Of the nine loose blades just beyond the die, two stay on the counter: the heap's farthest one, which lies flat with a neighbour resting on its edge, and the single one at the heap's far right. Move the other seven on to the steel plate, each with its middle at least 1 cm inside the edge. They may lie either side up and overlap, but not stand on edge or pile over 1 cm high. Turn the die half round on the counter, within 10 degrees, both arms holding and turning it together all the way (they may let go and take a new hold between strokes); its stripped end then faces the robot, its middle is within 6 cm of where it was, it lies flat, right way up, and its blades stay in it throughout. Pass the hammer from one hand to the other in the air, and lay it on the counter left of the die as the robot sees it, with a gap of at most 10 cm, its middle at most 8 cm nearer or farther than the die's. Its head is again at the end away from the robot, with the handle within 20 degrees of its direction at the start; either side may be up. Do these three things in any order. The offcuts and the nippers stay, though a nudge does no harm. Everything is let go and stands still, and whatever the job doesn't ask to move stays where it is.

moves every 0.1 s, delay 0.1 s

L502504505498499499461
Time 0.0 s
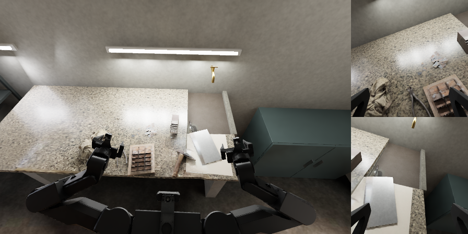C551 R573683355504537593596473506099e633694279 L421683361503537593594529485099e355694290

L504507509496499499461
L510517523490498498474
L512524534485496496495
L519534548479495494500e522481555
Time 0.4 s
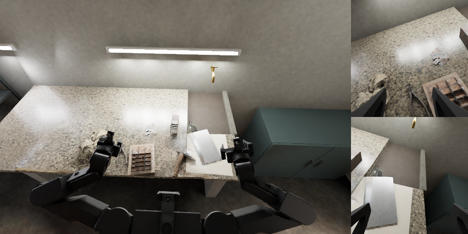C551 R573683355504537593596473506099e633694279 L422687365501545589595527486057e358693297

L519539555476492494500e528478556
L520541556475492495500
L522544557476492494500
L521550556476491494500
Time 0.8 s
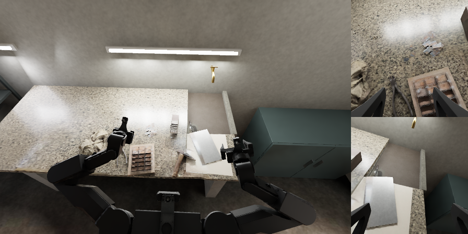C551 R573683355504537593596473506099e633694279 L432702385498571571598516487058e369688319

L521554555476491495500e541496549
L522555552478491495500e544498546
L519551552480490497500
L522549549482491495500
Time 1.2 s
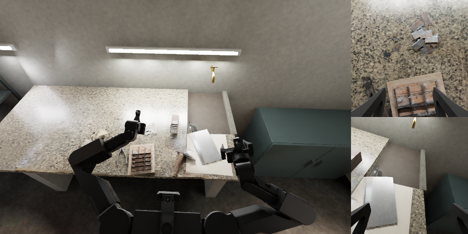C551 R573683355504537593596473506099e633694279 L442723405498589545600506493058e386688337

L522558546482491496500
L518552537484493497500e549506530
L514542531488493498500e546499524
L502521524494494502500
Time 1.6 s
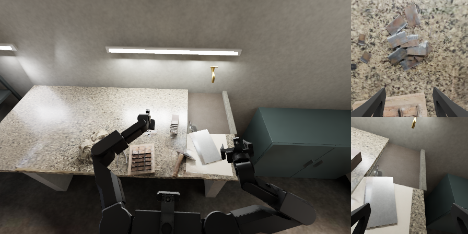C551 R573683355504537593596473506099e633694279 L453744420501598522600500498058e404693350

L502509516496495499500
L501506507498497499500
L501503503e506494502
L502503500e504494501
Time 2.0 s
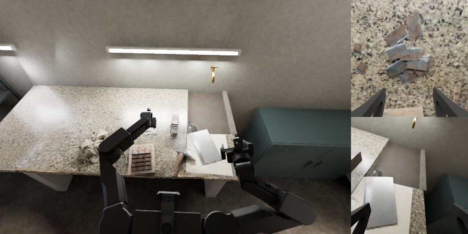C551 R573683355504537593596473506099e633694279 L454748425500598518600499503058e412693354

hold
L502493503
L502494502
L502497501
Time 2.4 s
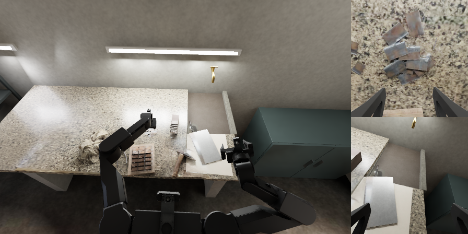C551 R573683355504537593596473506099e633694279 L454749425500598517600500503058e412692354

hold
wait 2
L499500502498498500500
L497500503497495500500
L492504509495487499500
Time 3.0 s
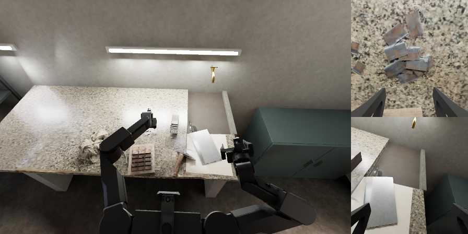C551 R573683355504537593596473506099e633694279 L454749425499599516600500505058e414692354

L488509512492481497500e528494509
L485520515491479497500e537500511
L477525519492479501500
L482523513494484499500
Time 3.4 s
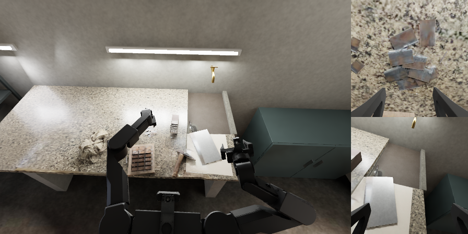C551 R573683355504537593596473506099e633694279 L452752430500600506596499527058e425691357

L487525506495489499500
L493517499496495499500
L496509499498497500500
L500506498
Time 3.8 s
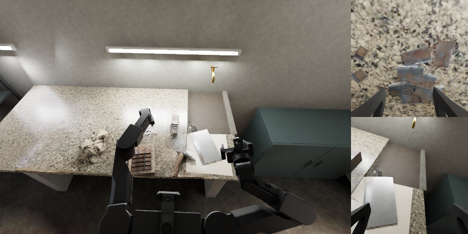C551 R573683355504537593596473506099e633694279 L448757433499600501592500538058e433694359

L500506498
L501506497
L500506497
L501506497
L500506497
L501506497
L500506497
L500506497
L500506497
L500506497
L501511498
L502517498499500499500
L503521498
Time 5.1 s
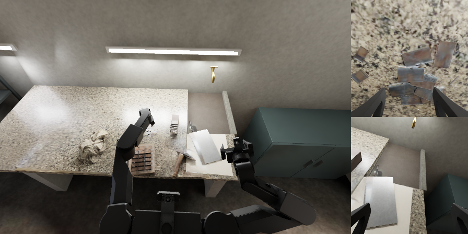C551 R573683355504537593596473506099e633694279 L447758433499600502592500539058e434695359

L504521498499500498500
L504517498
L503515498
L502514498e505504501
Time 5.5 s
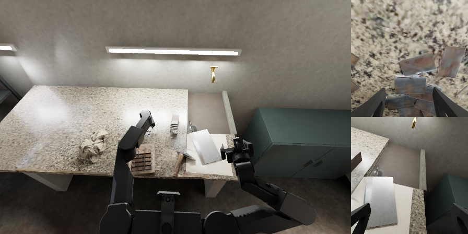C551 R573683355504537593596473506099e633694279 L448764433499600502592500538058e435698359

L502513498e506503501
L497510499
L498511498
L498513497
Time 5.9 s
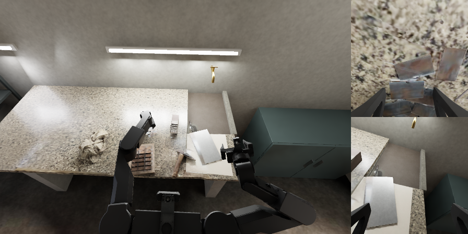C551 R573683355504537593596473506099e633694279 L449766434501600502592498538058e436698359

L499515496
L499515496498499500469
L499516495497499500469
L500516494497500500481
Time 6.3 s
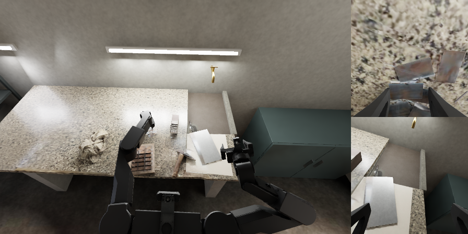C551 R573683355504537593596473506099e633694279 L449766434501600503592498539042e436698359

L499516494498500500491
L499508494498500500491
L500499493497500499491e499493500
L502481492498502500490e492481498
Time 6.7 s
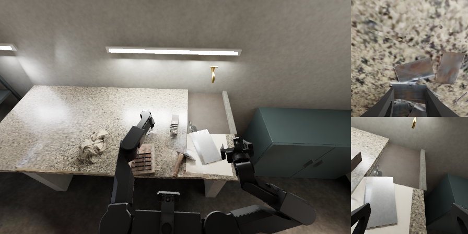C551 R573683355504537593596473506099e633694279 L449766434502600502592497539037e436697359

L496464495500504504490
L503460485506511502490
L504467476511517504490
L509484467507520503490
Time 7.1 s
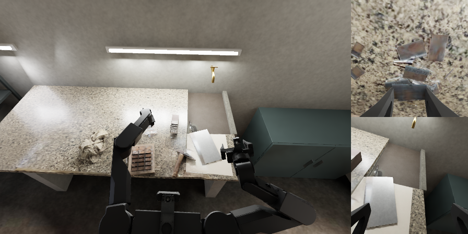C551 R573683355504537593596473506099e633694279 L449754431499600507594499534037e430689357

L515491468506519503490
L515495479503512501490
L508495492501505500490
L502496499
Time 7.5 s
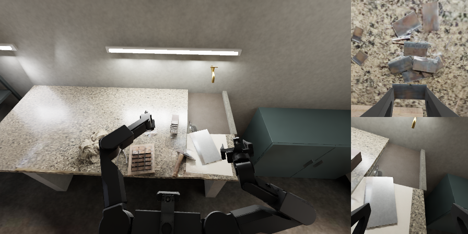C551 R573683355504537593596473506099e633694279 L452752422498599513599500517037e416684354

L500497500
L500497500
L500496500
L500497500
L500496500
L500496500
L500497500
L500496500
L500496500
L500496500
L509496497502505500490
L517495494502509500490
L540494484503519499490
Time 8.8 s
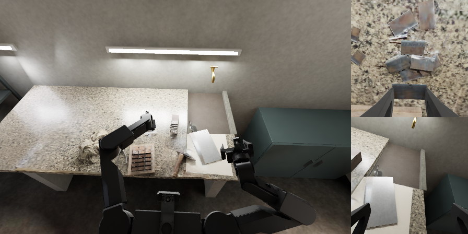C551 R573683355504537593596473506099e633694279 L454752421498599514599500514037e416684353

L557493478504526499490
L577492468504534498490
L588492465506538498490
L593493461507537498490
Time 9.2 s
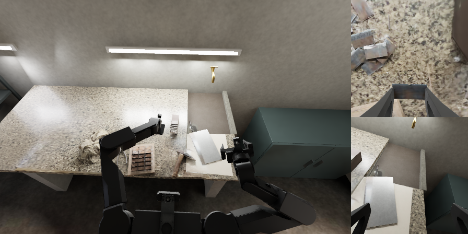C551 R573683355504537593596473506099e633694279 L475750413505598519597499477037e419682354

L591495461507533497490
L589499461507528495490
L588502461508524493490e539517510
L588506459507521492490e542523510
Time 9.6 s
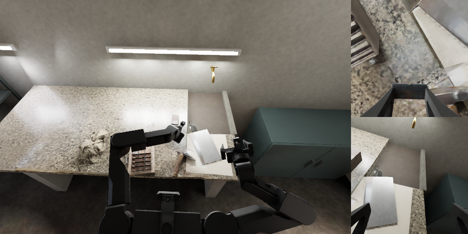C551 R573683355504537593596473506099e633694279 L509747400520594527580501440038e433682357

L588513455505519491490
L586511458506519492490
L582508460506518492490
L567519473504512494490
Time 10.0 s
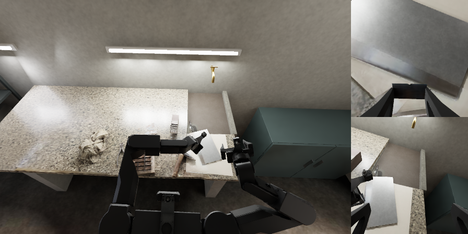C551 R573683355504537593596473506099e633694279 L543750383538588529560500420038e451690358

L552530486502506496490
L530532499e528532497
L514529503e517527498
L505517503498498500523
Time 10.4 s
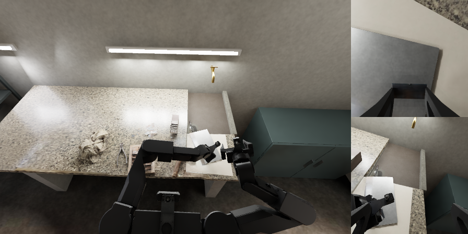C551 R573683355504537593596473506099e633694279 L562758376546584528551501414038e466698357

L501506505500498500523
L502502502500500500516
L502502500
L501502501
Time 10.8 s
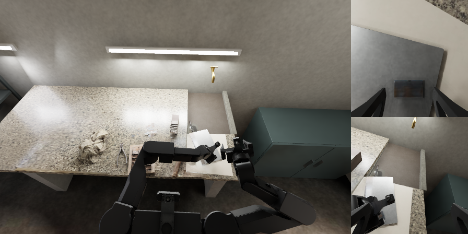C551 R573683355504537593596473506099e633694279 L563761377546585528552500415058e467701357

L501502501
L501502501
L501502501
L501502501
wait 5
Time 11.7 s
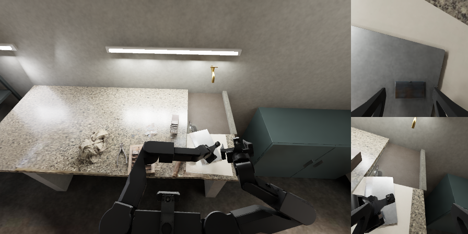C551 R573683355504537593596473506099e633694279 L563761377545585528553500415058e467701357

L500502499
hold
hold
hold
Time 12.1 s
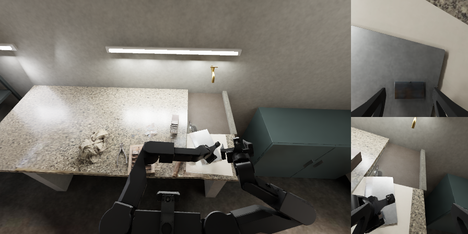C551 R573683355504537593596473506099e633694279 L563761377545585528553500415058e467701357

L498491500
L495482499
L481469504499498501500
L468459508499496501500
L442468523497490503500
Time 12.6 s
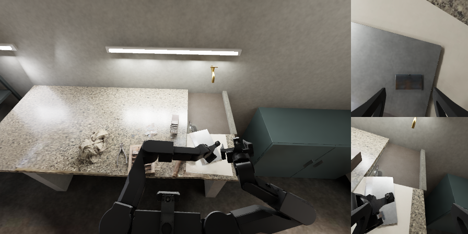C551 R573683355504537593596473506099e633694279 L559756377543586527554500416058e464698357

L425483528494487506500
L415492532492485507500e438491502
L413491532492484507500e440491498
L414490533492482506500
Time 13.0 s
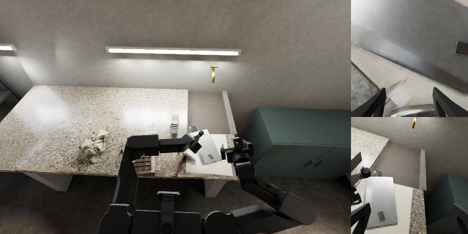C551 R573683355504537593596473506099e633694279 L530751389528593525569498428058e444691359

L414489534492481507500
L414493538491477506500
L412499542490472506500
L410504546489466505500
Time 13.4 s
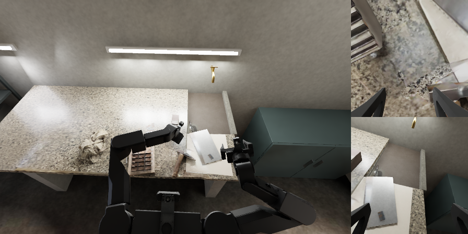C551 R573683355504537593596473506099e633694279 L498750403513598517586498449058e428688357

L412504548488463504500
L422509545490467503500
L430515540492471502500
L453519524494482501500e510504503
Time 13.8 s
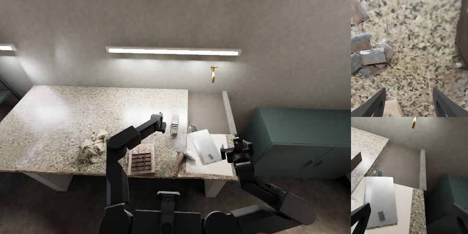C551 R573683355504537593596473506099e633694279 L468753420501600505599500490058e424689356

L472522513497490500500e511504503
L491510505499497502500
L500501502
hold
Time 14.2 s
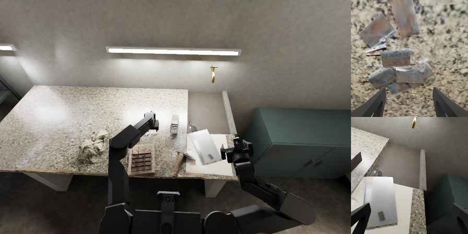C551 R573683355504537593596473506099e633694279 L458759425499600501600501503058e426690357

hold
hold
hold
hold
hold
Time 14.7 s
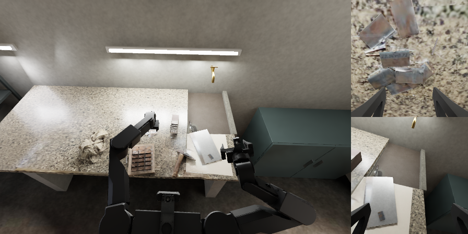C551 R573683355504537593596473506099e633694279 L458759425499600501600501503058e427690357

hold
hold
L500505500500502499500
L499510500500504500500
L498515499500503500500
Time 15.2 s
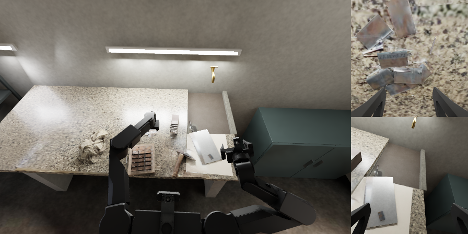C551 R573683355504537593596473506099e633694279 L458759426500600501600500501058e427690357

L496517499500502500500
L496515499e503503501
L496512499e505500501
L493508501
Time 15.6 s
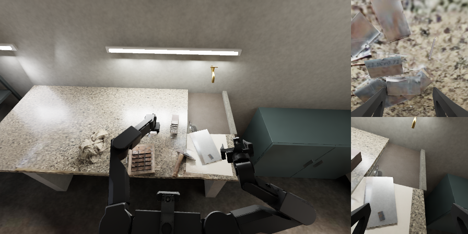C551 R573683355504537593596473506099e633694279 L459765425501600501600499498058e427692358

L498509499
L499510499
L500512497
L500513497
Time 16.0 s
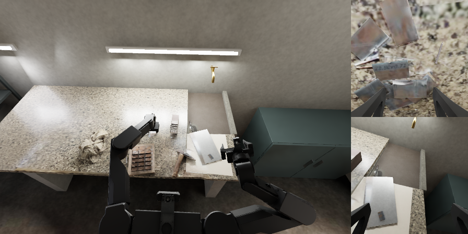C551 R573683355504537593596473506099e633694279 L457765426501600502600500498058e428692358

L501515496
L501515496498500501469
L501516494497501501469
L502516493497501500482
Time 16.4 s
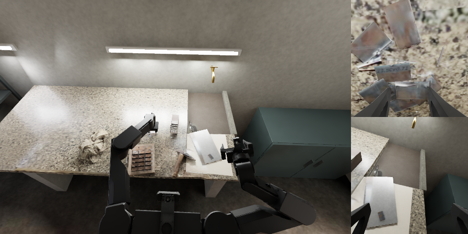C551 R573683355504537593596473506099e633694279 L457765427500600503600500499042e428692358

L503516493498501500491
L503508493497501501491
L502501493497501500491e502496500
L503483492499502500490
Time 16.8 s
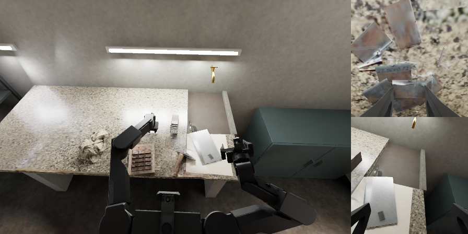C551 R573683355504537593596473506099e633694279 L457765427501600502600499499038e428691358

L502466493501502502490
L509461483506505501490
L507464475512506500490
L508482467508508499490
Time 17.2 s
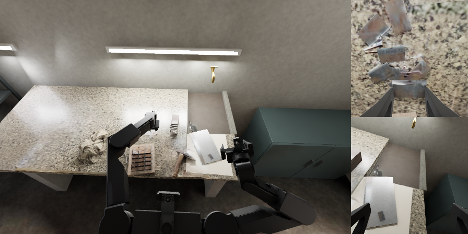C551 R573683355504537593596473506099e633694279 L459755423499600508600501498038e425684356

L513492470505508498490
L512495483502506499490
L508494490500504499490
L501493499e494501498
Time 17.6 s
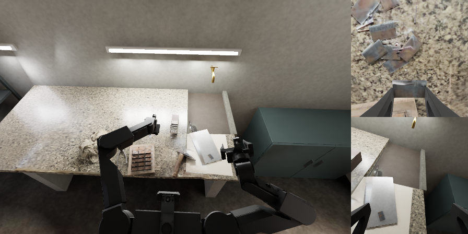C551 R573683355504537593596473506099e633694279 L461753415500599513600501491038e416680352

L500494500
L499496500
L497500498
L498500498
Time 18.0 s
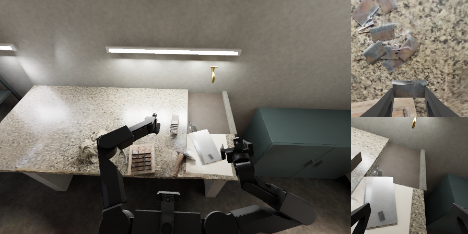C551 R573683355504537593596473506099e633694279 L462751415501599514600500491038e416679352

L499500498
L499500498
L499500498
L499500498
hold
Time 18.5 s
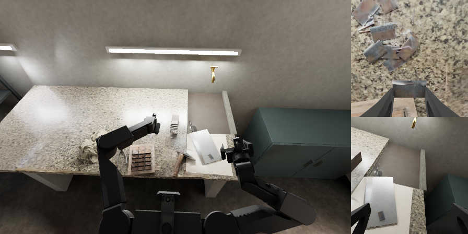C551 R573683355504537593596473506099e633694279 L462751415501599514600500491038e415679352

hold
hold
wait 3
L508499498501503500490
L517498495502507499490
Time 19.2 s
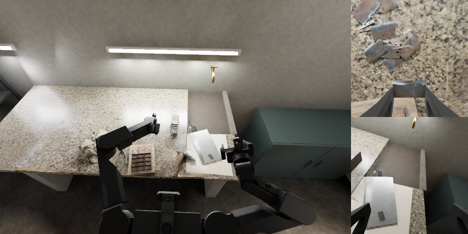C551 R573683355504537593596473506099e633694279 L462751415501599514600500491038e415680352

L541496488503516499490
L561495483504523499490
L583493476506529498490
L595492473508531497490
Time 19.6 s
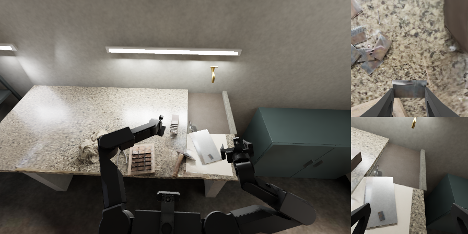C551 R573683355504537593596473506099e633694279 L476750410507598518595499470038e418680353

L596495472508529495490e539509512
L593498473508526494490e542514512
L593507471507523491490
L592508473509522492490
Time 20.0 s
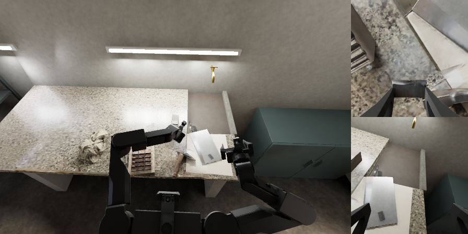C551 R573683355504537593596473506099e633694279 L512748400523594526577499437038e433683357

L590507473508520492490
L587507478508518492490
L569517489506512494490
L554528496503506496490e544532499
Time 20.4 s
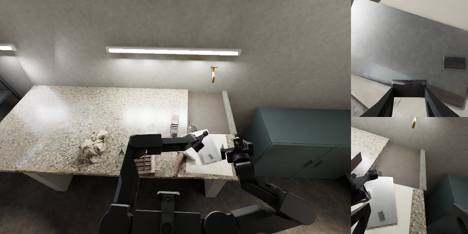C551 R573683355504537593596473506099e633694279 L546751388542586528555500417038e453690358

L532529503e530530498
L519525503
L508509506501498500523
L503501506501498501523
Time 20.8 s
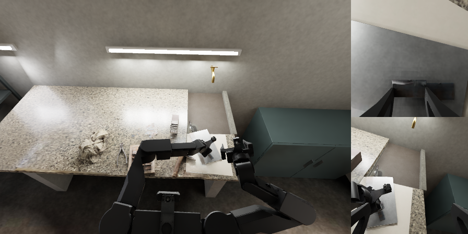C551 R573683355504537593596473506099e633694279 L558761387546585527552499414040e463699358

L502500503501499501516
L502500503
L503500502
L503500502
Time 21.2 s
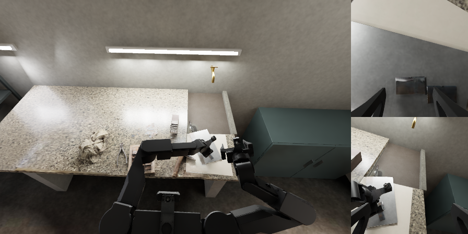C551 R573683355504537593596473506099e633694279 L558761388546585527553499415058e464699357

L503500502
L503500502
L503500501
hold
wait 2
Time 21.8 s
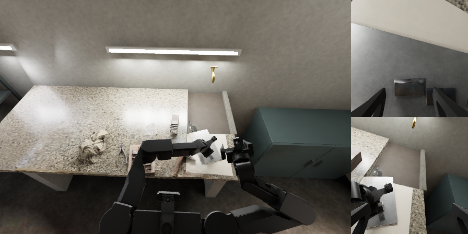C551 R573683355504537593596473506099e633694279 L559761387545585528553499415058e465699357

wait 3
L497491501
L494482501
L480469503499498501500
L467461504497496501500
L441470512495490503500
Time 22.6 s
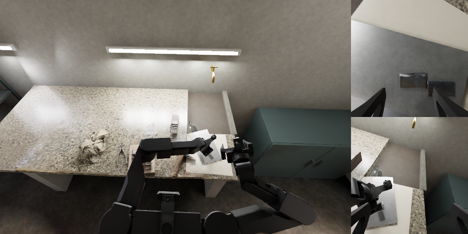C551 R573683355504537593596473506099e633694279 L555755388542586528555501416058e461695357

L424483516492485506500
L413493516490483507500
L412492516491483508500e441493496
L411494519490481508500e445495494
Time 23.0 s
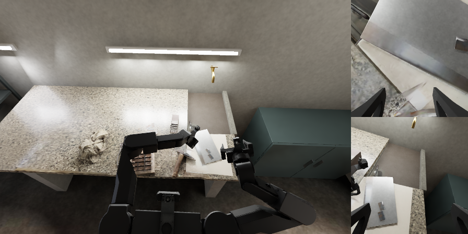C551 R573683355504537593596473506099e633694279 L524750397526593526573499431058e442688358

L415495524491479505500
L416498531489475504500
L414499540489471504500
L412504549489467503500
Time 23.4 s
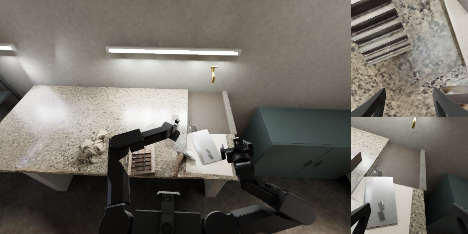C551 R573683355504537593596473506099e633694279 L492750407510598516590498456058e426687357

L412506551489465502500
L422513547491468502500
L432520540492473502500
L458526523494484500500e522514507
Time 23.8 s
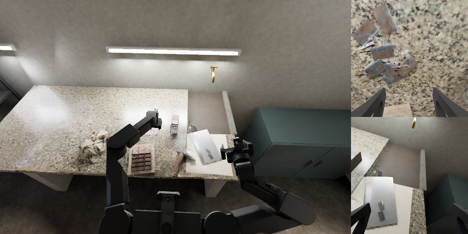C551 R573683355504537593596473506099e633694279 L460752426500600505600500497058e425688356

L477524512497491499500e518511505
L486511505499496502500
L495506502
L502505498
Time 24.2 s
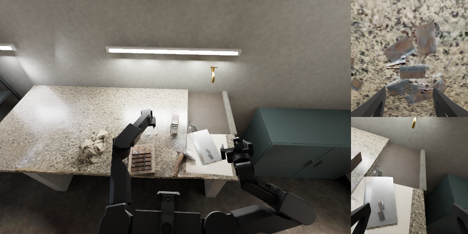C551 R573683355504537593596473506099e633694279 L451758432499600502600501508058e430691358

L503505497
L503505497
L503505497
L503505497
L503505497
L503505497
L502504497
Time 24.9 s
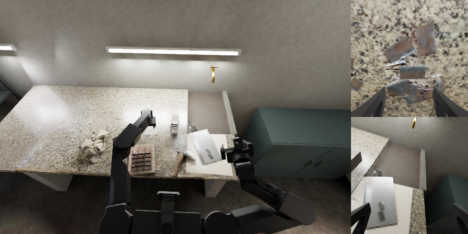C551 R573683355504537593596473506099e633694279 L452758432499600502600501509058e431691358

L501503498
hold
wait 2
L502507500
L503512500
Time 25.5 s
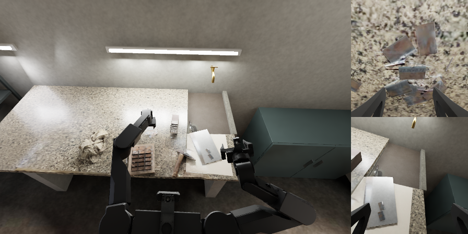C551 R573683355504537593596473506099e633694279 L452759431500600501600500509058e431692358

L504515500
L502513501
L500509502
L499508502e508501501
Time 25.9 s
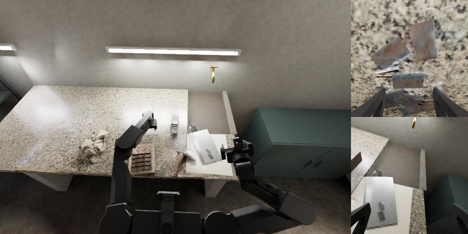C551 R573683355504537593596473506099e633694279 L453764431499600500600501508058e432694359

L499506502e508500501
L500500500500500500500
L500500500500500500500
hold
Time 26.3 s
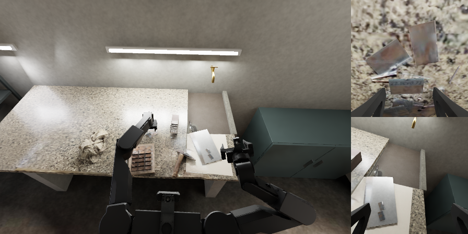C551 R573683355504537593596473506099e633694279 L454766431502600500600498509058e434695359

hold
L497503501500500501500
L496507502500500502500
L496508502
L497510501
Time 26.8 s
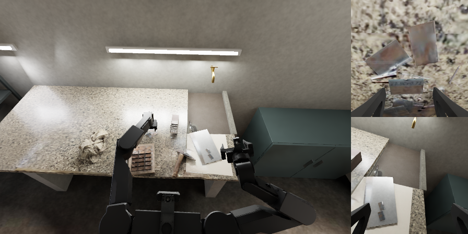C551 R573683355504537593596473506099e633694279 L454766431501600500600499508058e434695359

L497510500500500501469
L497511499500500501469
L498509497500501501481
L500509497500501501491
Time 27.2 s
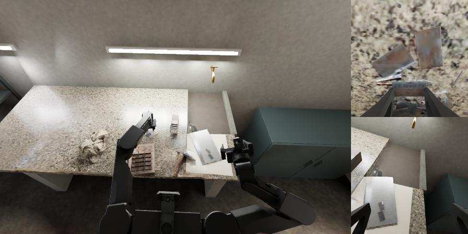C551 R573683355504537593596473506099e633694279 L452766432500600501600500510037e434695359

L501501496499501501491
L501493496499502500491
L502476495
L502459495501502501490
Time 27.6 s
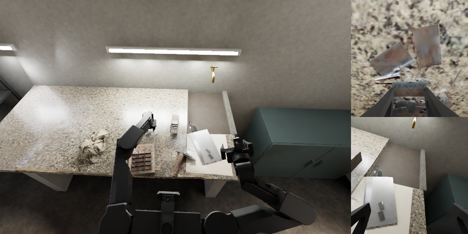C551 R573683355504537593596473506099e633694279 L453766431500600500600500509037e433693358

L502454488508505501490
L505460477513509501490
L507479469508511500490
L514488472505510499490
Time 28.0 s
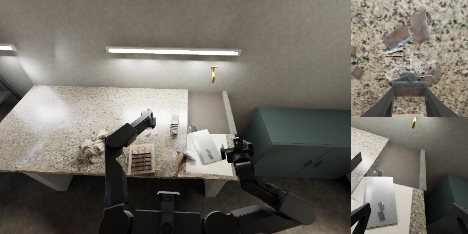C551 R573683355504537593596473506099e633694279 L453753426499599510600501505037e422683355

L513492486503507499490
L507491494502504499490
L498489503
L497489503
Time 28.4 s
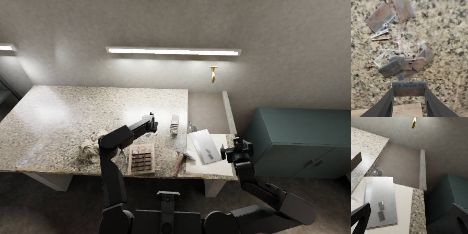C551 R573683355504537593596473506099e633694279 L457753419500599512600501497037e417681353

L498489503
L498490503
L498490503
L498490503
L498490503
L498490503
L497491502
L498495501
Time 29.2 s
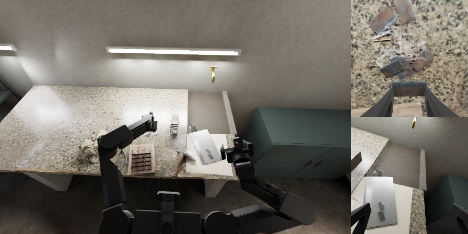C551 R573683355504537593596473506099e633694279 L457751420500599513600500497037e416681353

hold
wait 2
L500500501e501501500
L501502502e502502501
L502502502e502503502
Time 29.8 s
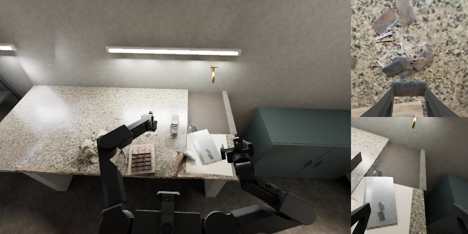C551 R573683355504537593596473506099e633694279 L456751420500599514600500497037e416680352

L501503501e502503502
L502503500
L501504500
L501504500
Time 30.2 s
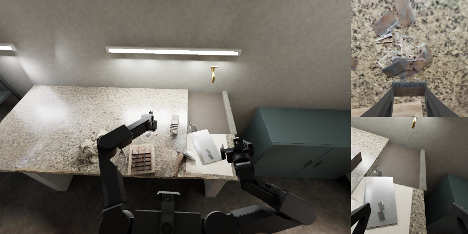C551 R573683355504537593596473506099e633694279 L456750421500599515600500497037e416680352

L501503500
L501504500
L501504500
L501504500
L501503500
L501503500
L500503500
L500503500
L500503500
L499503500
L508502497500503500490
L516502494500506500490
L540500483502515499490
L563497474503523499490
L585494466504531499490
L593492466507534498490
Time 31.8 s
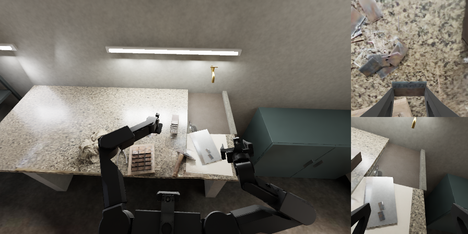C551 R573683355504537593596473506099e633694279 L470751415505598517598499478037e419680353

L595492469508532496490
L593494473509530495490
L593500481510527493490
L594506483510524491490
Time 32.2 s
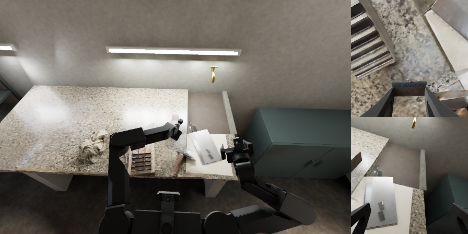C551 R573683355504537593596473506099e633694279 L507748405520595525579499439037e433680356

L589512488509521491490
L584511494508519491490
L567518501506512493490
L553528504504506495490
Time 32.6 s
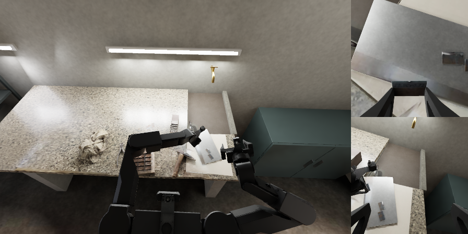C551 R573683355504537593596473506099e633694279 L542751398541587528556500417037e452687358

L530530504502502498490
L515526505
L505513504501500501523
L499506505501499501523
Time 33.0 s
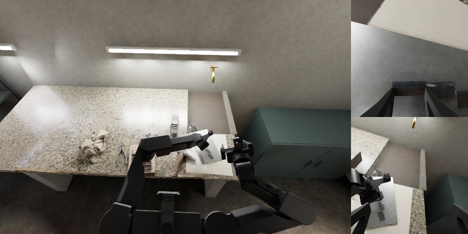C551 R573683355504537593596473506099e633694279 L554760398546585527552499415040e464695357

L500503501500500501516
L500503500
L500502500
L501502499
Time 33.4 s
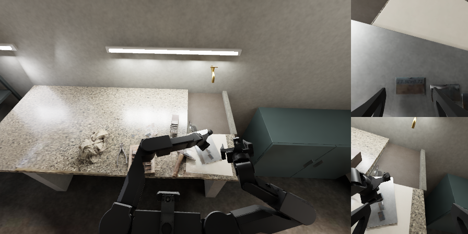C551 R573683355504537593596473506099e633694279 L554761399545585528553500415058e464695357

L501502499
L501502499
L501502499
L501502499
L501502499
L501502499
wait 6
L498491500
L495483500
L482470501499496500500
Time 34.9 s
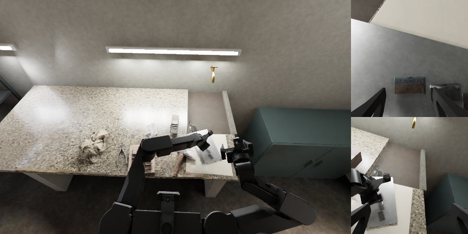C551 R573683355504537593596473506099e633694279 L554761399544585527553500415058e464694357

L470458501498493501500
L445464504495484502500
L429477503492476504500
L418489498489474506500
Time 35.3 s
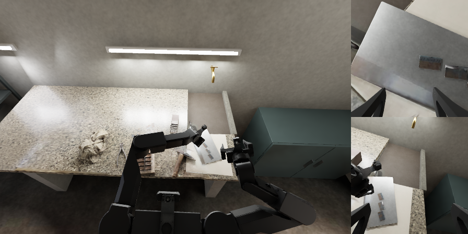C551 R573683355504537593596473506099e633694279 L538752402534589531569499428058e454687358

L416489498489472507500
L417488505488466505500
L418491510487461503500
L428497518488458501500
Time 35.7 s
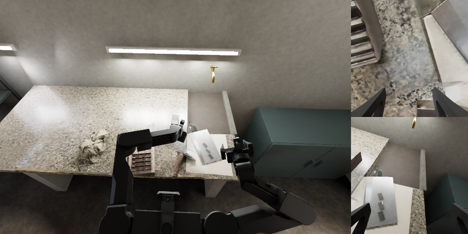C551 R573683355504537593596473506099e633694279 L504750404510597524595497469058e437683357

L435498526490455499500
L443500532491453497500e495515502
L447504532490452495500e503519504
L452515530491456495500
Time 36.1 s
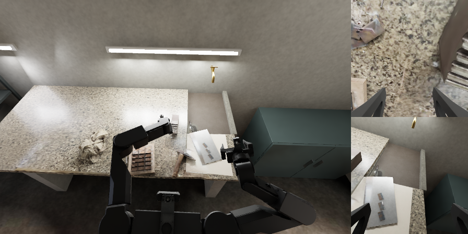C551 R573683355504537593596473506099e633694279 L478751414498599511595499532058e434685357

L458517527493462495500
L473515519495474496500
L480515512497484497500
L491508505499492498500
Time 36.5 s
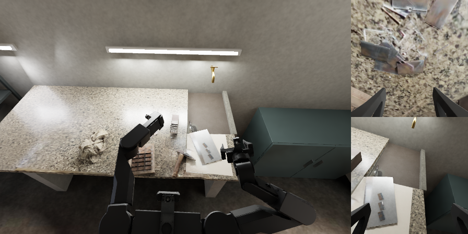C551 R573683355504537593596473506099e633694279 L464757423498600501572500570058e439691359

L498503501499497498500
L503499499
L503498499
L504498499
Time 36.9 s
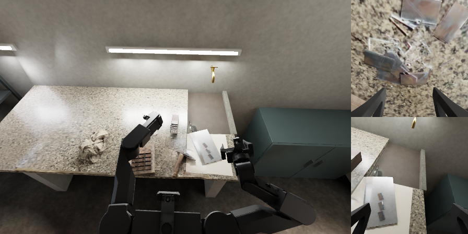C551 R573683355504537593596473506099e633694279 L461759424498600501569501573058e441693359

L504498499
L503498499
L503498499
L504498499
L503498499
L504498499
L503498499
L504498499
L504503500499500499500
L505509501498500500500
L505514501497500501500
L503515501497499502500
L498511502
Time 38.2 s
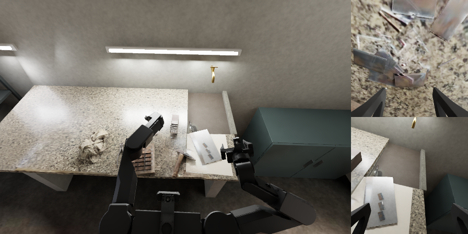C551 R573683355504537593596473506099e633694279 L464763424498600498569503572058e445695359

L496508502
L496507501
L499506500
L500507499
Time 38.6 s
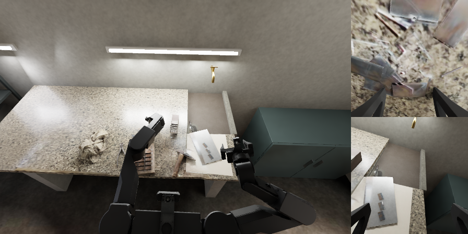C551 R573683355504537593596473506099e633694279 L463766425496600497569505573058e449697359

L501509499
L501510498
L501511497
L501512497499500499470
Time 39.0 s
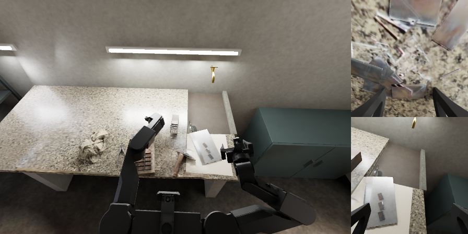C551 R573683355504537593596473506099e633694279 L463766425496600498568504573058e449697359

L501513496498500499470
L500513494497499498482
L500513495498500499490
L500505495498500499490
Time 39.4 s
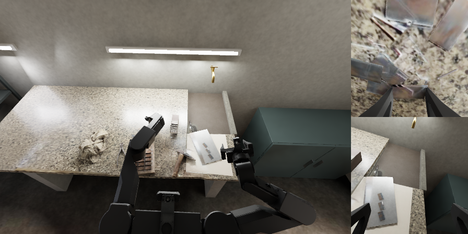C551 R573683355504537593596473506099e633694279 L463766426496600499569503573039e449698359

L500499494497500499490
L502483494
L501468497500502500490
L501463494505510501490
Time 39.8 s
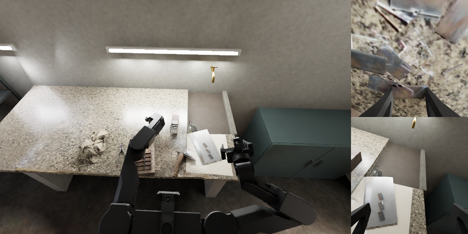C551 R573683355504537593596473506099e633694279 L464765423497600495568505573039e447696359

L500462490508516502490
L507475477506524500490
L515483472507529501490
L517487475506525501490
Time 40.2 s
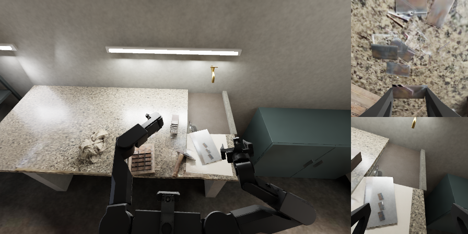C551 R573683355504537593596473506099e633694279 L463755420493600506582502557039e433689358

L512487482505517500490
L506489492503508499490
L501490497502503499490
L498491501
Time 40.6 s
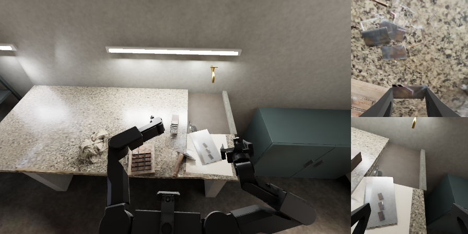C551 R573683355504537593596473506099e633694279 L467754413493599511591501541039e426688357

L498491501
L498491501
L498491500
L498491500
L498491501
L499491501
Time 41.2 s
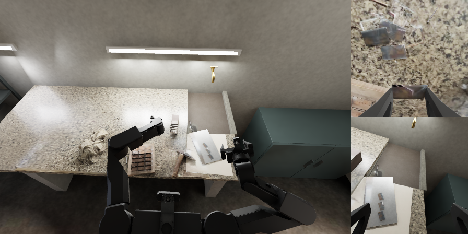C551 R573683355504537593596473506099e633694279 L467754413493599512592502540039e425687357

L498491501
L498491501
L498491501
L498491501
L503490500502504499490
L508491498502509499490
L522493493502520499490
L531495488503529500490
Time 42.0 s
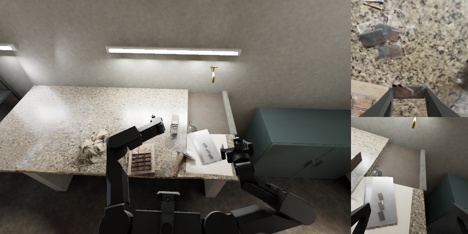C551 R573683355504537593596473506099e633694279 L470751413496599515595499531039e424686356

L541495482504537501490
L549495478504542501490
L559497472505543500490
L566498468506543500490
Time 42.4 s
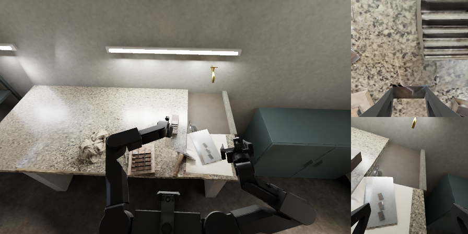C551 R573683355504537593596473506099e633694279 L487749408507598521597498478039e425683356

L577502460505539499490
L580504456504532499490
L579505455504526498490
L578507453503521497490
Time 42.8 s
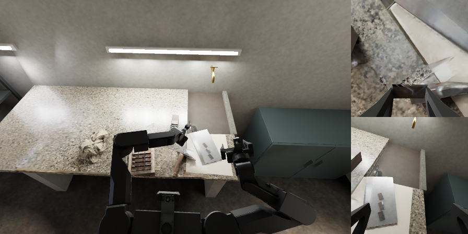C551 R573683355504537593596473506099e633694279 L515748394520595523575500434039e436683357

L575510454502519496490
L572513455502518496490
L558523468501512498490
L547530482500507499490
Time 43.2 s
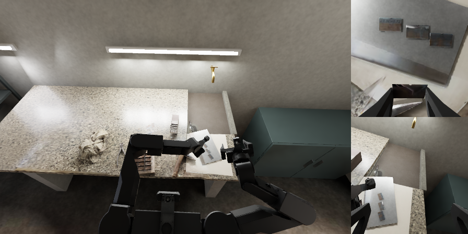C551 R573683355504537593596473506099e633694279 L543751376531593521556501417039e454686357

L528531497
L514527503
L505514504499498501522
L501507503500499500522
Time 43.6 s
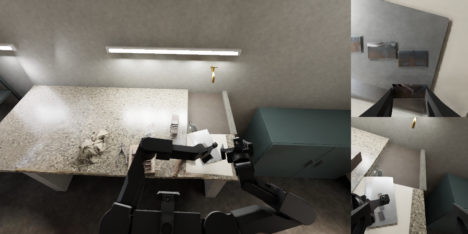C551 R573683355504537593596473506099e633694279 L554760373532592520552500415041e465692357

L502505499500500500516
L501505498
L500505497
L501505497
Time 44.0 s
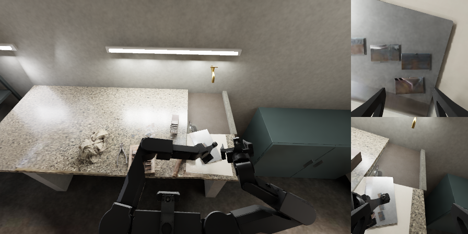C551 R573683355504537593596473506099e633694279 L554760374533592521553501415059e465692357

L501505497
L501505497
L501505497
L501505497
L501505497
L501503498
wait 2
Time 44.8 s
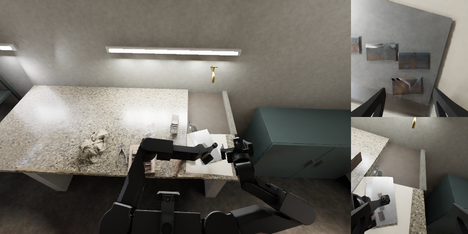C551 R573683355504537593596473506099e633694279 L554761373532592520552500415059e466693356

hold
L497492501
L495484501
L483471505499497500500
L472459510499494500500
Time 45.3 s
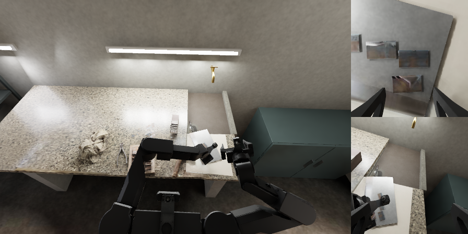C551 R573683355504537593596473506099e633694279 L553760373531593519553500415059e464692357

L450466526499487500500
L435480533498481501500
L423490536496478502500
L421490537496478503500
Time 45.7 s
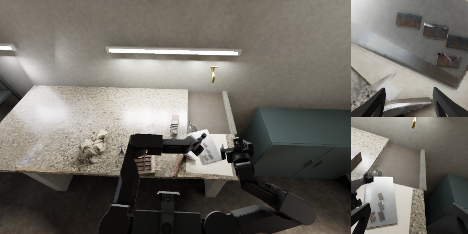C551 R573683355504537593596473506099e633694279 L533751384524595522570499429059e450685358

L419489539496475503500
L418491539495472503500
L417496537493465502500
L415498538491458501500
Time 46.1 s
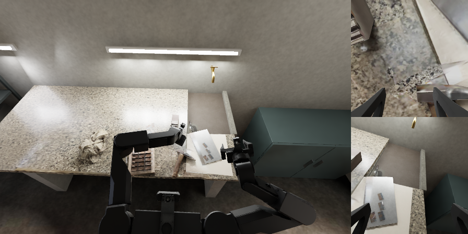C551 R573683355504537593596473506099e633694279 L502750399510597520591498459059e432683357

L419501534490455500500
L422504531489453499500
L433512527490459498500
L438521525491463499500
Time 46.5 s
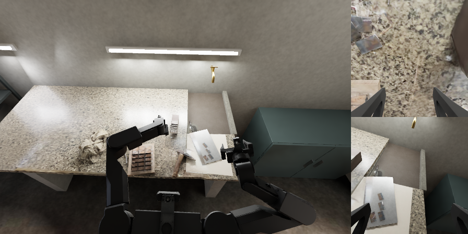C551 R573683355504537593596473506099e633694279 L473751411500600508598498519059e425684356

L456522517494476499500
L471517512498486500500
L488508504499494499500
L495502502499497499500
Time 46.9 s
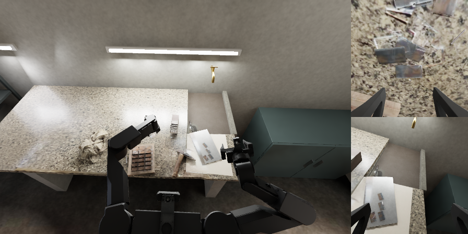C551 R573683355504537593596473506099e633694279 L458759418499600501589501546059e425690357

L498499500
L498499500
hold
hold
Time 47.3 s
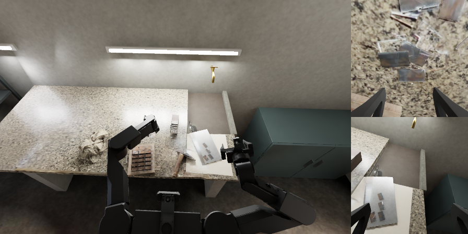C551 R573683355504537593596473506099e633694279 L457759418499600501588501548059e425690357

hold
hold
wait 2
L501504501
L501509501
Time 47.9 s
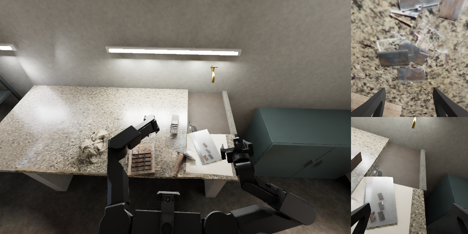C551 R573683355504537593596473506099e633694279 L457759418499600500588501548059e425690357

L501514500
L503517499
L504514500
L505511500
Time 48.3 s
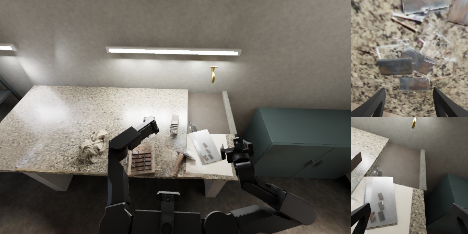C551 R573683355504537593596473506099e633694279 L456764418498600500587501549059e425693357

L505509500
L505508499
L505507500
L505508499
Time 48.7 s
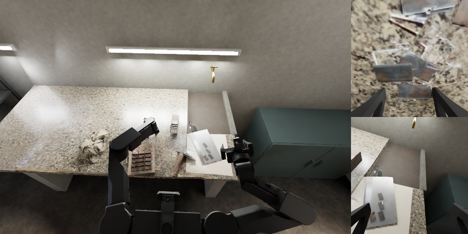C551 R573683355504537593596473506099e633694279 L456766418499600501587501549059e425695357

L505509499e499511501
L505510498
L505511497499501499469
L505512497499502499469
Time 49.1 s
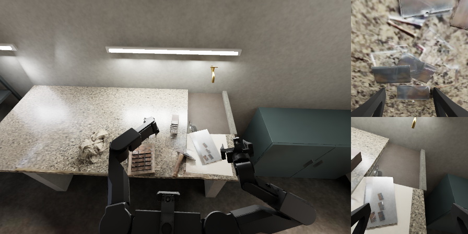C551 R573683355504537593596473506099e633694279 L456766419499600501587500549053e424696357

L504512496499501500481
L503512495498501500491
L503503494498501500491
L503494494498501500491
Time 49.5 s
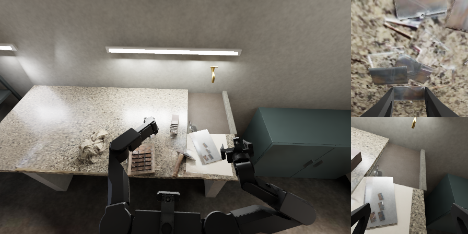C551 R573683355504537593596473506099e633694279 L457766420500600502587499549037e424696357

L503477494500503501490
L504463494502505502490
L507458485507514503490
L508467475511521504490
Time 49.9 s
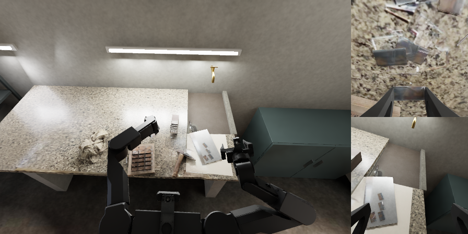C551 R573683355504537593596473506099e633694279 L459758417499600502589500545037e423692357

L509484470508521504490
L512491474506517503490
L509493487505510501490
L505492495502505500490
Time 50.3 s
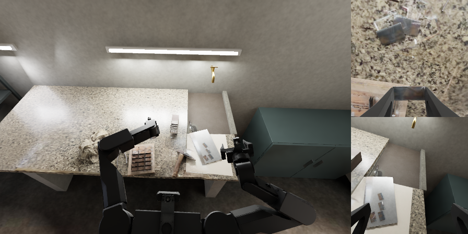C551 R573683355504537593596473506099e633694279 L461753408497599512597500525037e414687353

L499493501e498494498
L498494502
L499495501
L498497500
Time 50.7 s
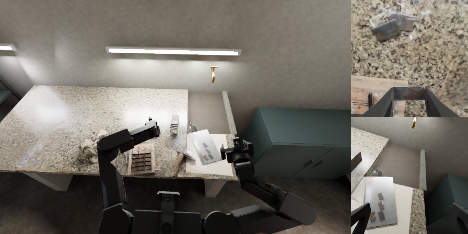C551 R573683355504537593596473506099e633694279 L462752407497599513597500523037e413686353

L498497500
L499497500
L498497501
L498497501
L498497500
L499497500
L498497500
L498497500
L498497501
L506496500502505500490
L513495499503509500490
L532493496504521500490
L548491495505531500490
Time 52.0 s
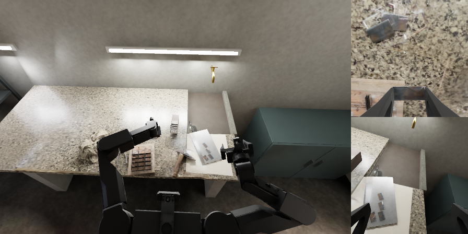C551 R573683355504537593596473506099e633694279 L465752407500599514599498514037e414686353

L569490490507540500490
L582491486508545500490
L587495480508542500490
L586497478508537499490
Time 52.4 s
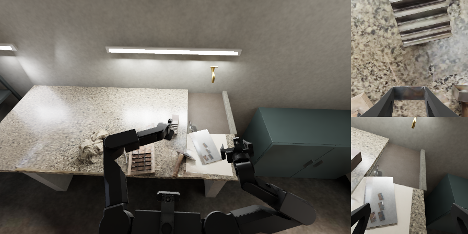C551 R573683355504537593596473506099e633694279 L491750403512597520591497460037e423684355

L585500473507531497490
L583504472506524496490
L579507473505521496490
L578510473504520496490
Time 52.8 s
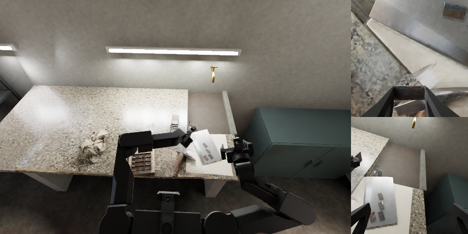C551 R573683355504537593596473506099e633694279 L524750392524595521567499426037e441685358

L564518482503513497490
L551527491502507498490
L529527498501503499490
L514524503
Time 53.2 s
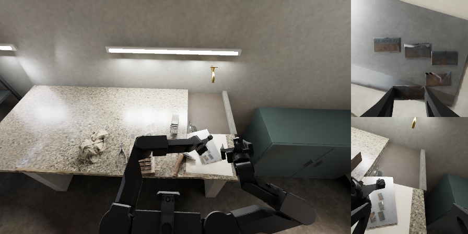C551 R573683355504537593596473506099e633694279 L548757383532593519552499415037e459691358

L505511504501499501523
L501505505501499501523
L503501499501501500517
L503501499
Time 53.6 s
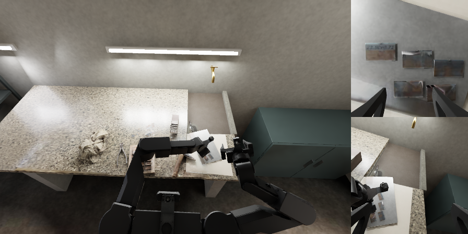C551 R573683355504537593596473506099e633694279 L550761385532593519553499415058e462694357

L502501499
L502501499
L502501499
L502501498
L502501498
L502501498
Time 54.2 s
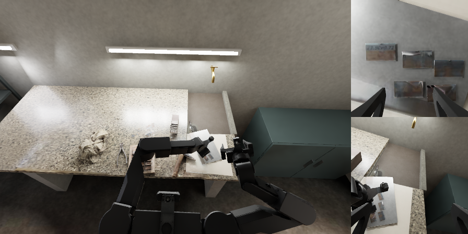C551 R573683355504537593596473506099e633694279 L550761385532593519553499415058e462694357

L502501498
L502501498
L502501498
L502501498
L502501498
L502501498
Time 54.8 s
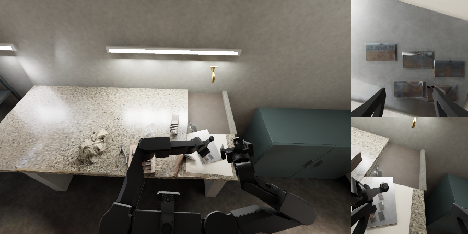C551 R573683355504537593596473506099e633694279 L550761385532593520553500415058e463694357

L501501498
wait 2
L498492499
L496483499
L483471503500497500500
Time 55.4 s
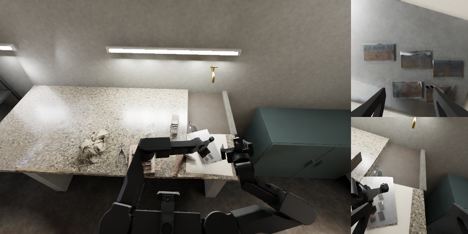C551 R573683355504537593596473506099e633694279 L550761384531593519553500415058e462694357

L472459508500493500500
L447466519499485501500
L432479524497478502500
L420490523495475503500
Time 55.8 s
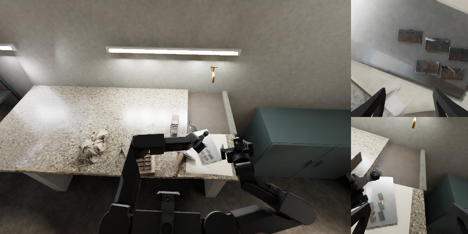C551 R573683355504537593596473506099e633694279 L536751389526594523566500425058e452687358

L418490525495473503500
L417490525494470502500
L416492527493467502500
L415497526491463501500
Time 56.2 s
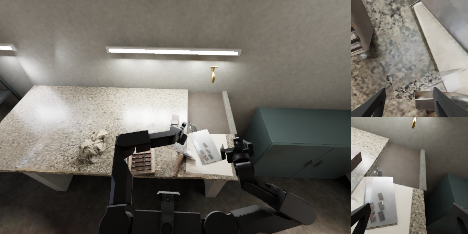C551 R573683355504537593596473506099e633694279 L504750400511597522591499458058e434685357

L414498530491458500500
L413501532490455499500
L413504531490453498500
L423512528491458498500
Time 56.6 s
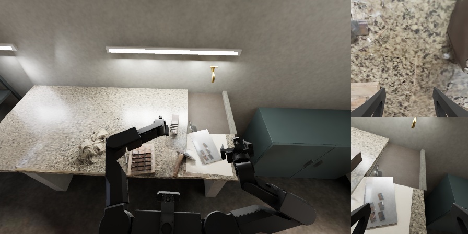C551 R573683355504537593596473506099e633694279 L473751411501599511599498515058e423686356

L432521525491463498500
L453522517494476499500
L470518512498485499500
L491508504499494499500
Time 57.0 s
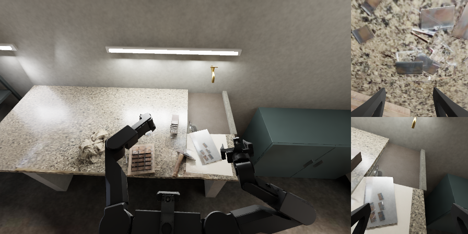C551 R573683355504537593596473506099e633694279 L450758420498600502584500554059e421690356

L499502501499497498500
L502498501
L502497500
L502498500
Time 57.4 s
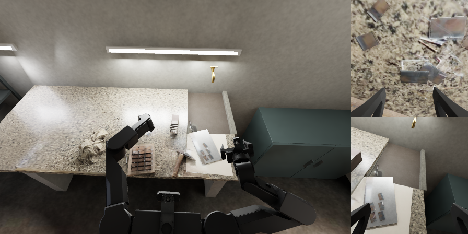C551 R573683355504537593596473506099e633694279 L448760421498600501582501557059e421692356

L502497500
L502498500
L502498500
L502498500
L502497500
L502497500
L501497501
L501498501
L502503502501502498500
L504508503502503497500
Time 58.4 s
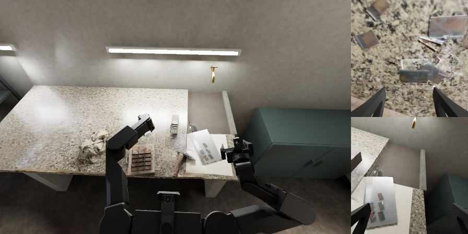C551 R573683355504537593596473506099e633694279 L448760421499600501583500556059e421692356

L503514501501503497500
L502516499500503497500
L501512499
L499508499
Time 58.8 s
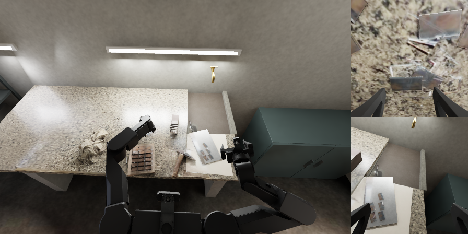C551 R573683355504537593596473506099e633694279 L451764422502600503585497552059e421695357

L498506499
L498507499
L498507499
L497508499
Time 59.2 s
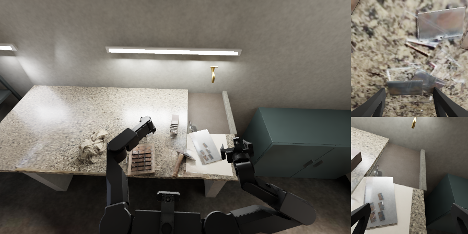C551 R573683355504537593596473506099e633694279 L451766422502600504586496552059e421697357

L497510498
L497511498
L496512497498499499468
L496513497498499499468
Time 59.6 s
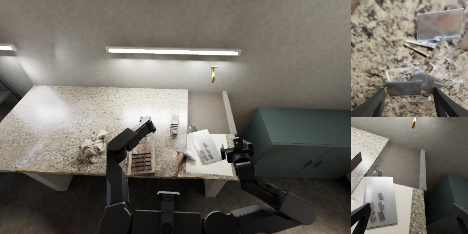C551 R573683355504537593596473506099e633694279 L451766422503600504585496552054e421697357

L498513497498500499480
L500513495498500499491
L500504494498500500491
L500495494497500500491
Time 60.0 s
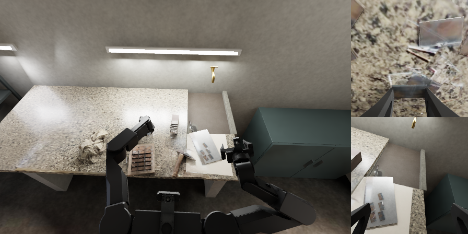C551 R573683355504537593596473506099e633694279 L450766423503600505585495552038e420697356

L500478493499502500490
L500461494501504502490
L505457484506514504490
L504464476510521507490
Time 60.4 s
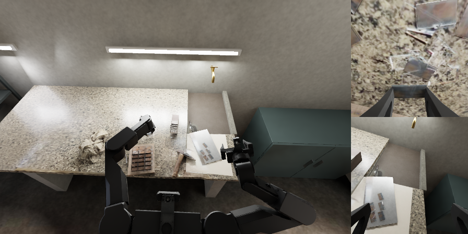C551 R573683355504537593596473506099e633694279 L452759420502600503587496548038e419693356

L505483470507521507490
L507492475505517506490
L504495486503510503490
L499493495502504501490
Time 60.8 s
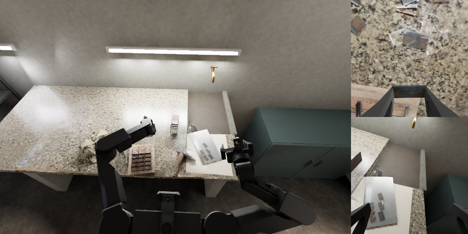C551 R573683355504537593596473506099e633694279 L455753411497599512596500527038e411687352

L493494501
L494494501
L495494501
L495494501
L495494501
L495494501
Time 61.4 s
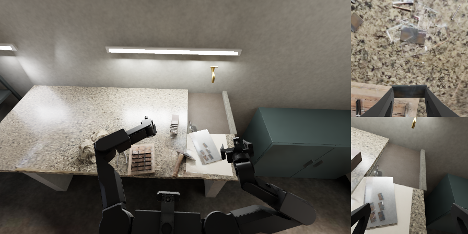C551 R573683355504537593596473506099e633694279 L455753410497599512597500525037e410686352

L496496501
L498499500
hold
hold
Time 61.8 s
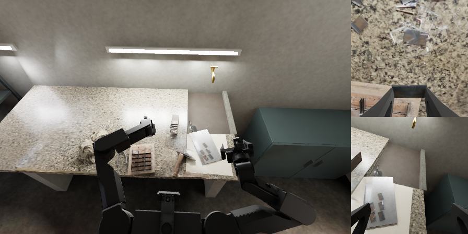C551 R573683355504537593596473506099e633694279 L454751410497599513597500525037e409685351

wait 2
L507498499501504500490
L515498498501508500490
L537496495502520500490
L556495492503529500490
L579495486504538499490
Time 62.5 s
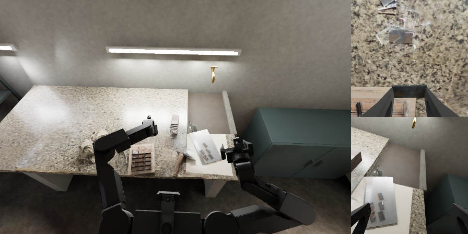C551 R573683355504537593596473506099e633694279 L461750410500599517600499507037e411685352

L590495484505543499490
L590498484505539499490
L588499485506536498490
L588503486505531497490
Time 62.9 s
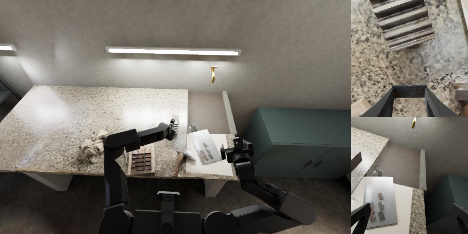C551 R573683355504537593596473506099e633694279 L494749403513597521587499451037e424683355

L585506489505525496490
L582510491504522495490
L581514489502520495490
L565523496502512496490
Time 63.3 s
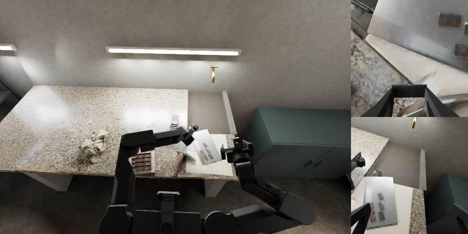C551 R573683355504537593596473506099e633694279 L528750396527594521560501420037e444686358

L551531500501506497490
L529531502
L514527505
L506514504499498500523
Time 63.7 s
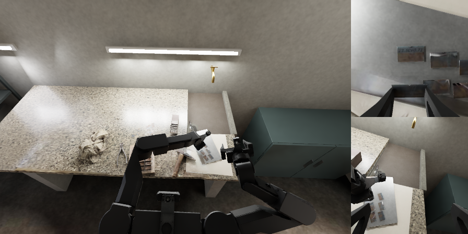C551 R573683355504537593596473506099e633694279 L545759394532593520551501414037e459693358

L503508502499498500523
L504505500499499500517
L504505499
L504505499
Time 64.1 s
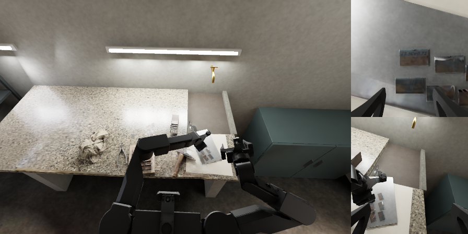C551 R573683355504537593596473506099e633694279 L546760396532593521552501415058e461694358

L504505498
L504505498
L504505498
L504505498
L504505498
L503505498
L502504499
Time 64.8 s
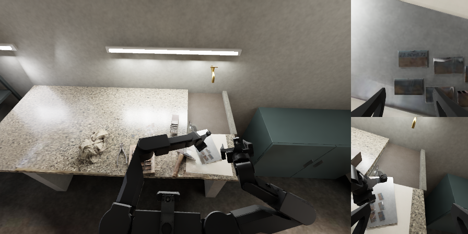C551 R573683355504537593596473506099e633694279 L546760395532593521552501415058e461694358

L502504499
L502504499
L502504499
L502504499
L502504499
L502503499
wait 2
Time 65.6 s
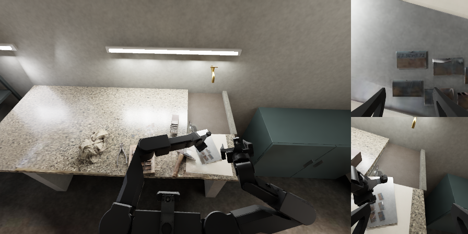C551 R573683355504537593596473506099e633694279 L547761395532593520552501415058e462695358

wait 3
L498493500
L496486500
L485472501500498500500
L475459502499496499500
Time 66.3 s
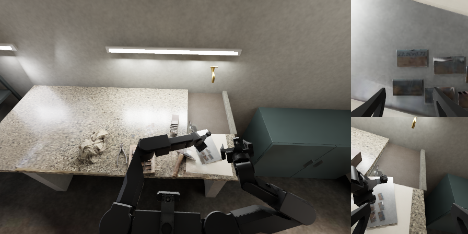C551 R573683355504537593596473506099e633694279 L546761395530593519553500415058e460694358

L453462507499490500500
L437476510498485502500
L426488507495483503500
L422489507495480504500
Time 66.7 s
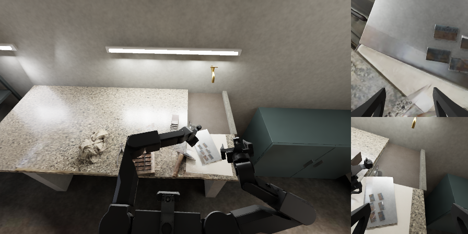C551 R573683355504537593596473506099e633694279 L526751399524595521568499427058e446687358

L419490512495478504500
L419493515494477504500
L420498520492474503500
L421500525491472503500
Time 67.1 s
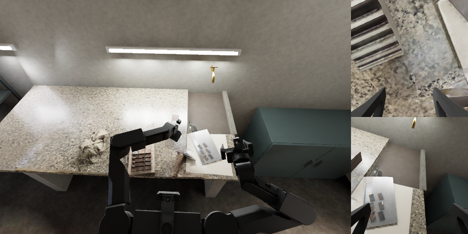C551 R573683355504537593596473506099e633694279 L495751405511598517588499453058e428685357

L421501534491469502500
L419502538490467502500
L428509534492472502500e500500500
L439517530495477501500e506505503
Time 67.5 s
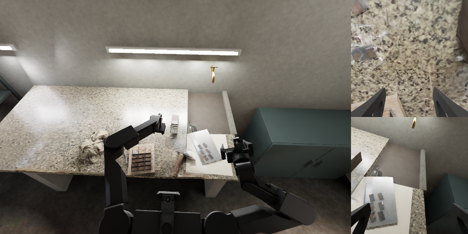C551 R573683355504537593596473506099e633694279 L467753417502600505599498490058e422685355

L458516520497486502500
L476513511498492500500
L494508504
L501503501
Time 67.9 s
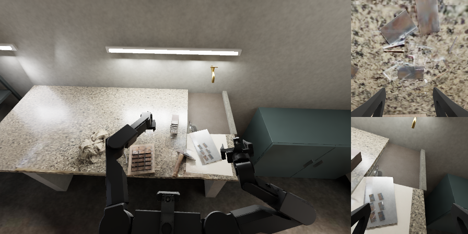C551 R573683355504537593596473506099e633694279 L452759424500600501600500508058e423687356

L502499500
hold
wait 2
L501504499
L501510500
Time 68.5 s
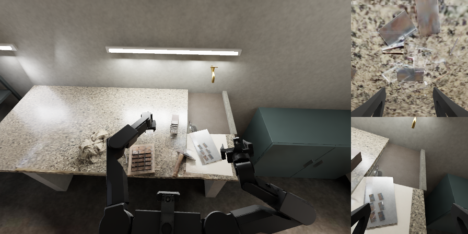C551 R573683355504537593596473506099e633694279 L452759425499600501600501508058e424688356

L501514499
L501516498
L502512499
L502509500
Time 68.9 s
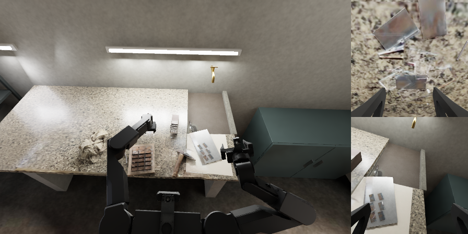C551 R573683355504537593596473506099e633694279 L452764424499600501600501508058e424691357

L502507500
L502507500
L501507500
L502507500
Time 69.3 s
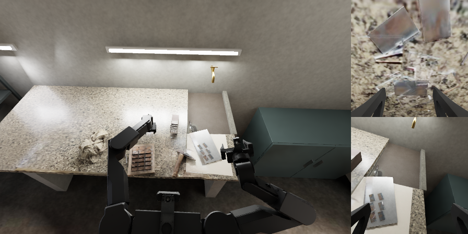C551 R573683355504537593596473506099e633694279 L452766425499600501600501508058e424692357

L502509499
L501510499
L502511499499500499469
L502511498499499499469
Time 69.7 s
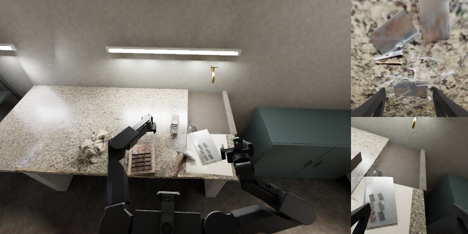C551 R573683355504537593596473506099e633694279 L453766425500600501600500507053e424692357

L498512497499499500481
L499512495498500500491
L500504495498500500491
L499496495498500500491
L500479494
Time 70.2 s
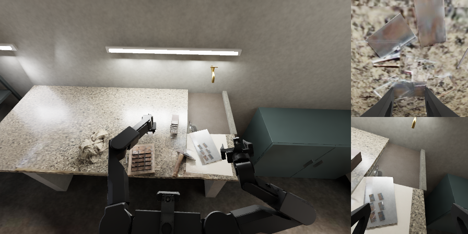C551 R573683355504537593596473506099e633694279 L453766426500600502600500508038e425692357

L501462494501501500490
L506457485508506500490
L507462475512509500490e462466481
L510480467507511499490e465478483
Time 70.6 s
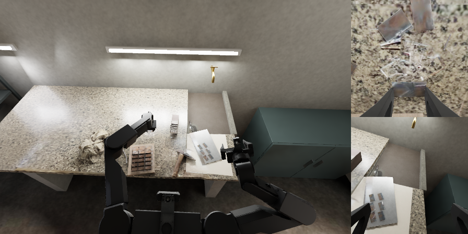C551 R573683355504537593596473506099e633694279 L454755422499600508600501507038e421685355

L512489471505510500490
L509495484503506500490
L504494492501503499490
L499491500
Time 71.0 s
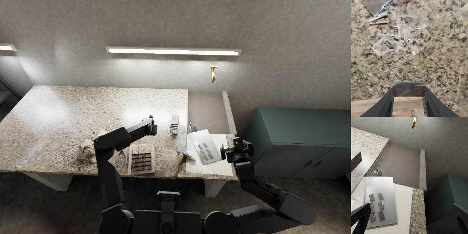C551 R573683355504537593596473506099e633694279 L457754413500599513600501497038e412681351

L498491501
L498491501
L498491501
L499494501
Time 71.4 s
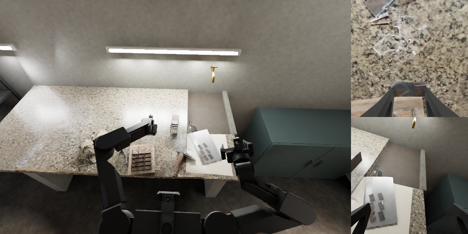C551 R573683355504537593596473506099e633694279 L456752414500599513600500497038e412681351

L500498500
hold
hold
L508499497501503500490
L515499496501506500490
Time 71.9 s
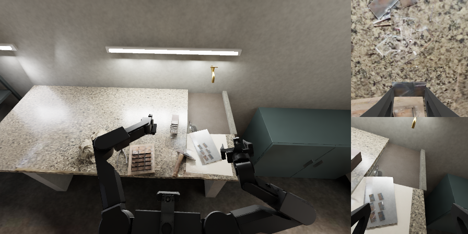C551 R573683355504537593596473506099e633694279 L456751414501599514600500497038e411680351

L535497491502513500490
L550494490504519499490
L575493485505527499490
L585493482505531499490
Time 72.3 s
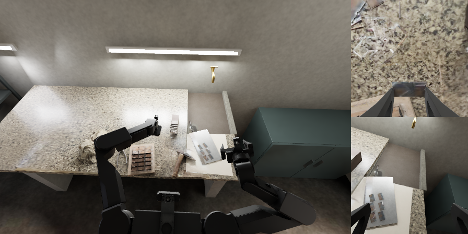C551 R573683355504537593596473506099e633694279 L469750411505598517598499480038e415679352

L588496484506531498490
L585498489506529498490
L583504496506527497490
L583507505506524496490
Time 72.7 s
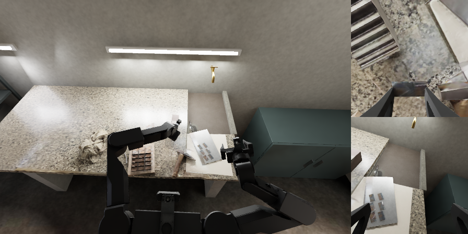C551 R573683355504537593596473506099e633694279 L503747404517596521579499439038e431679355

L576514509504521496490
L571516513504518495490
L555524514503510496490
L540533513502504498490
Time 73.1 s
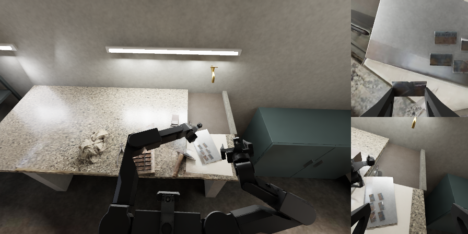C551 R573683355504537593596473506099e633694279 L534751404531593520554500416038e452685357

L523532509
L511527506
L503515506500498502523
L500509504500498502523
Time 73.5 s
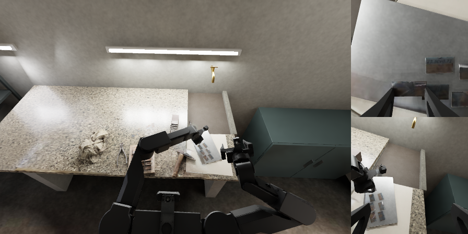C551 R573683355504537593596473506099e633694279 L543759406533592519552499414040e463692357

L500507501500499501516
L501507499
L501508499
L501508499
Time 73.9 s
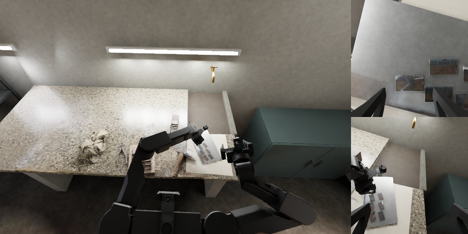C551 R573683355504537593596473506099e633694279 L543760406533592520553499415058e464692357

L501507499
L501508499
L501507499
L501507499
L501508499
L501508499
L501508499
L501507499
L501507499
L501506499
L501505500
L501505500
L501505500
L500506500
L501505499
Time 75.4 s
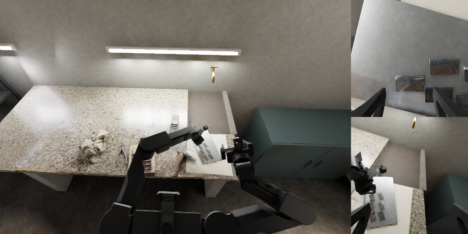C551 R573683355504537593596473506099e633694279 L543760406533592520553499415058e464693357

L501504499
L501503500
L501503500
L500503500
L500503500
L500503500
L500503500
L500503500
L500503500
L500502500
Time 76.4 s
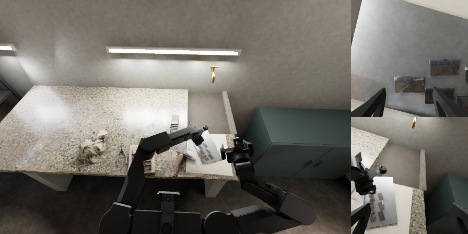C551 R573683355504537593596473506099e633694279 L543761406532593520553500415058e464693357

hold
hold
hold
L498492500500500500465
L496483499500500500465
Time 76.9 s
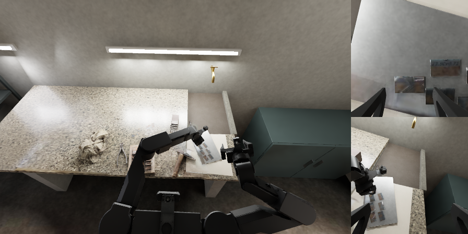C551 R573683355504537593596473506099e633694279 L543761406532593520553500415052e464693357

R493505504499496497460 L484468493500498500479
R486509507498493493460 L473455488499496500500
R470521515495485486460 L452463475497490500500
R455532525493478480460e492494531 L439479463495485500500
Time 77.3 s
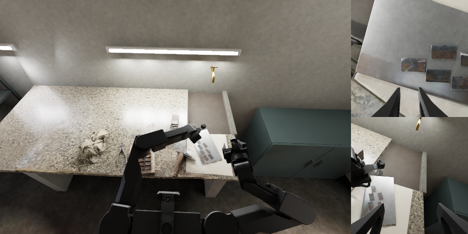C551 R569684357500536593592464514057e632694281 L534752405528594522560501420022e455687357

R447542531491474476475e487493544 L434492444492487501500
R445541533492472473491 L433493440492487501500
R442535533495471474500 L434489441493487501500
R441538533494471474500 L432489444493485501500
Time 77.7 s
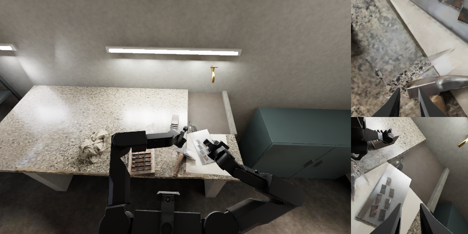C551 R547700367480551584559438552022e627692298 L505750390519596519580496441022e429680355

R440536530496469475500 L431490446493485502500
R439532529499468475500 L431490446494485502500
R439530527500467477500 L431489447495484501500e434508467
R437530524500466478500 L430490447494484501500e434513462
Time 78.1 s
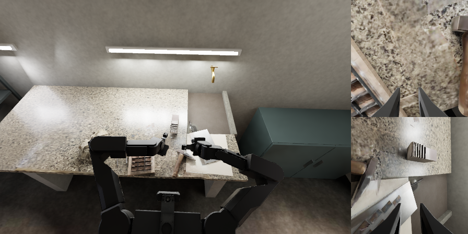C551 R521717376464566566499429570023e613689322 L475748372509599514594496466022e404679347

R438529522501466479500 L431496449494483500500
R436527520502465480500 L428501449493482501500
R436526519503466481500 L435512461493482501500
R435526519503466481500 L440522472493482502500
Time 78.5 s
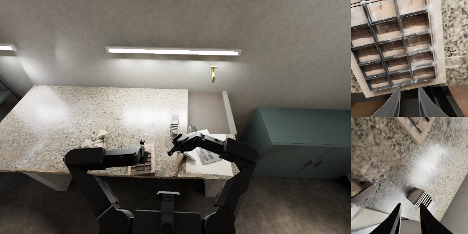C551 R495730382455578544441437551023e588685342 L446748357504600508600497494022e381683332

R436529516501466480500 L458524482493487502500
R436532512500466479500 L473519488495491501500e484517482
R445536506501470476500 L488508496499496500500e492512491
R456537507505474475500 L498503495
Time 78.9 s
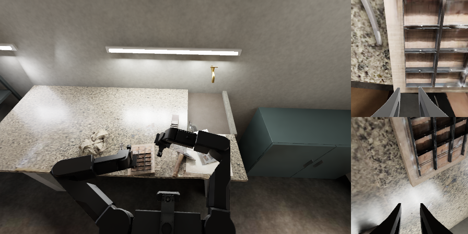C551 R469744386462590520409459508023e555682353 L431756352499600501599501511022e371687322

R473529509505483481500 L499497498
R488522509503493486500 L500496498
R498506511503498494500 L500496498
R501497512503501498500 L500496498
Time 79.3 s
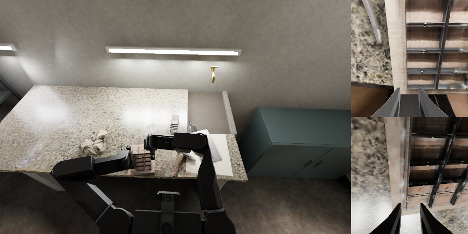C551 R458756386479597515403482484023e529676351 L430757352499600501599500511022e370689321

R500494506 L500497498
R500495506 L499497498
R500496505 L499497499
R500496505 L499497499
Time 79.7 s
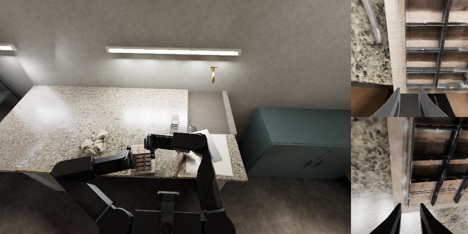C551 R458756387480597515403482484023e527676351 L430756351500600501599500511022e370689321

R500496505 L499498499
R500496505 L499498499
R500496505 L499498498
R499496503 L499498498
R499498501 L499498498
L499498499
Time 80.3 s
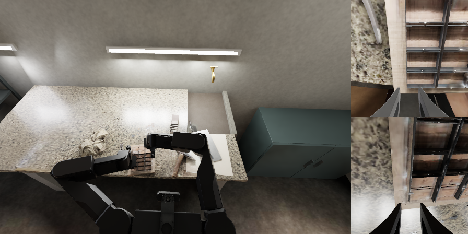C551 R458755388480597517403483484023e527675351 L430756351500600501599500511022e370689321

L499498499
L500498499
L500498499
L500498499
R498505501500501500500 L499503499
R496511503 L498508499
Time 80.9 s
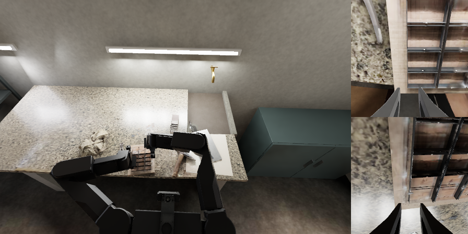C551 R458755388480597517403483484023e527675351 L430756352500600501599500512022e370689321

R496516502 L497512498
R498518501 L498514497
R500521497 L498512499
R500521496 L499511500
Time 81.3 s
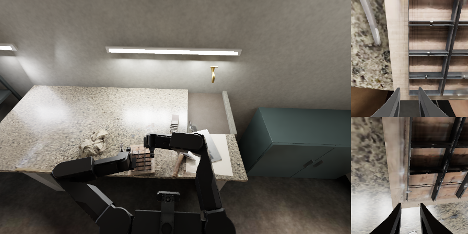C551 R457757390481596519403483485023e525676351 L430760351500600501599500511022e370692321

R500518496e502519506 L498510500
R500516497e503519506 L498510499
R498515493496502502500 L498509498
R500510496497502501500 L498509498
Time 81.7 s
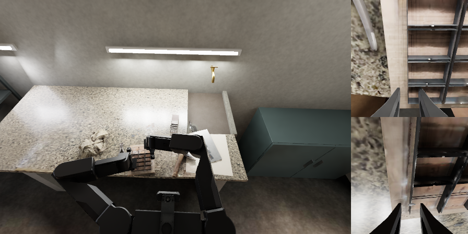C551 R457762391482596520402485484023e525681352 L430763352501600502599499511023e370693321

R500510496497501501477 L498509497498500500477
R500511496497501501477 L498510497498500501477
R500509496497501501490 L499509497498500501489
R500507495497500501500 L498508496
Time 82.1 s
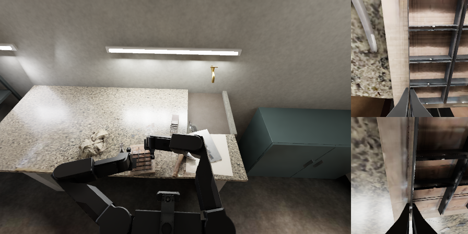C551 R457762391482596520402485486003e525681352 L430763352502600503599498511002e369694320

R500505495 L498505496
R500502495 L498503496
R500502496e506508503 L498503496
R500502496e505508503 L498503497
R497503495498500502497 L498503497
R499503496 L499503497
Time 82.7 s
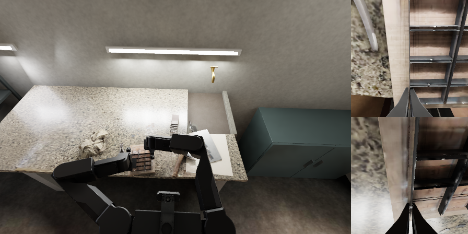C551 R457762391483597519402485485003e525682352 L430763352502600502599498512002e369694320

R499503496 L499503498
R499503495 L499503498
R499503495 L499503497
R499502496 L499503497
R499502496 L499503497
R499502496 L499503497
R499502496 L499503498
R499502496 L499503497
R499502496 L499503497
R499498496 L499498498
R499493497 L499492498
R504491498499502501497 L500491500499502501498
R508492499499504501497 L502491504501504500498
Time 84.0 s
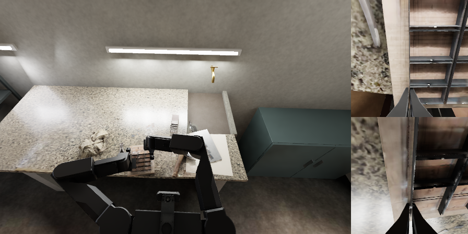C551 R456762389482597518402484486003e526683352 L429762350501600499599500512002e369692321

R516493498498509501497 L503493509502509500498
R522494498497513501497 L504495513502513501498
R526496496496517502497 L504495518502517502498
R529498494495520502497 L504498520501520502498
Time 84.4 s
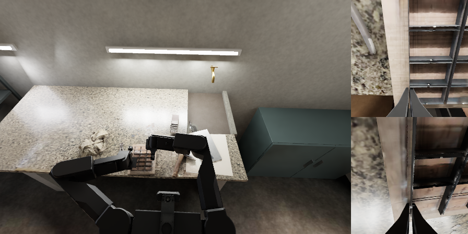C551 R463760388485597519401485501003e532685354 L430760353500600500600500497002e370689321

R526499491494521503497 L503498520500521502498
R523498489494521504497 L501498521501521502498
R518497488494521506498e530541504 L500498521501521502498
R515498487493523507497e527494500 L499498521501521502498
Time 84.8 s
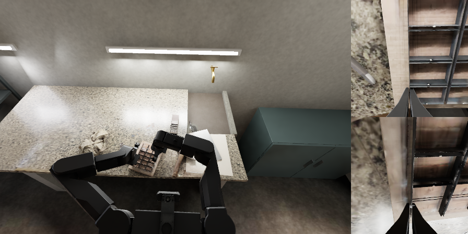C551 R474761382489598516406485531003e543697356 L432761360499600500594501465002e373685323

R516494494496525503497 L501496526503521501498
R517493494499522499497 L504493527503521501498e510488509
R513494489500520501497 L504494527503522501498e512489511
R512495486499520502497 L505494526503523501498
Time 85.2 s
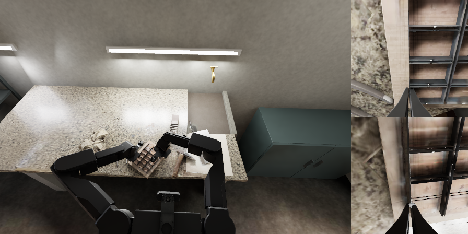C551 R478762376487599511424483563003e551693356 L431761368497600501579503438002e374683325

R508494486498520502497 L506495525503522501498
R506494485498520503497 L507495525503522501498
R503494486499521504497 L508496525502522501498
R501494485499521505497 L509496525502522501498
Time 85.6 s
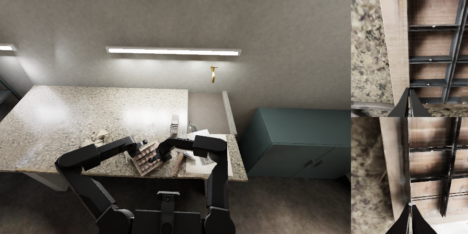C551 R479761370488598512449483584003e557691355 L432761377497600504555505416002e378681329

R498496485498520505497 L509497524502522501498
R496496484498520506497 L510498522502521501498
R495496488499517506497e504499499 L509498519502518500498
R496496490499514505497e502494499 L509499516501515500498
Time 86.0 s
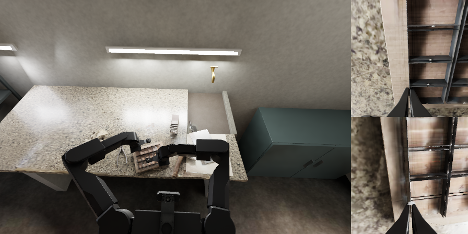C551 R477761364485598514478483596003e560694354 L435760386498600507526508404002e384680334

R499495495500509502498 L508499512501510500498
R499495497500505501497 L507498509501506500498e504507506
R499499500 L504502504501503500498e500509503
R499503500e496492500 L503506502
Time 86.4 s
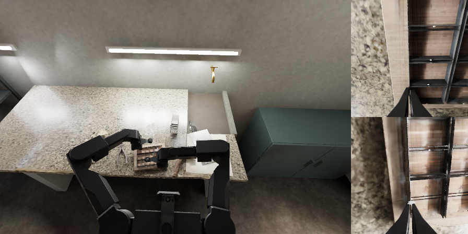C551 R476761362484598515490483598003e560693354 L437760389499600508514508401002e387681337

R499504500501500501522e496492500 L501506501500501500522
R502504501501500499521 L502506500500501499522
R502502499500499499516 L502502500500501500516
R501500499 L502499501
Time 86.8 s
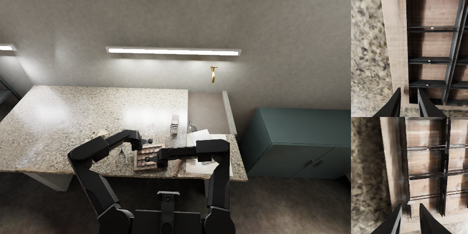C551 R476762362482597516492483598022e560692354 L437762389499600508513508401021e387683337

L503498501
L503498501
L503498501
L503498501
L503498501
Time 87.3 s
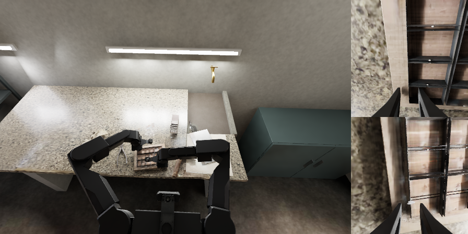C551 R476762362482597516491482598022e560692354 L436762389498600508513508401022e387683337

L503498501
L503498501
L503498501
L502499501
hold
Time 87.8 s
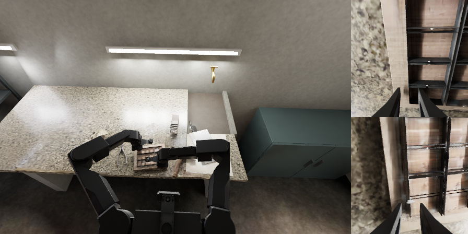C551 R477762362483597516491482598022e560691354 L437762389498600508513508401022e387683337

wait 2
R499498499 L501496501
R499495500 L501493501
R499488499 L501486500
R499482499 L500478501
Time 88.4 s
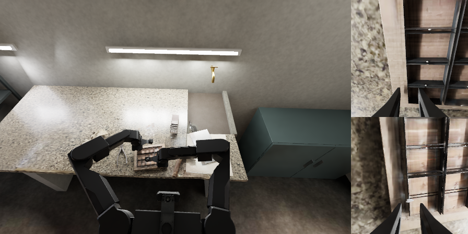C551 R477761362483597516491482598022e560690354 L437761389498600507512507401022e387682337

R499479501 L499476499502500497500
R499479503499500502500e503482496 L498479495502500495500
R502484509497500504500e508487496 L493486484501500492500
R506488519497500505500 L490490476501500488500
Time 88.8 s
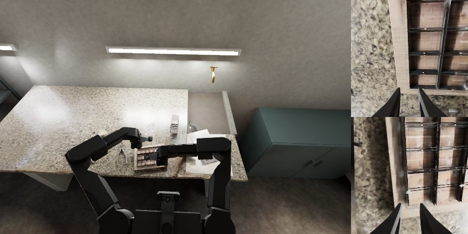C551 R476754362481597514489484598022e561686353 L438754388502600508512508401022e385680334

R511493531494503507500 L489492470501500486500
R511492537493503508500 L490492468502500487500
R507495539494504507500 L495495468502501491500
R503499538494504506500 L498498468501501495500
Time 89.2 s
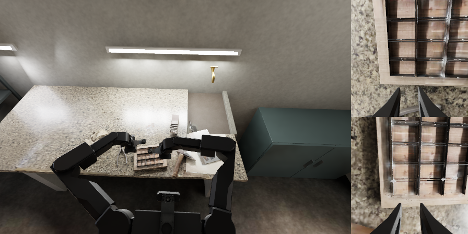C551 R479750370474596507485489598022e565684352 L434751379520597510515507401022e374682323

R496505536495504504500 L504501469501502500500
R490510536497505502500 L507502468502502503500
R482513530499503500500 L513505466502502509500
R479515527500502499500 L516508464501502514500
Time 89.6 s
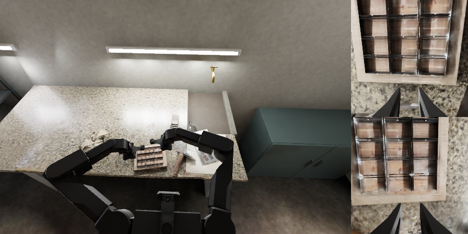C551 R478749383470595504488492599022e562686353 L435752369519598512516509402022e369683317

R483516523500503498500 L518509466500504513500
R487515520500503498500 L519508471499505512500
R493514513 L512505481500504508500
R496512509 L509503486500504505500
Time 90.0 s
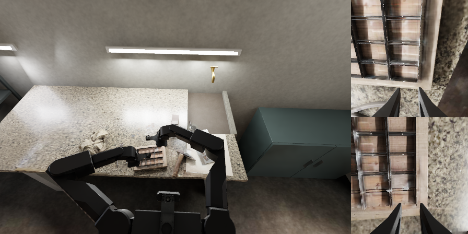C551 R471751391472596506488490599022e552687355 L440755359502599512514512402022e372682321

R499511504 L502502492500501503500e504493503
R500510501 L502501495e503494502
R499510499 L500500497
R499510499 L500500497
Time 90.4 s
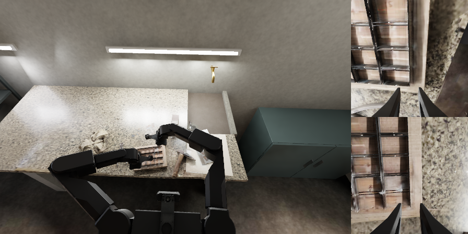C551 R471752393472596507489490599022e550688355 L441756357499599512513512402022e374680323

R499510499 L500500497
R500510499 L500500497
R500510499 L500500497
R500508498 L500500497
R499505499 L500500498
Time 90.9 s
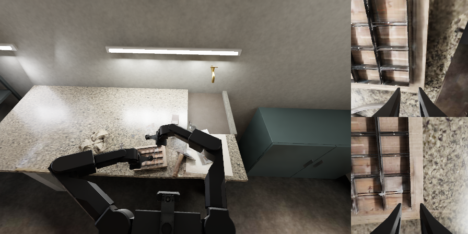C551 R471753393472596506489491599022e549689355 L441756357499599512513512402022e374680323

R499505499
R499505499
R499505499
R499505499
R500505499
R500505499
R500505499
R500505499
R500505499
R500504499
R500502500
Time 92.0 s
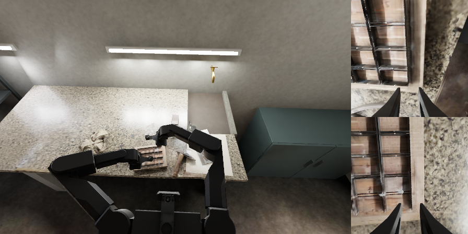C551 R471754393472596506489491599022e549689355 L441756356498599512512513402022e374680323

hold
hold
R498506503 L499506502500499500500
R497512505501499500500 L499511504500498500500
R497515503 L500515502
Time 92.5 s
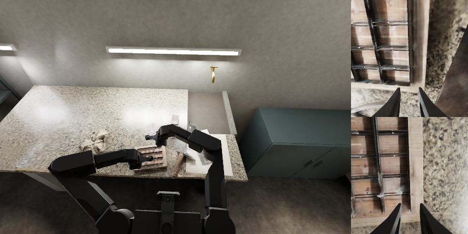C551 R470755394472596506489490599022e549690355 L441756357498599514513514402022e374680323

R499515501 L500518501498498500500
R500512502 L499517501
R500511501 L499515502
R500510500 L499514502
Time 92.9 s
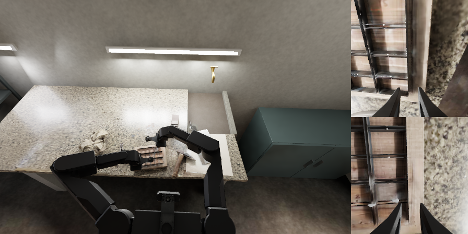C551 R470760394472596506489490599022e547693356 L441760357498599514513514402022e374682324

R500509499 L499513502
R500507500 L498511501
R500508499 L498511501
R501508499499499500477 L498512501498499500477
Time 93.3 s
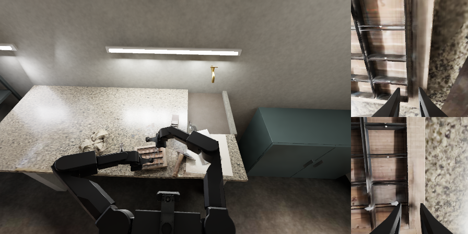C551 R470762395472596506488490599023e547694356 L441762357498599514513514402023e375683325

R501509498499499500477 L498512501498498500477
R501507499499501499490 L497509500498498501490e499509502
R502506499 L497508498497499501500e499509501
R501504498 L498506499
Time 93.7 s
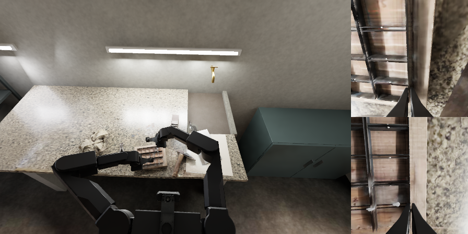C551 R470762394471595506487490599002e547694356 L441762358498599515514515402003e375683325

R501501498 L497503498
R501501499 L498503499
R501502499 L498503499
R501502499 L498504499
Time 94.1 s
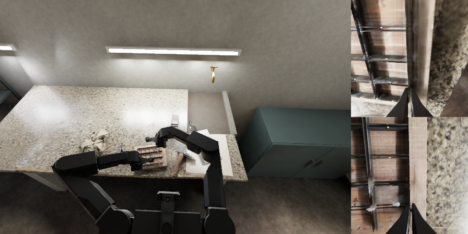C551 R470762394471596506488490599002e547694356 L441762358498599515513515402003e375684325

R501502499 L498504499
R501502499 L498503499
R501501499 L498504499
R501501499 L498504499
R501501499 L499503499
R502502499 L499503499
R501502499 L498504499
R501501499 L498504499
R501502499 L498504499
L499503499
R501498499 L499497499
R501494499 L499491499
R503492500500502499498 L498490501500501499498
R505490502500504499498 L498489505501503499498
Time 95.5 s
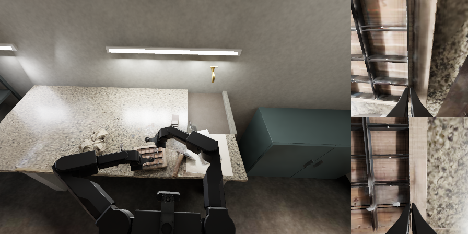C551 R469762393472596505488492599002e547694356 L441762357497599512514512402002e374684325

R507492500500508498498 L495490510502508499498
R512493500500512496498 L494491515503512499498
R516493498499516495498 L493493521504517498498
R517493497498519494498 L491492525505519498498
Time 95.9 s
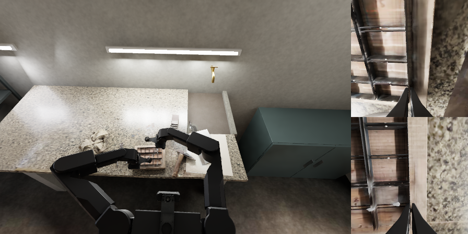C551 R471762392477597506502495600003e548694356 L438761360499599512498512401003e374683324

R516493495497520495498 L490491528505519498497
R515492494497520495498 L491490530505520498497
R514492492496521495498 L493490531505520498497
R512492492496521495498 L495491531504520498497
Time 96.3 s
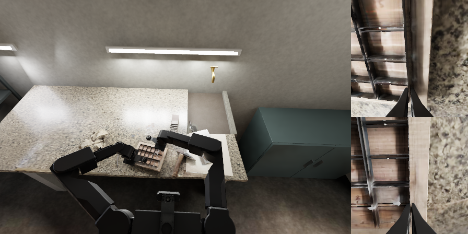C551 R474762388486599504532501595002e550693356 L433761368504599516467516407003e374683324

R509493491495521496498e500484498 L497493528503521497497
R507493490495521496499e496482498 L498494528503520496497
R504493490496520495498 L499495527502520496497
R500493489495521497498 L499495525501520496497
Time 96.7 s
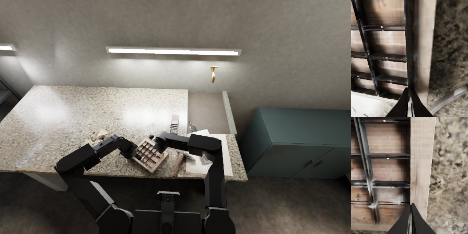C551 R476762383492600497561507579002e549690355 L430760379511598517438520424003e375686326

R498493488494521498498 L501495524502520496497e507490506
R495493487494521499498e491491499 L500495521502520496497e510477506
R489493487494521501498e489494499 L496495521501521499497
R488493489495521499498 L497496523501520498497
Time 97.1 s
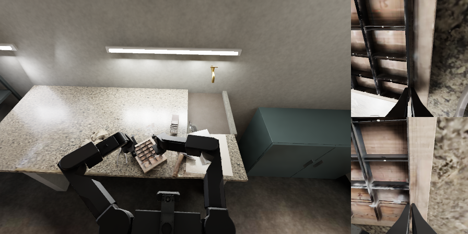C551 R475762377493599488584512553003e546690355 L429761388521597513418525448004e378686329

R486493489494522501498 L498496523501520498497
R483492491495522503498 L498495523502520498497
R483494493495518504498e497524502 L498494521502516499497
R484494497496516504498e498526502 L498495518501513499497
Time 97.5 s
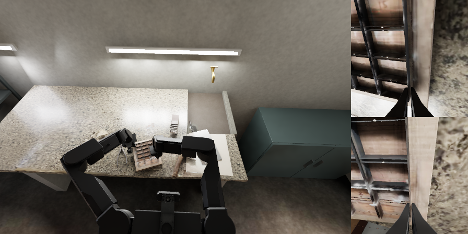C551 R470761371490598482596514524003e541693356 L430761395528596506407528476004e382682332

R487494500497512505498 L498494515502508499497
R492493503499508503498 L499494511501504499497
R497497506500505502498 L499499507
R498502506500502502498 L499504505
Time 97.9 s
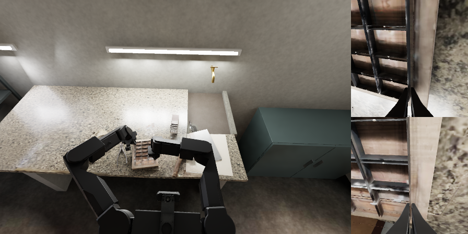C551 R466761369485597480598517511003e540700356 L430760399529596503405529487003e384682334

R500502505500502502522 L500505503500500500521
R501502505500502501522 L500503502500500500521
R501500504500501501517 L500501502500500500516e498506500
R501498503 L500500502e498506500
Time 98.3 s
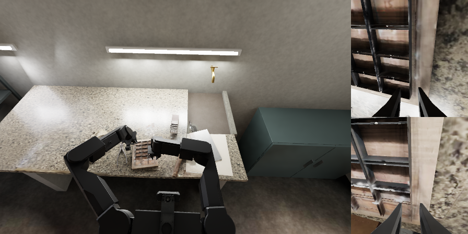C551 R465762369483597480598519510022e540701356 L429761400529596504405529488022e384682335

R501498503 L501501502
R501498503 L499501501
R501498503 L498501501
R501499503 L498501501
R501499503 L499501502
R502498503 L499501502
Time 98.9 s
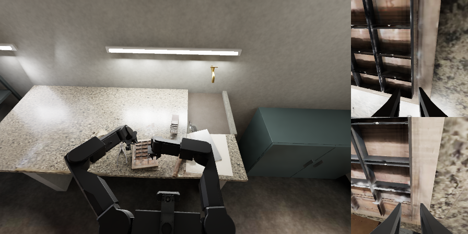C551 R465762369483597480598519510023e540701356 L430761400529596503405529489022e384683335

R502499503 L498502501
R501499503 L498501501
R501498503 L499501501
R501498503 L499501501
R501499503 L498501501
R501499504 L499501501
R501498503 L499501501
R501498503 L499501501
R502490504 L498496501
R502482504501500501500 L499491501
R505469505505498502500 L497476501
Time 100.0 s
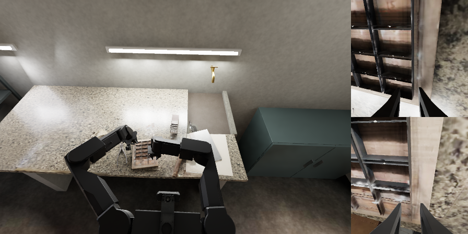C551 R465761369484596479598519509023e540700356 L430761399529596502405529488022e384683335

R508457506507496503500 L496463501
R527463507512490506529 L491453500504500500540
R544477509517486508529 L485455494503500500540
R560490506519483507517 L481463488501500500527
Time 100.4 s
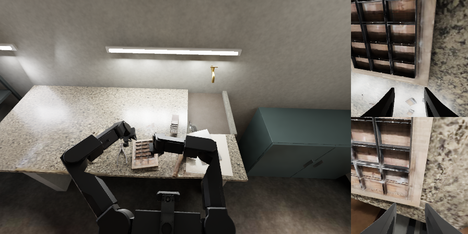C551 R471751371481597488596522520042e549694355 L428748399529596503405529488046e383678332

R561493502519482507500 L480467488501500500508
R561496499519481507500e581504478 L485478489
R562496500519481507500e582507470 L489486492
R562498499518482508500 L495494494
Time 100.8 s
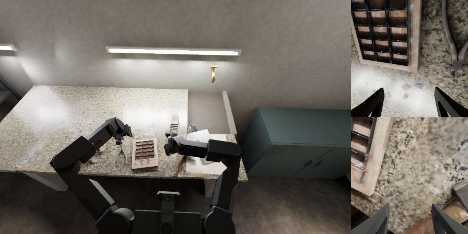C551 R494749375471595510584520550051e579694348 L421737396530595504406530487062e378673325

R561501498517482508500 L499497496
R562501499517484507500 L499499497
R563501502518485507500 L499499497
R551504499514487506500 L499498498
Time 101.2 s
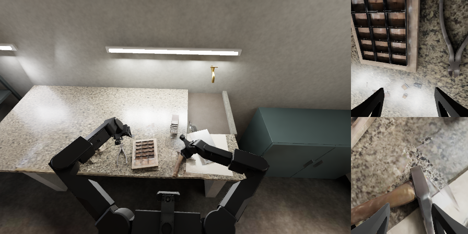C551 R517748376456586526564510576051e606697331 L420737396530595503405530487062e378673324

R541508500511491505500 L499498498
R520512500509493504500 L499498498
R511516500505497502500 L499498498
R505511499 L499498498
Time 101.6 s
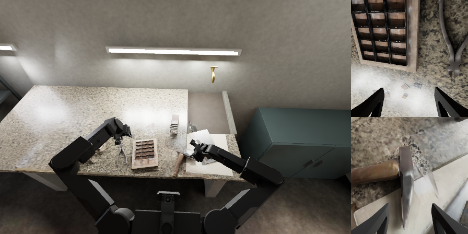C551 R528752375446578532551500586051e618699317 L420737396530595503405530487062e377673324

R505503500 L500499498
R505498503
R505497503
R505497503
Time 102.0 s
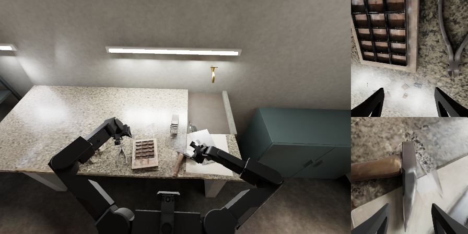C551 R528754374446578531550500587051e618701317 L420736395529596503405530488062e377672324

R505497503
R505497503
R504497503
R502498502
R501498501
hold
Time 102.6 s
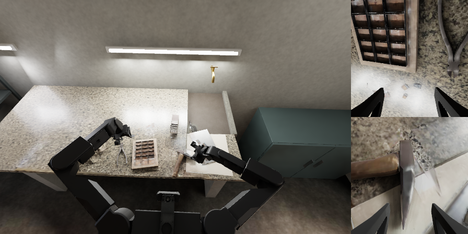C551 R530754374446578532551500586051e619701317 L420736395529596503405530488062e377672323

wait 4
R497503502
R493507503
R486514505500501500500
R479522505
R477525500498498500500
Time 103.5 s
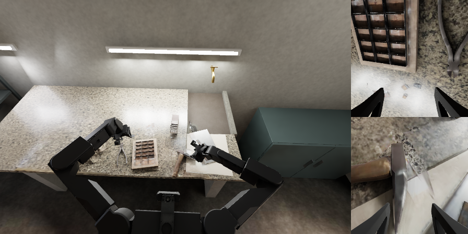C551 R528756378447577536553497585051e617702318 L420736395529596503405530488062e377672323

R482524501
R488517502
R490514501
R492510498498499500460
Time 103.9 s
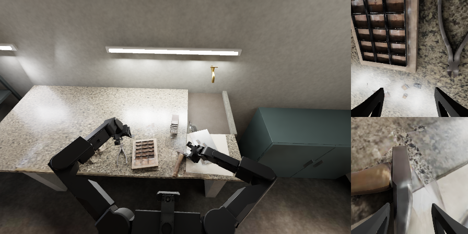C551 R524762379447577535553498585051e614705323 L420736395529596503405530488062e377672323

R494507497498499500460
R495506497498499500462
R495506497498499500477
R495506497498499500477
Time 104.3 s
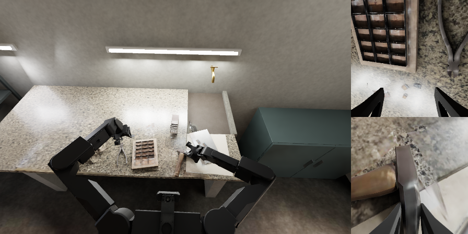C551 R523762379447577535552498585023e613705324 L420736395529596503405530488062e377672323

R495505498499499500477
R495506498
R496506497
R496506497
R496506497
R496506497
R496506497
R496506497
R497505497
R498504498
R499504498
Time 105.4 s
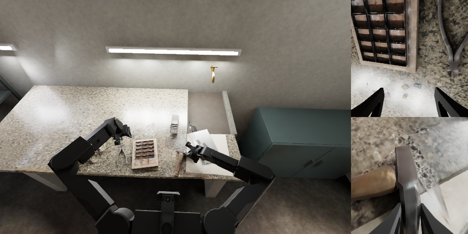C551 R522762379446577535552498585023e613706324 L420736395529596503405530488062e377672323

R499504498
R500504498
R500504498
R500504498
R500504498
R500504498
R500504498
R500504498
R500500498 L501499499
R500495498 L503499499501501500500
R500482498 L508497498502502500500
R500468498 L511496496502502501500
R497452502 L517493494503503501500
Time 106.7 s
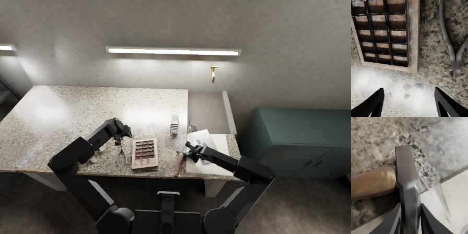C551 R522762379448579532553501585023e612705325 L422736394529596504405529489062e377672323

R492437504504499502490 L521492493504505501500
R480432511507497504490 L528490491504507501500
R469433516509496505490 L532488490505507501500
R456448519508495505490 L537486489506508501500
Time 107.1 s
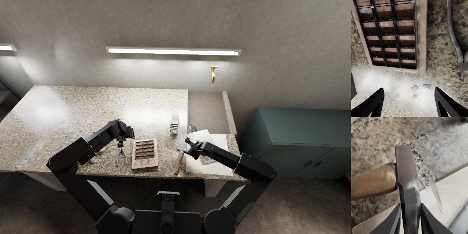C551 R520751379450582528552503585023e611700326 L427734391527596508404528495062e377670322

R453459523507495504490 L542486488506510502500
R454464527507496503490 L544486487506510502500
R455463528507497504490 L542487486505509501500
R455463529507497504490 L538489487504508501500e514485507
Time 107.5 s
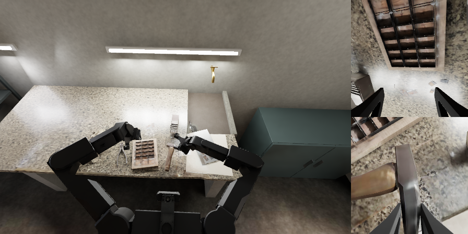C551 R503747384447581526545501589023e598698338 L440729388525596515403525506062e380667323

R454465529506497504490 L535492489503508501500e515485508
R454470529506497504490 L529498493502506502500
R455475528506498504490 L527506494501504501500
R462482525506500503490e466500514 L525510497500503500500
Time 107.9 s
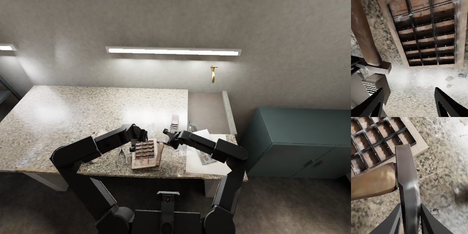C551 R486746392445580523540501592023e583698347 L450726385525595520404522514062e384663325

R469488522505500503490e471502510 L526514497498504500500
R478488516503500505490 L521517499497502500500
R486487513503501504490 L518515499
R494483509503501503490 L513510500
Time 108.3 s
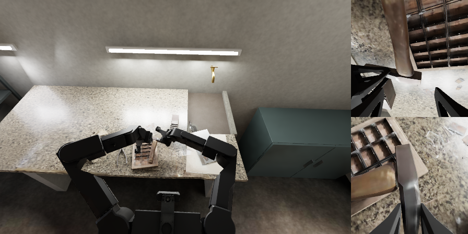C551 R475748398445580524539499592023e572700352 L457730385524595520404521517062e388664330

R496478507503501503490 L510507500
R496477506503500503490 L508505500
R495477505504500504490 L507504499
R496476506504500504490 L506503499
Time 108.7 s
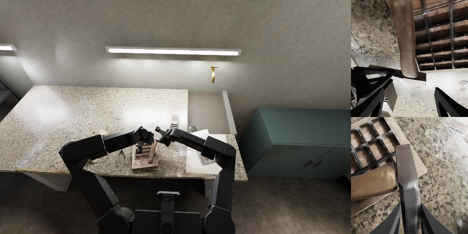C551 R475750398446580524539499592023e571701352 L459731385524595520404521517062e389664331

R496477504504500504490 L506503499
R496477504503500503490 L506503499
R496477503503499503490 L506503499
R496477504504499504490 L506503499
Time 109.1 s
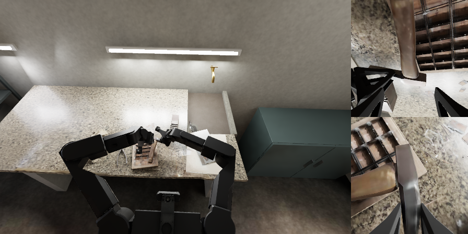C551 R475750399446580524540499592023e570701352 L459731385525595520404521517062e389664331

R496476505504500504490 L504502501
R497477505503500503490 L502501501
R496477504503500503490
R496477505504500504490
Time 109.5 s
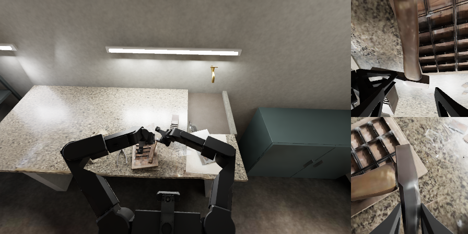C551 R475750398446580524539499592023e570701352 L460732385525595519404522517062e390665332

R496477504504500504490
R496477504503500504490
R496477503503499503490
R500500500500500500490
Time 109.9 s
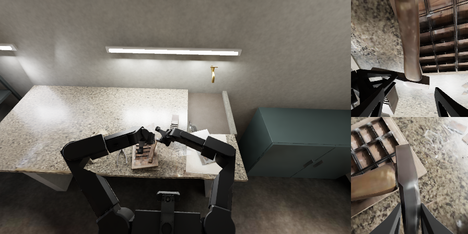C551 R475750399445580524540499592023e570701352 L460732385525595518404522517062e390665332

R500500500
R498493501
R496483503502499503490
R496476506504499503490
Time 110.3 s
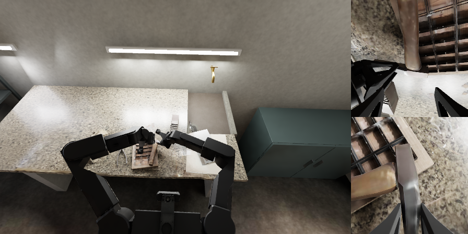C551 R476756397448582521539501592023e570703352 L460732385525595518404522517062e390665332

R496476506504500503490
R496476506504500503490
R496476506504500503490
R495472506504500504490
R495468506505499504490
R493457508506498506490
R492446510508498508490
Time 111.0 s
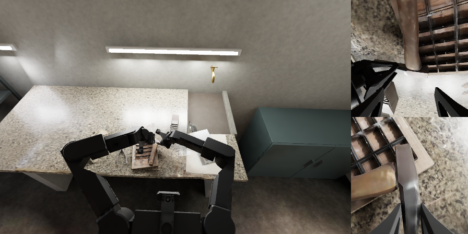C551 R476755397447582521538501592023e570703352 L460732385525595518404522517062e390665332

R493437513510499510490
R494434513510498510490
R495443510508498508490
R498453510507500507490
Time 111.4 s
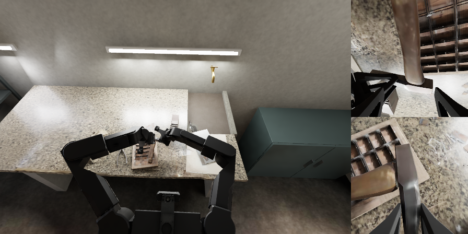C551 R473745398442578523535498594023e571700352 L460732385525595518404522517062e390665332

R500461509505501506490
R501465508505501505490
R501465508505501504490
R501465508505501504490
R501465507505501505490
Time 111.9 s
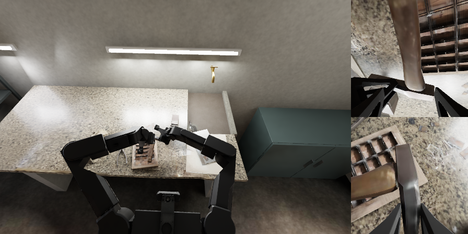C551 R473743398441577524535498594023e571699352 L460732385525595518404522517062e390665332

R501466507505500505490
R501466507505500505490
R501466508505501505490
R501466508504501504490
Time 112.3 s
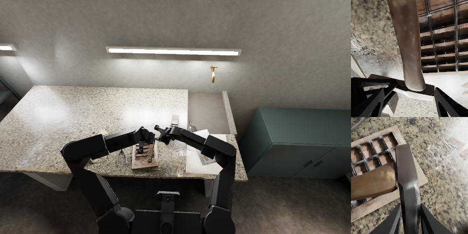C551 R472743398440577524534498594023e571699352 L460732385525595518404522517062e390665332

R501466508504501504490
R501466509505501505490
R500465509505501505490
R501466508505501505490
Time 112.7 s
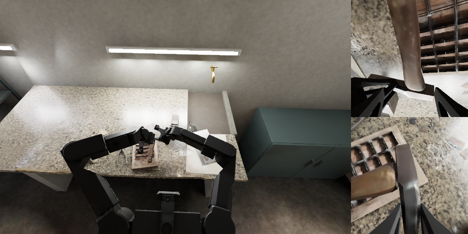C551 R473743398440577523534498594023e571699352 L460732385525595518404522517062e390665332

R500500500500500500490
hold
R500495502
R497483504502500503490
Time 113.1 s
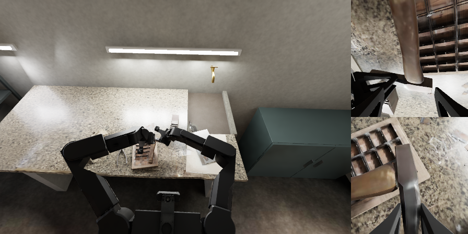C551 R474748397443579522534499594023e571700352 L460732385525595518404522517062e390665332

R497476505503500504490
R496474505504500504490
R496474505504500504490
R496474504504500504490
R496474504504500504490 L501506499
R496474504503500504490 L502511498500499500500
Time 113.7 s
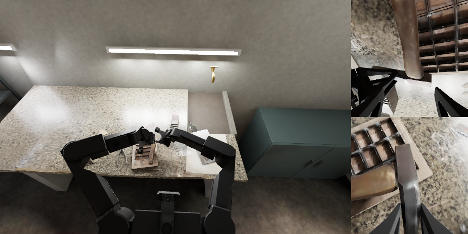C551 R474749397443579521535500594023e570701352 L460732385525595519404522517062e390665333

R496474504503500504490 L504522494499497500500
R496474504504499504490 L506528492499497500500
R495474504504499504490 L509533489
R496474505504500504490 L510533490499501501500
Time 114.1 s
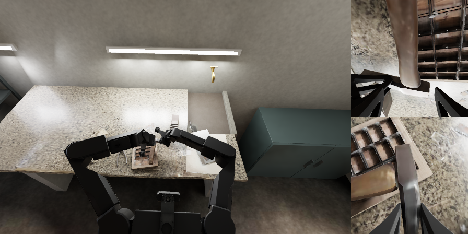C551 R474750397443580521534500594023e570701352 L461740386524595521403523511062e391670335

R496474505504500504490 L509528495
R496474504504500504490 L510524496e509507510
R495474504504500504490 L506516499e507503506
R495474504504500504490 L501512499
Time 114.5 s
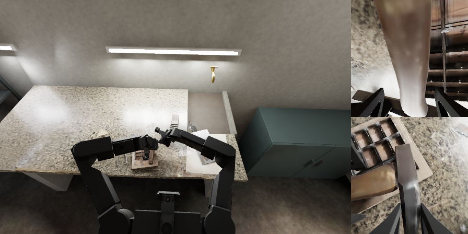C551 R474750397443579521535500594023e570701352 L465750384525595521403523511062e393675339

R495474503503499504490 L498507502500499500460
R495474503504499504490 L498504501500500500460
R496474505504500504490 L498501500500500500460
R494473504504500505490 L501499499500501500467
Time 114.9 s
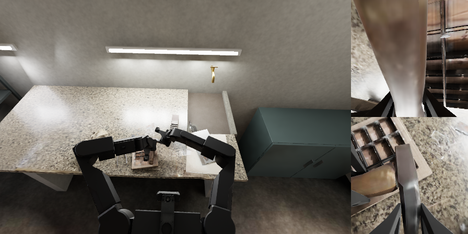C551 R474750397444580521535500594023e570701352 L464753385523595520403522510033e394676341

R494473503504499505490 L501499499500501500467
R494473503504499505490 L501499499500501500467
R494473504504500505490
R494473504504500505490 L501498499
R494473503504499505490
R494473503504499505490
R494473504504500505490 L501495501
R494473504504500505490 L502491502
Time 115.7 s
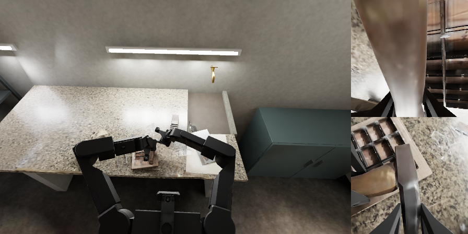C551 R474750397444580521535500594023e570701352 L464753385524595520403522510033e394676340

R494473503504499505490 L502488503
R495474503504499504490 L503484504
R495474503503500504490 L504481505
R496476503503500504490 L505480507503501500490
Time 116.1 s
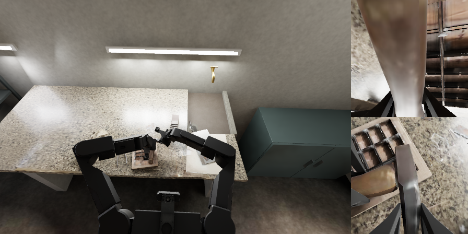C551 R474749397442579521535500594023e571701352 L463752385523596517403522509033e395675340

R497478503504499503490 L505482506504501499490
R497480502504499502490 L506484506504501499490
R497480502503500502490 L506485505504502499490
R497480502503500503490 L506485505504502499490
R497480502503499503490 L506485505504501499490
R497481502503499502490 L506486505504501499490
R498481503503500502490 L506486505504502499490
R497481502503500502490 L506486505504502499490
R497480502503499503490 L506485505504502499490
R497480502503499503490 L505486505504502499490
R497481502503500502490 L506486505504502499490
R497481502503500502490 L506486505504501499490
R497481502503499502490 L506486505504502499490
R497481502503499503533 L506486505504502499490
R497480502503500503533 L506486505504502499490
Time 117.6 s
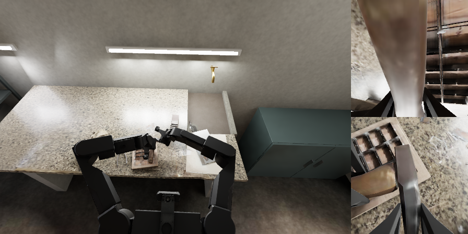C551 R474748398442578522535500594025e571701352 L463751385522596517403521509033e395674340

R498481502503500502529 L505486505504501499490
R498482501503499502509 L502486505504500499490
R498482501503499502500 L502486505503500499490
R498482502503499502500 L502486505503501499490
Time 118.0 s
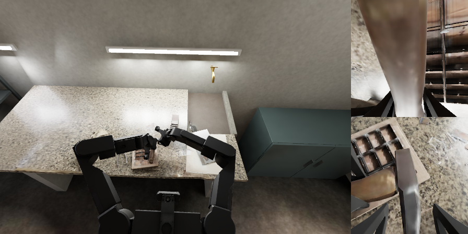C551 R473748398441578522535500594055e571701352 L464751385523596517403521510033e395674340

R498481502503499502500 L502486506504501499490
R499480501503500502500 L501486507504500499490
R500478501503500502500 L501487506504500499490
R506472499503499502500 L497484507504500499490
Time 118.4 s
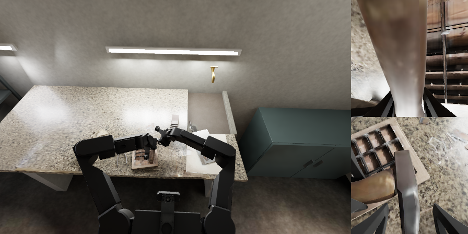C551 R473748398441578522535500594055e571701352 L465750384523596516403522510033e395673340

R511465496503499502500 L492481507504500499490
R517455495503499503500 L480473508505500500490
R522450495504499503500 L466468509505500500490
R526459497504500503500 L452468511505499500490
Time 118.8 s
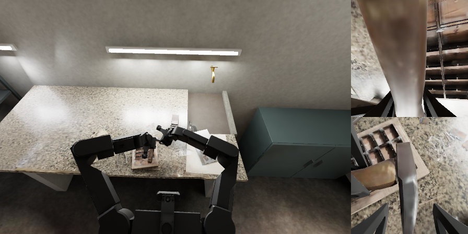C551 R478742396442578521535500594055e575698351 L462746384524596515403522513033e393671338

R528469496504499503500 L446471512505499500490
R529477496503499502500 L441480515504498500490
R529477497503500502500 L439485518504498500490
R527476497503499503500 L438489519504497500490
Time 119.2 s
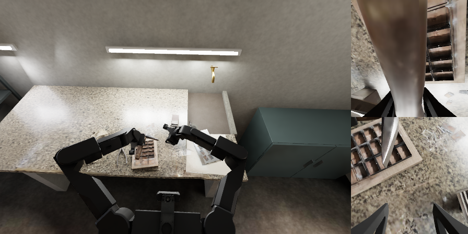C551 R488738395442578522535500594055e584696346 L444740387525596514404522517033e382669327

R526475496503499503500 L438490519504497500490
R526475498503500502500 L438490519504497500490
R525475497504499502500 L438490519505497500490
R523475498504500503500 L437490518504497500490e482514481
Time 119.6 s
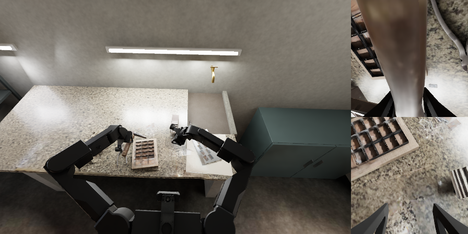C551 R498737394442578521535500594055e592696342 L423740392526596514405523519033e375672320

R522475498504500503500 L436491517503497500490e485515485
R520476497504499502500 L442499517504496499490
R519476497504499502500 L445504514504496501490
R518475497503500503500 L458517510503497500490
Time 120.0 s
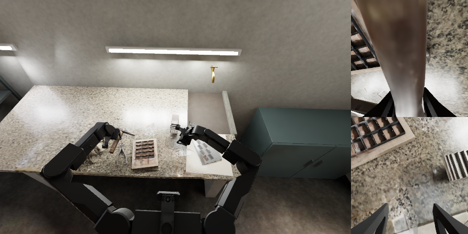C551 R507736393442578522535500594055e598695338 L403741397526596515405523521033e370677316

R518476498503500503500 L466530507502497500490
R516476498504499502500 L476538502
R514476498504500502500 L482538499500497501490
R510476499504500503500 L488525500
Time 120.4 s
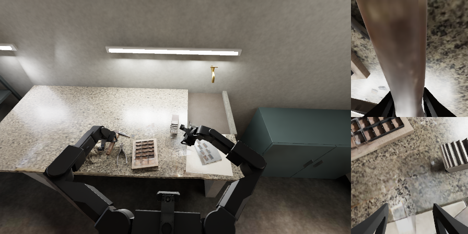C551 R513735392442578521535501594055e602695335 L394755399526595516405523520033e370683318

R508477498504499502500e510497491 L490514501e496513498
R504478498504499502500 L492508502e495511497
R502480499504500503500 L495504502503499499490
R502485498503500502500 L493503501503499501490
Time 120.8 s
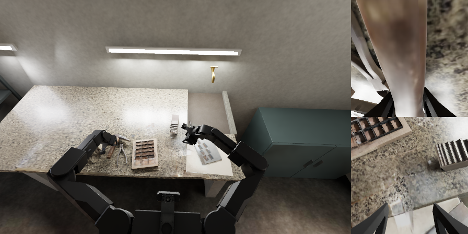C551 R515732392441578522535499594055e604695333 L393764398526596514405523519033e369688320

R502485498503500502500 L492503501503498501490
R502485498503499502500 L493504499
R502485497503499502500 L493506498
R502485498503500502500 L493506497
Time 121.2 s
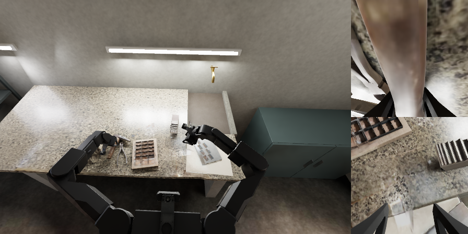C551 R515732392441578522534499594055e604695333 L392765399526595516405523520033e369689320

R502485498503500502500 L493506497
R501485498503500502500 L493506497
R502485498503500502500 L493506497
R502485498503499502500 L493506497
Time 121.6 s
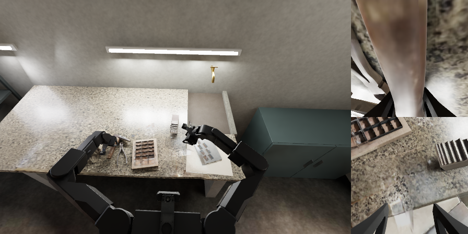C551 R515732392441578522535499594055e604695333 L392765399526595517405523520033e369689319

R502485498503499502500 L493506497
R502485498503500502500 L493506497
R502485499503500502500 L494506497
R502485498503500502500 L493506497
R502485498503500502500 L493506497
R502486498503499502500 L493506498
R501486498503499502500 L493506497
R502486499 L493506497
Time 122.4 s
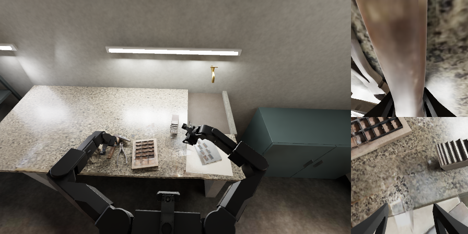C551 R515732392441578522534499594055e604695333 L392765399527595517405523520033e369689319

R502486499 L493506497
R502486499 L493506497500499501519
R502486499 L493506497500499501519
R502486499 L493506497500499501517
R501488499 L492507496499499502505
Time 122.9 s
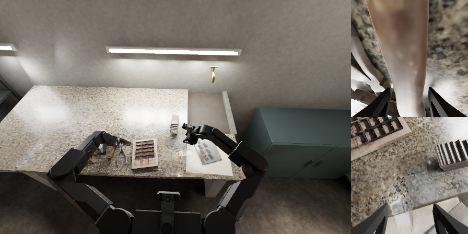C551 R516732392441577523535499594055e604695333 L393765399527594518405524521048e369689319

R500493498 L491507496
R500494499 L491507496
R500494499 L491507496
R500495500 L491507496
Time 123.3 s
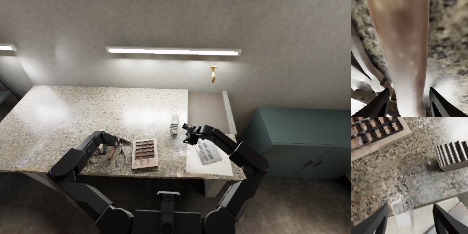C551 R516731392440577523534499594055e605695332 L393765399527594518405524521049e369689319

R500494500 L491507496
R500494500 L490501495
R500495500 L489496493
R500495500 L485479491
R500495500 L483462490
R500495500 L486446493503499499500
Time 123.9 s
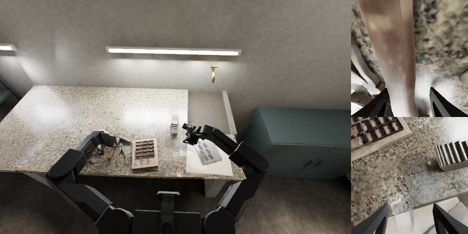C551 R516731392440577523534499594055e605695332 L388762396525596515404522518050e368688317

R500495500 L494442495504501499500
R500494500 L499444496504502499500
R500495500 L498447496503502499500
R500495500 L500460497503501499500
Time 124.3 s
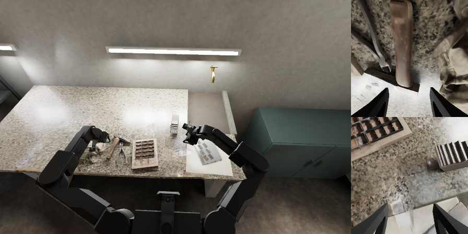C551 R516731392440577523534499594055e605695332 L383744394524596515404522517051e365683310

R500495500 L500471499504501499500
R500494500 L502484498
R500495500 L503489500e500493496
R500495500 L504491500e501494497
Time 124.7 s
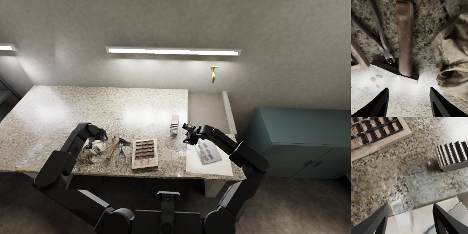C551 R516731392440577523534499594055e605695332 L382737393524596516404521517051e364680307

R500495500 L504491499
R500495500 L505493500
R500495500 L505493500
R500495500 L505494500
R500496500 L505494500
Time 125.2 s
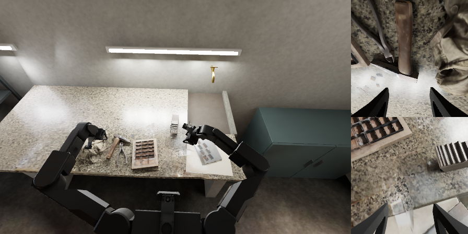C551 R516731392440577523534499594055e605695332 L382736393524596517404521517051e364679307

R500497500 L505493500
L505494500
L505493500
L505494500
L505494500
L505493500
L505494500
L505493500
L505493500
L505494500
L505494500
L505494500
L505494500
L505494500
L505494500
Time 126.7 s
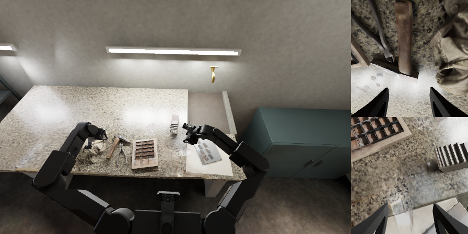C551 R516730392440576523534498594055e605694332 L382735393524595517404521518051e364679307

L504497499
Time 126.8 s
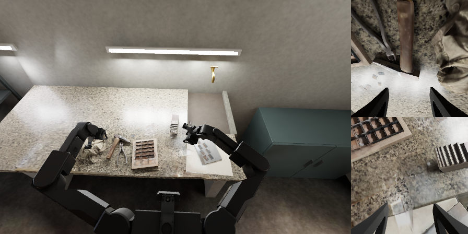C551 R516730392440576523534498594055e605694332 L382735393525595518404521518051e364679307

done
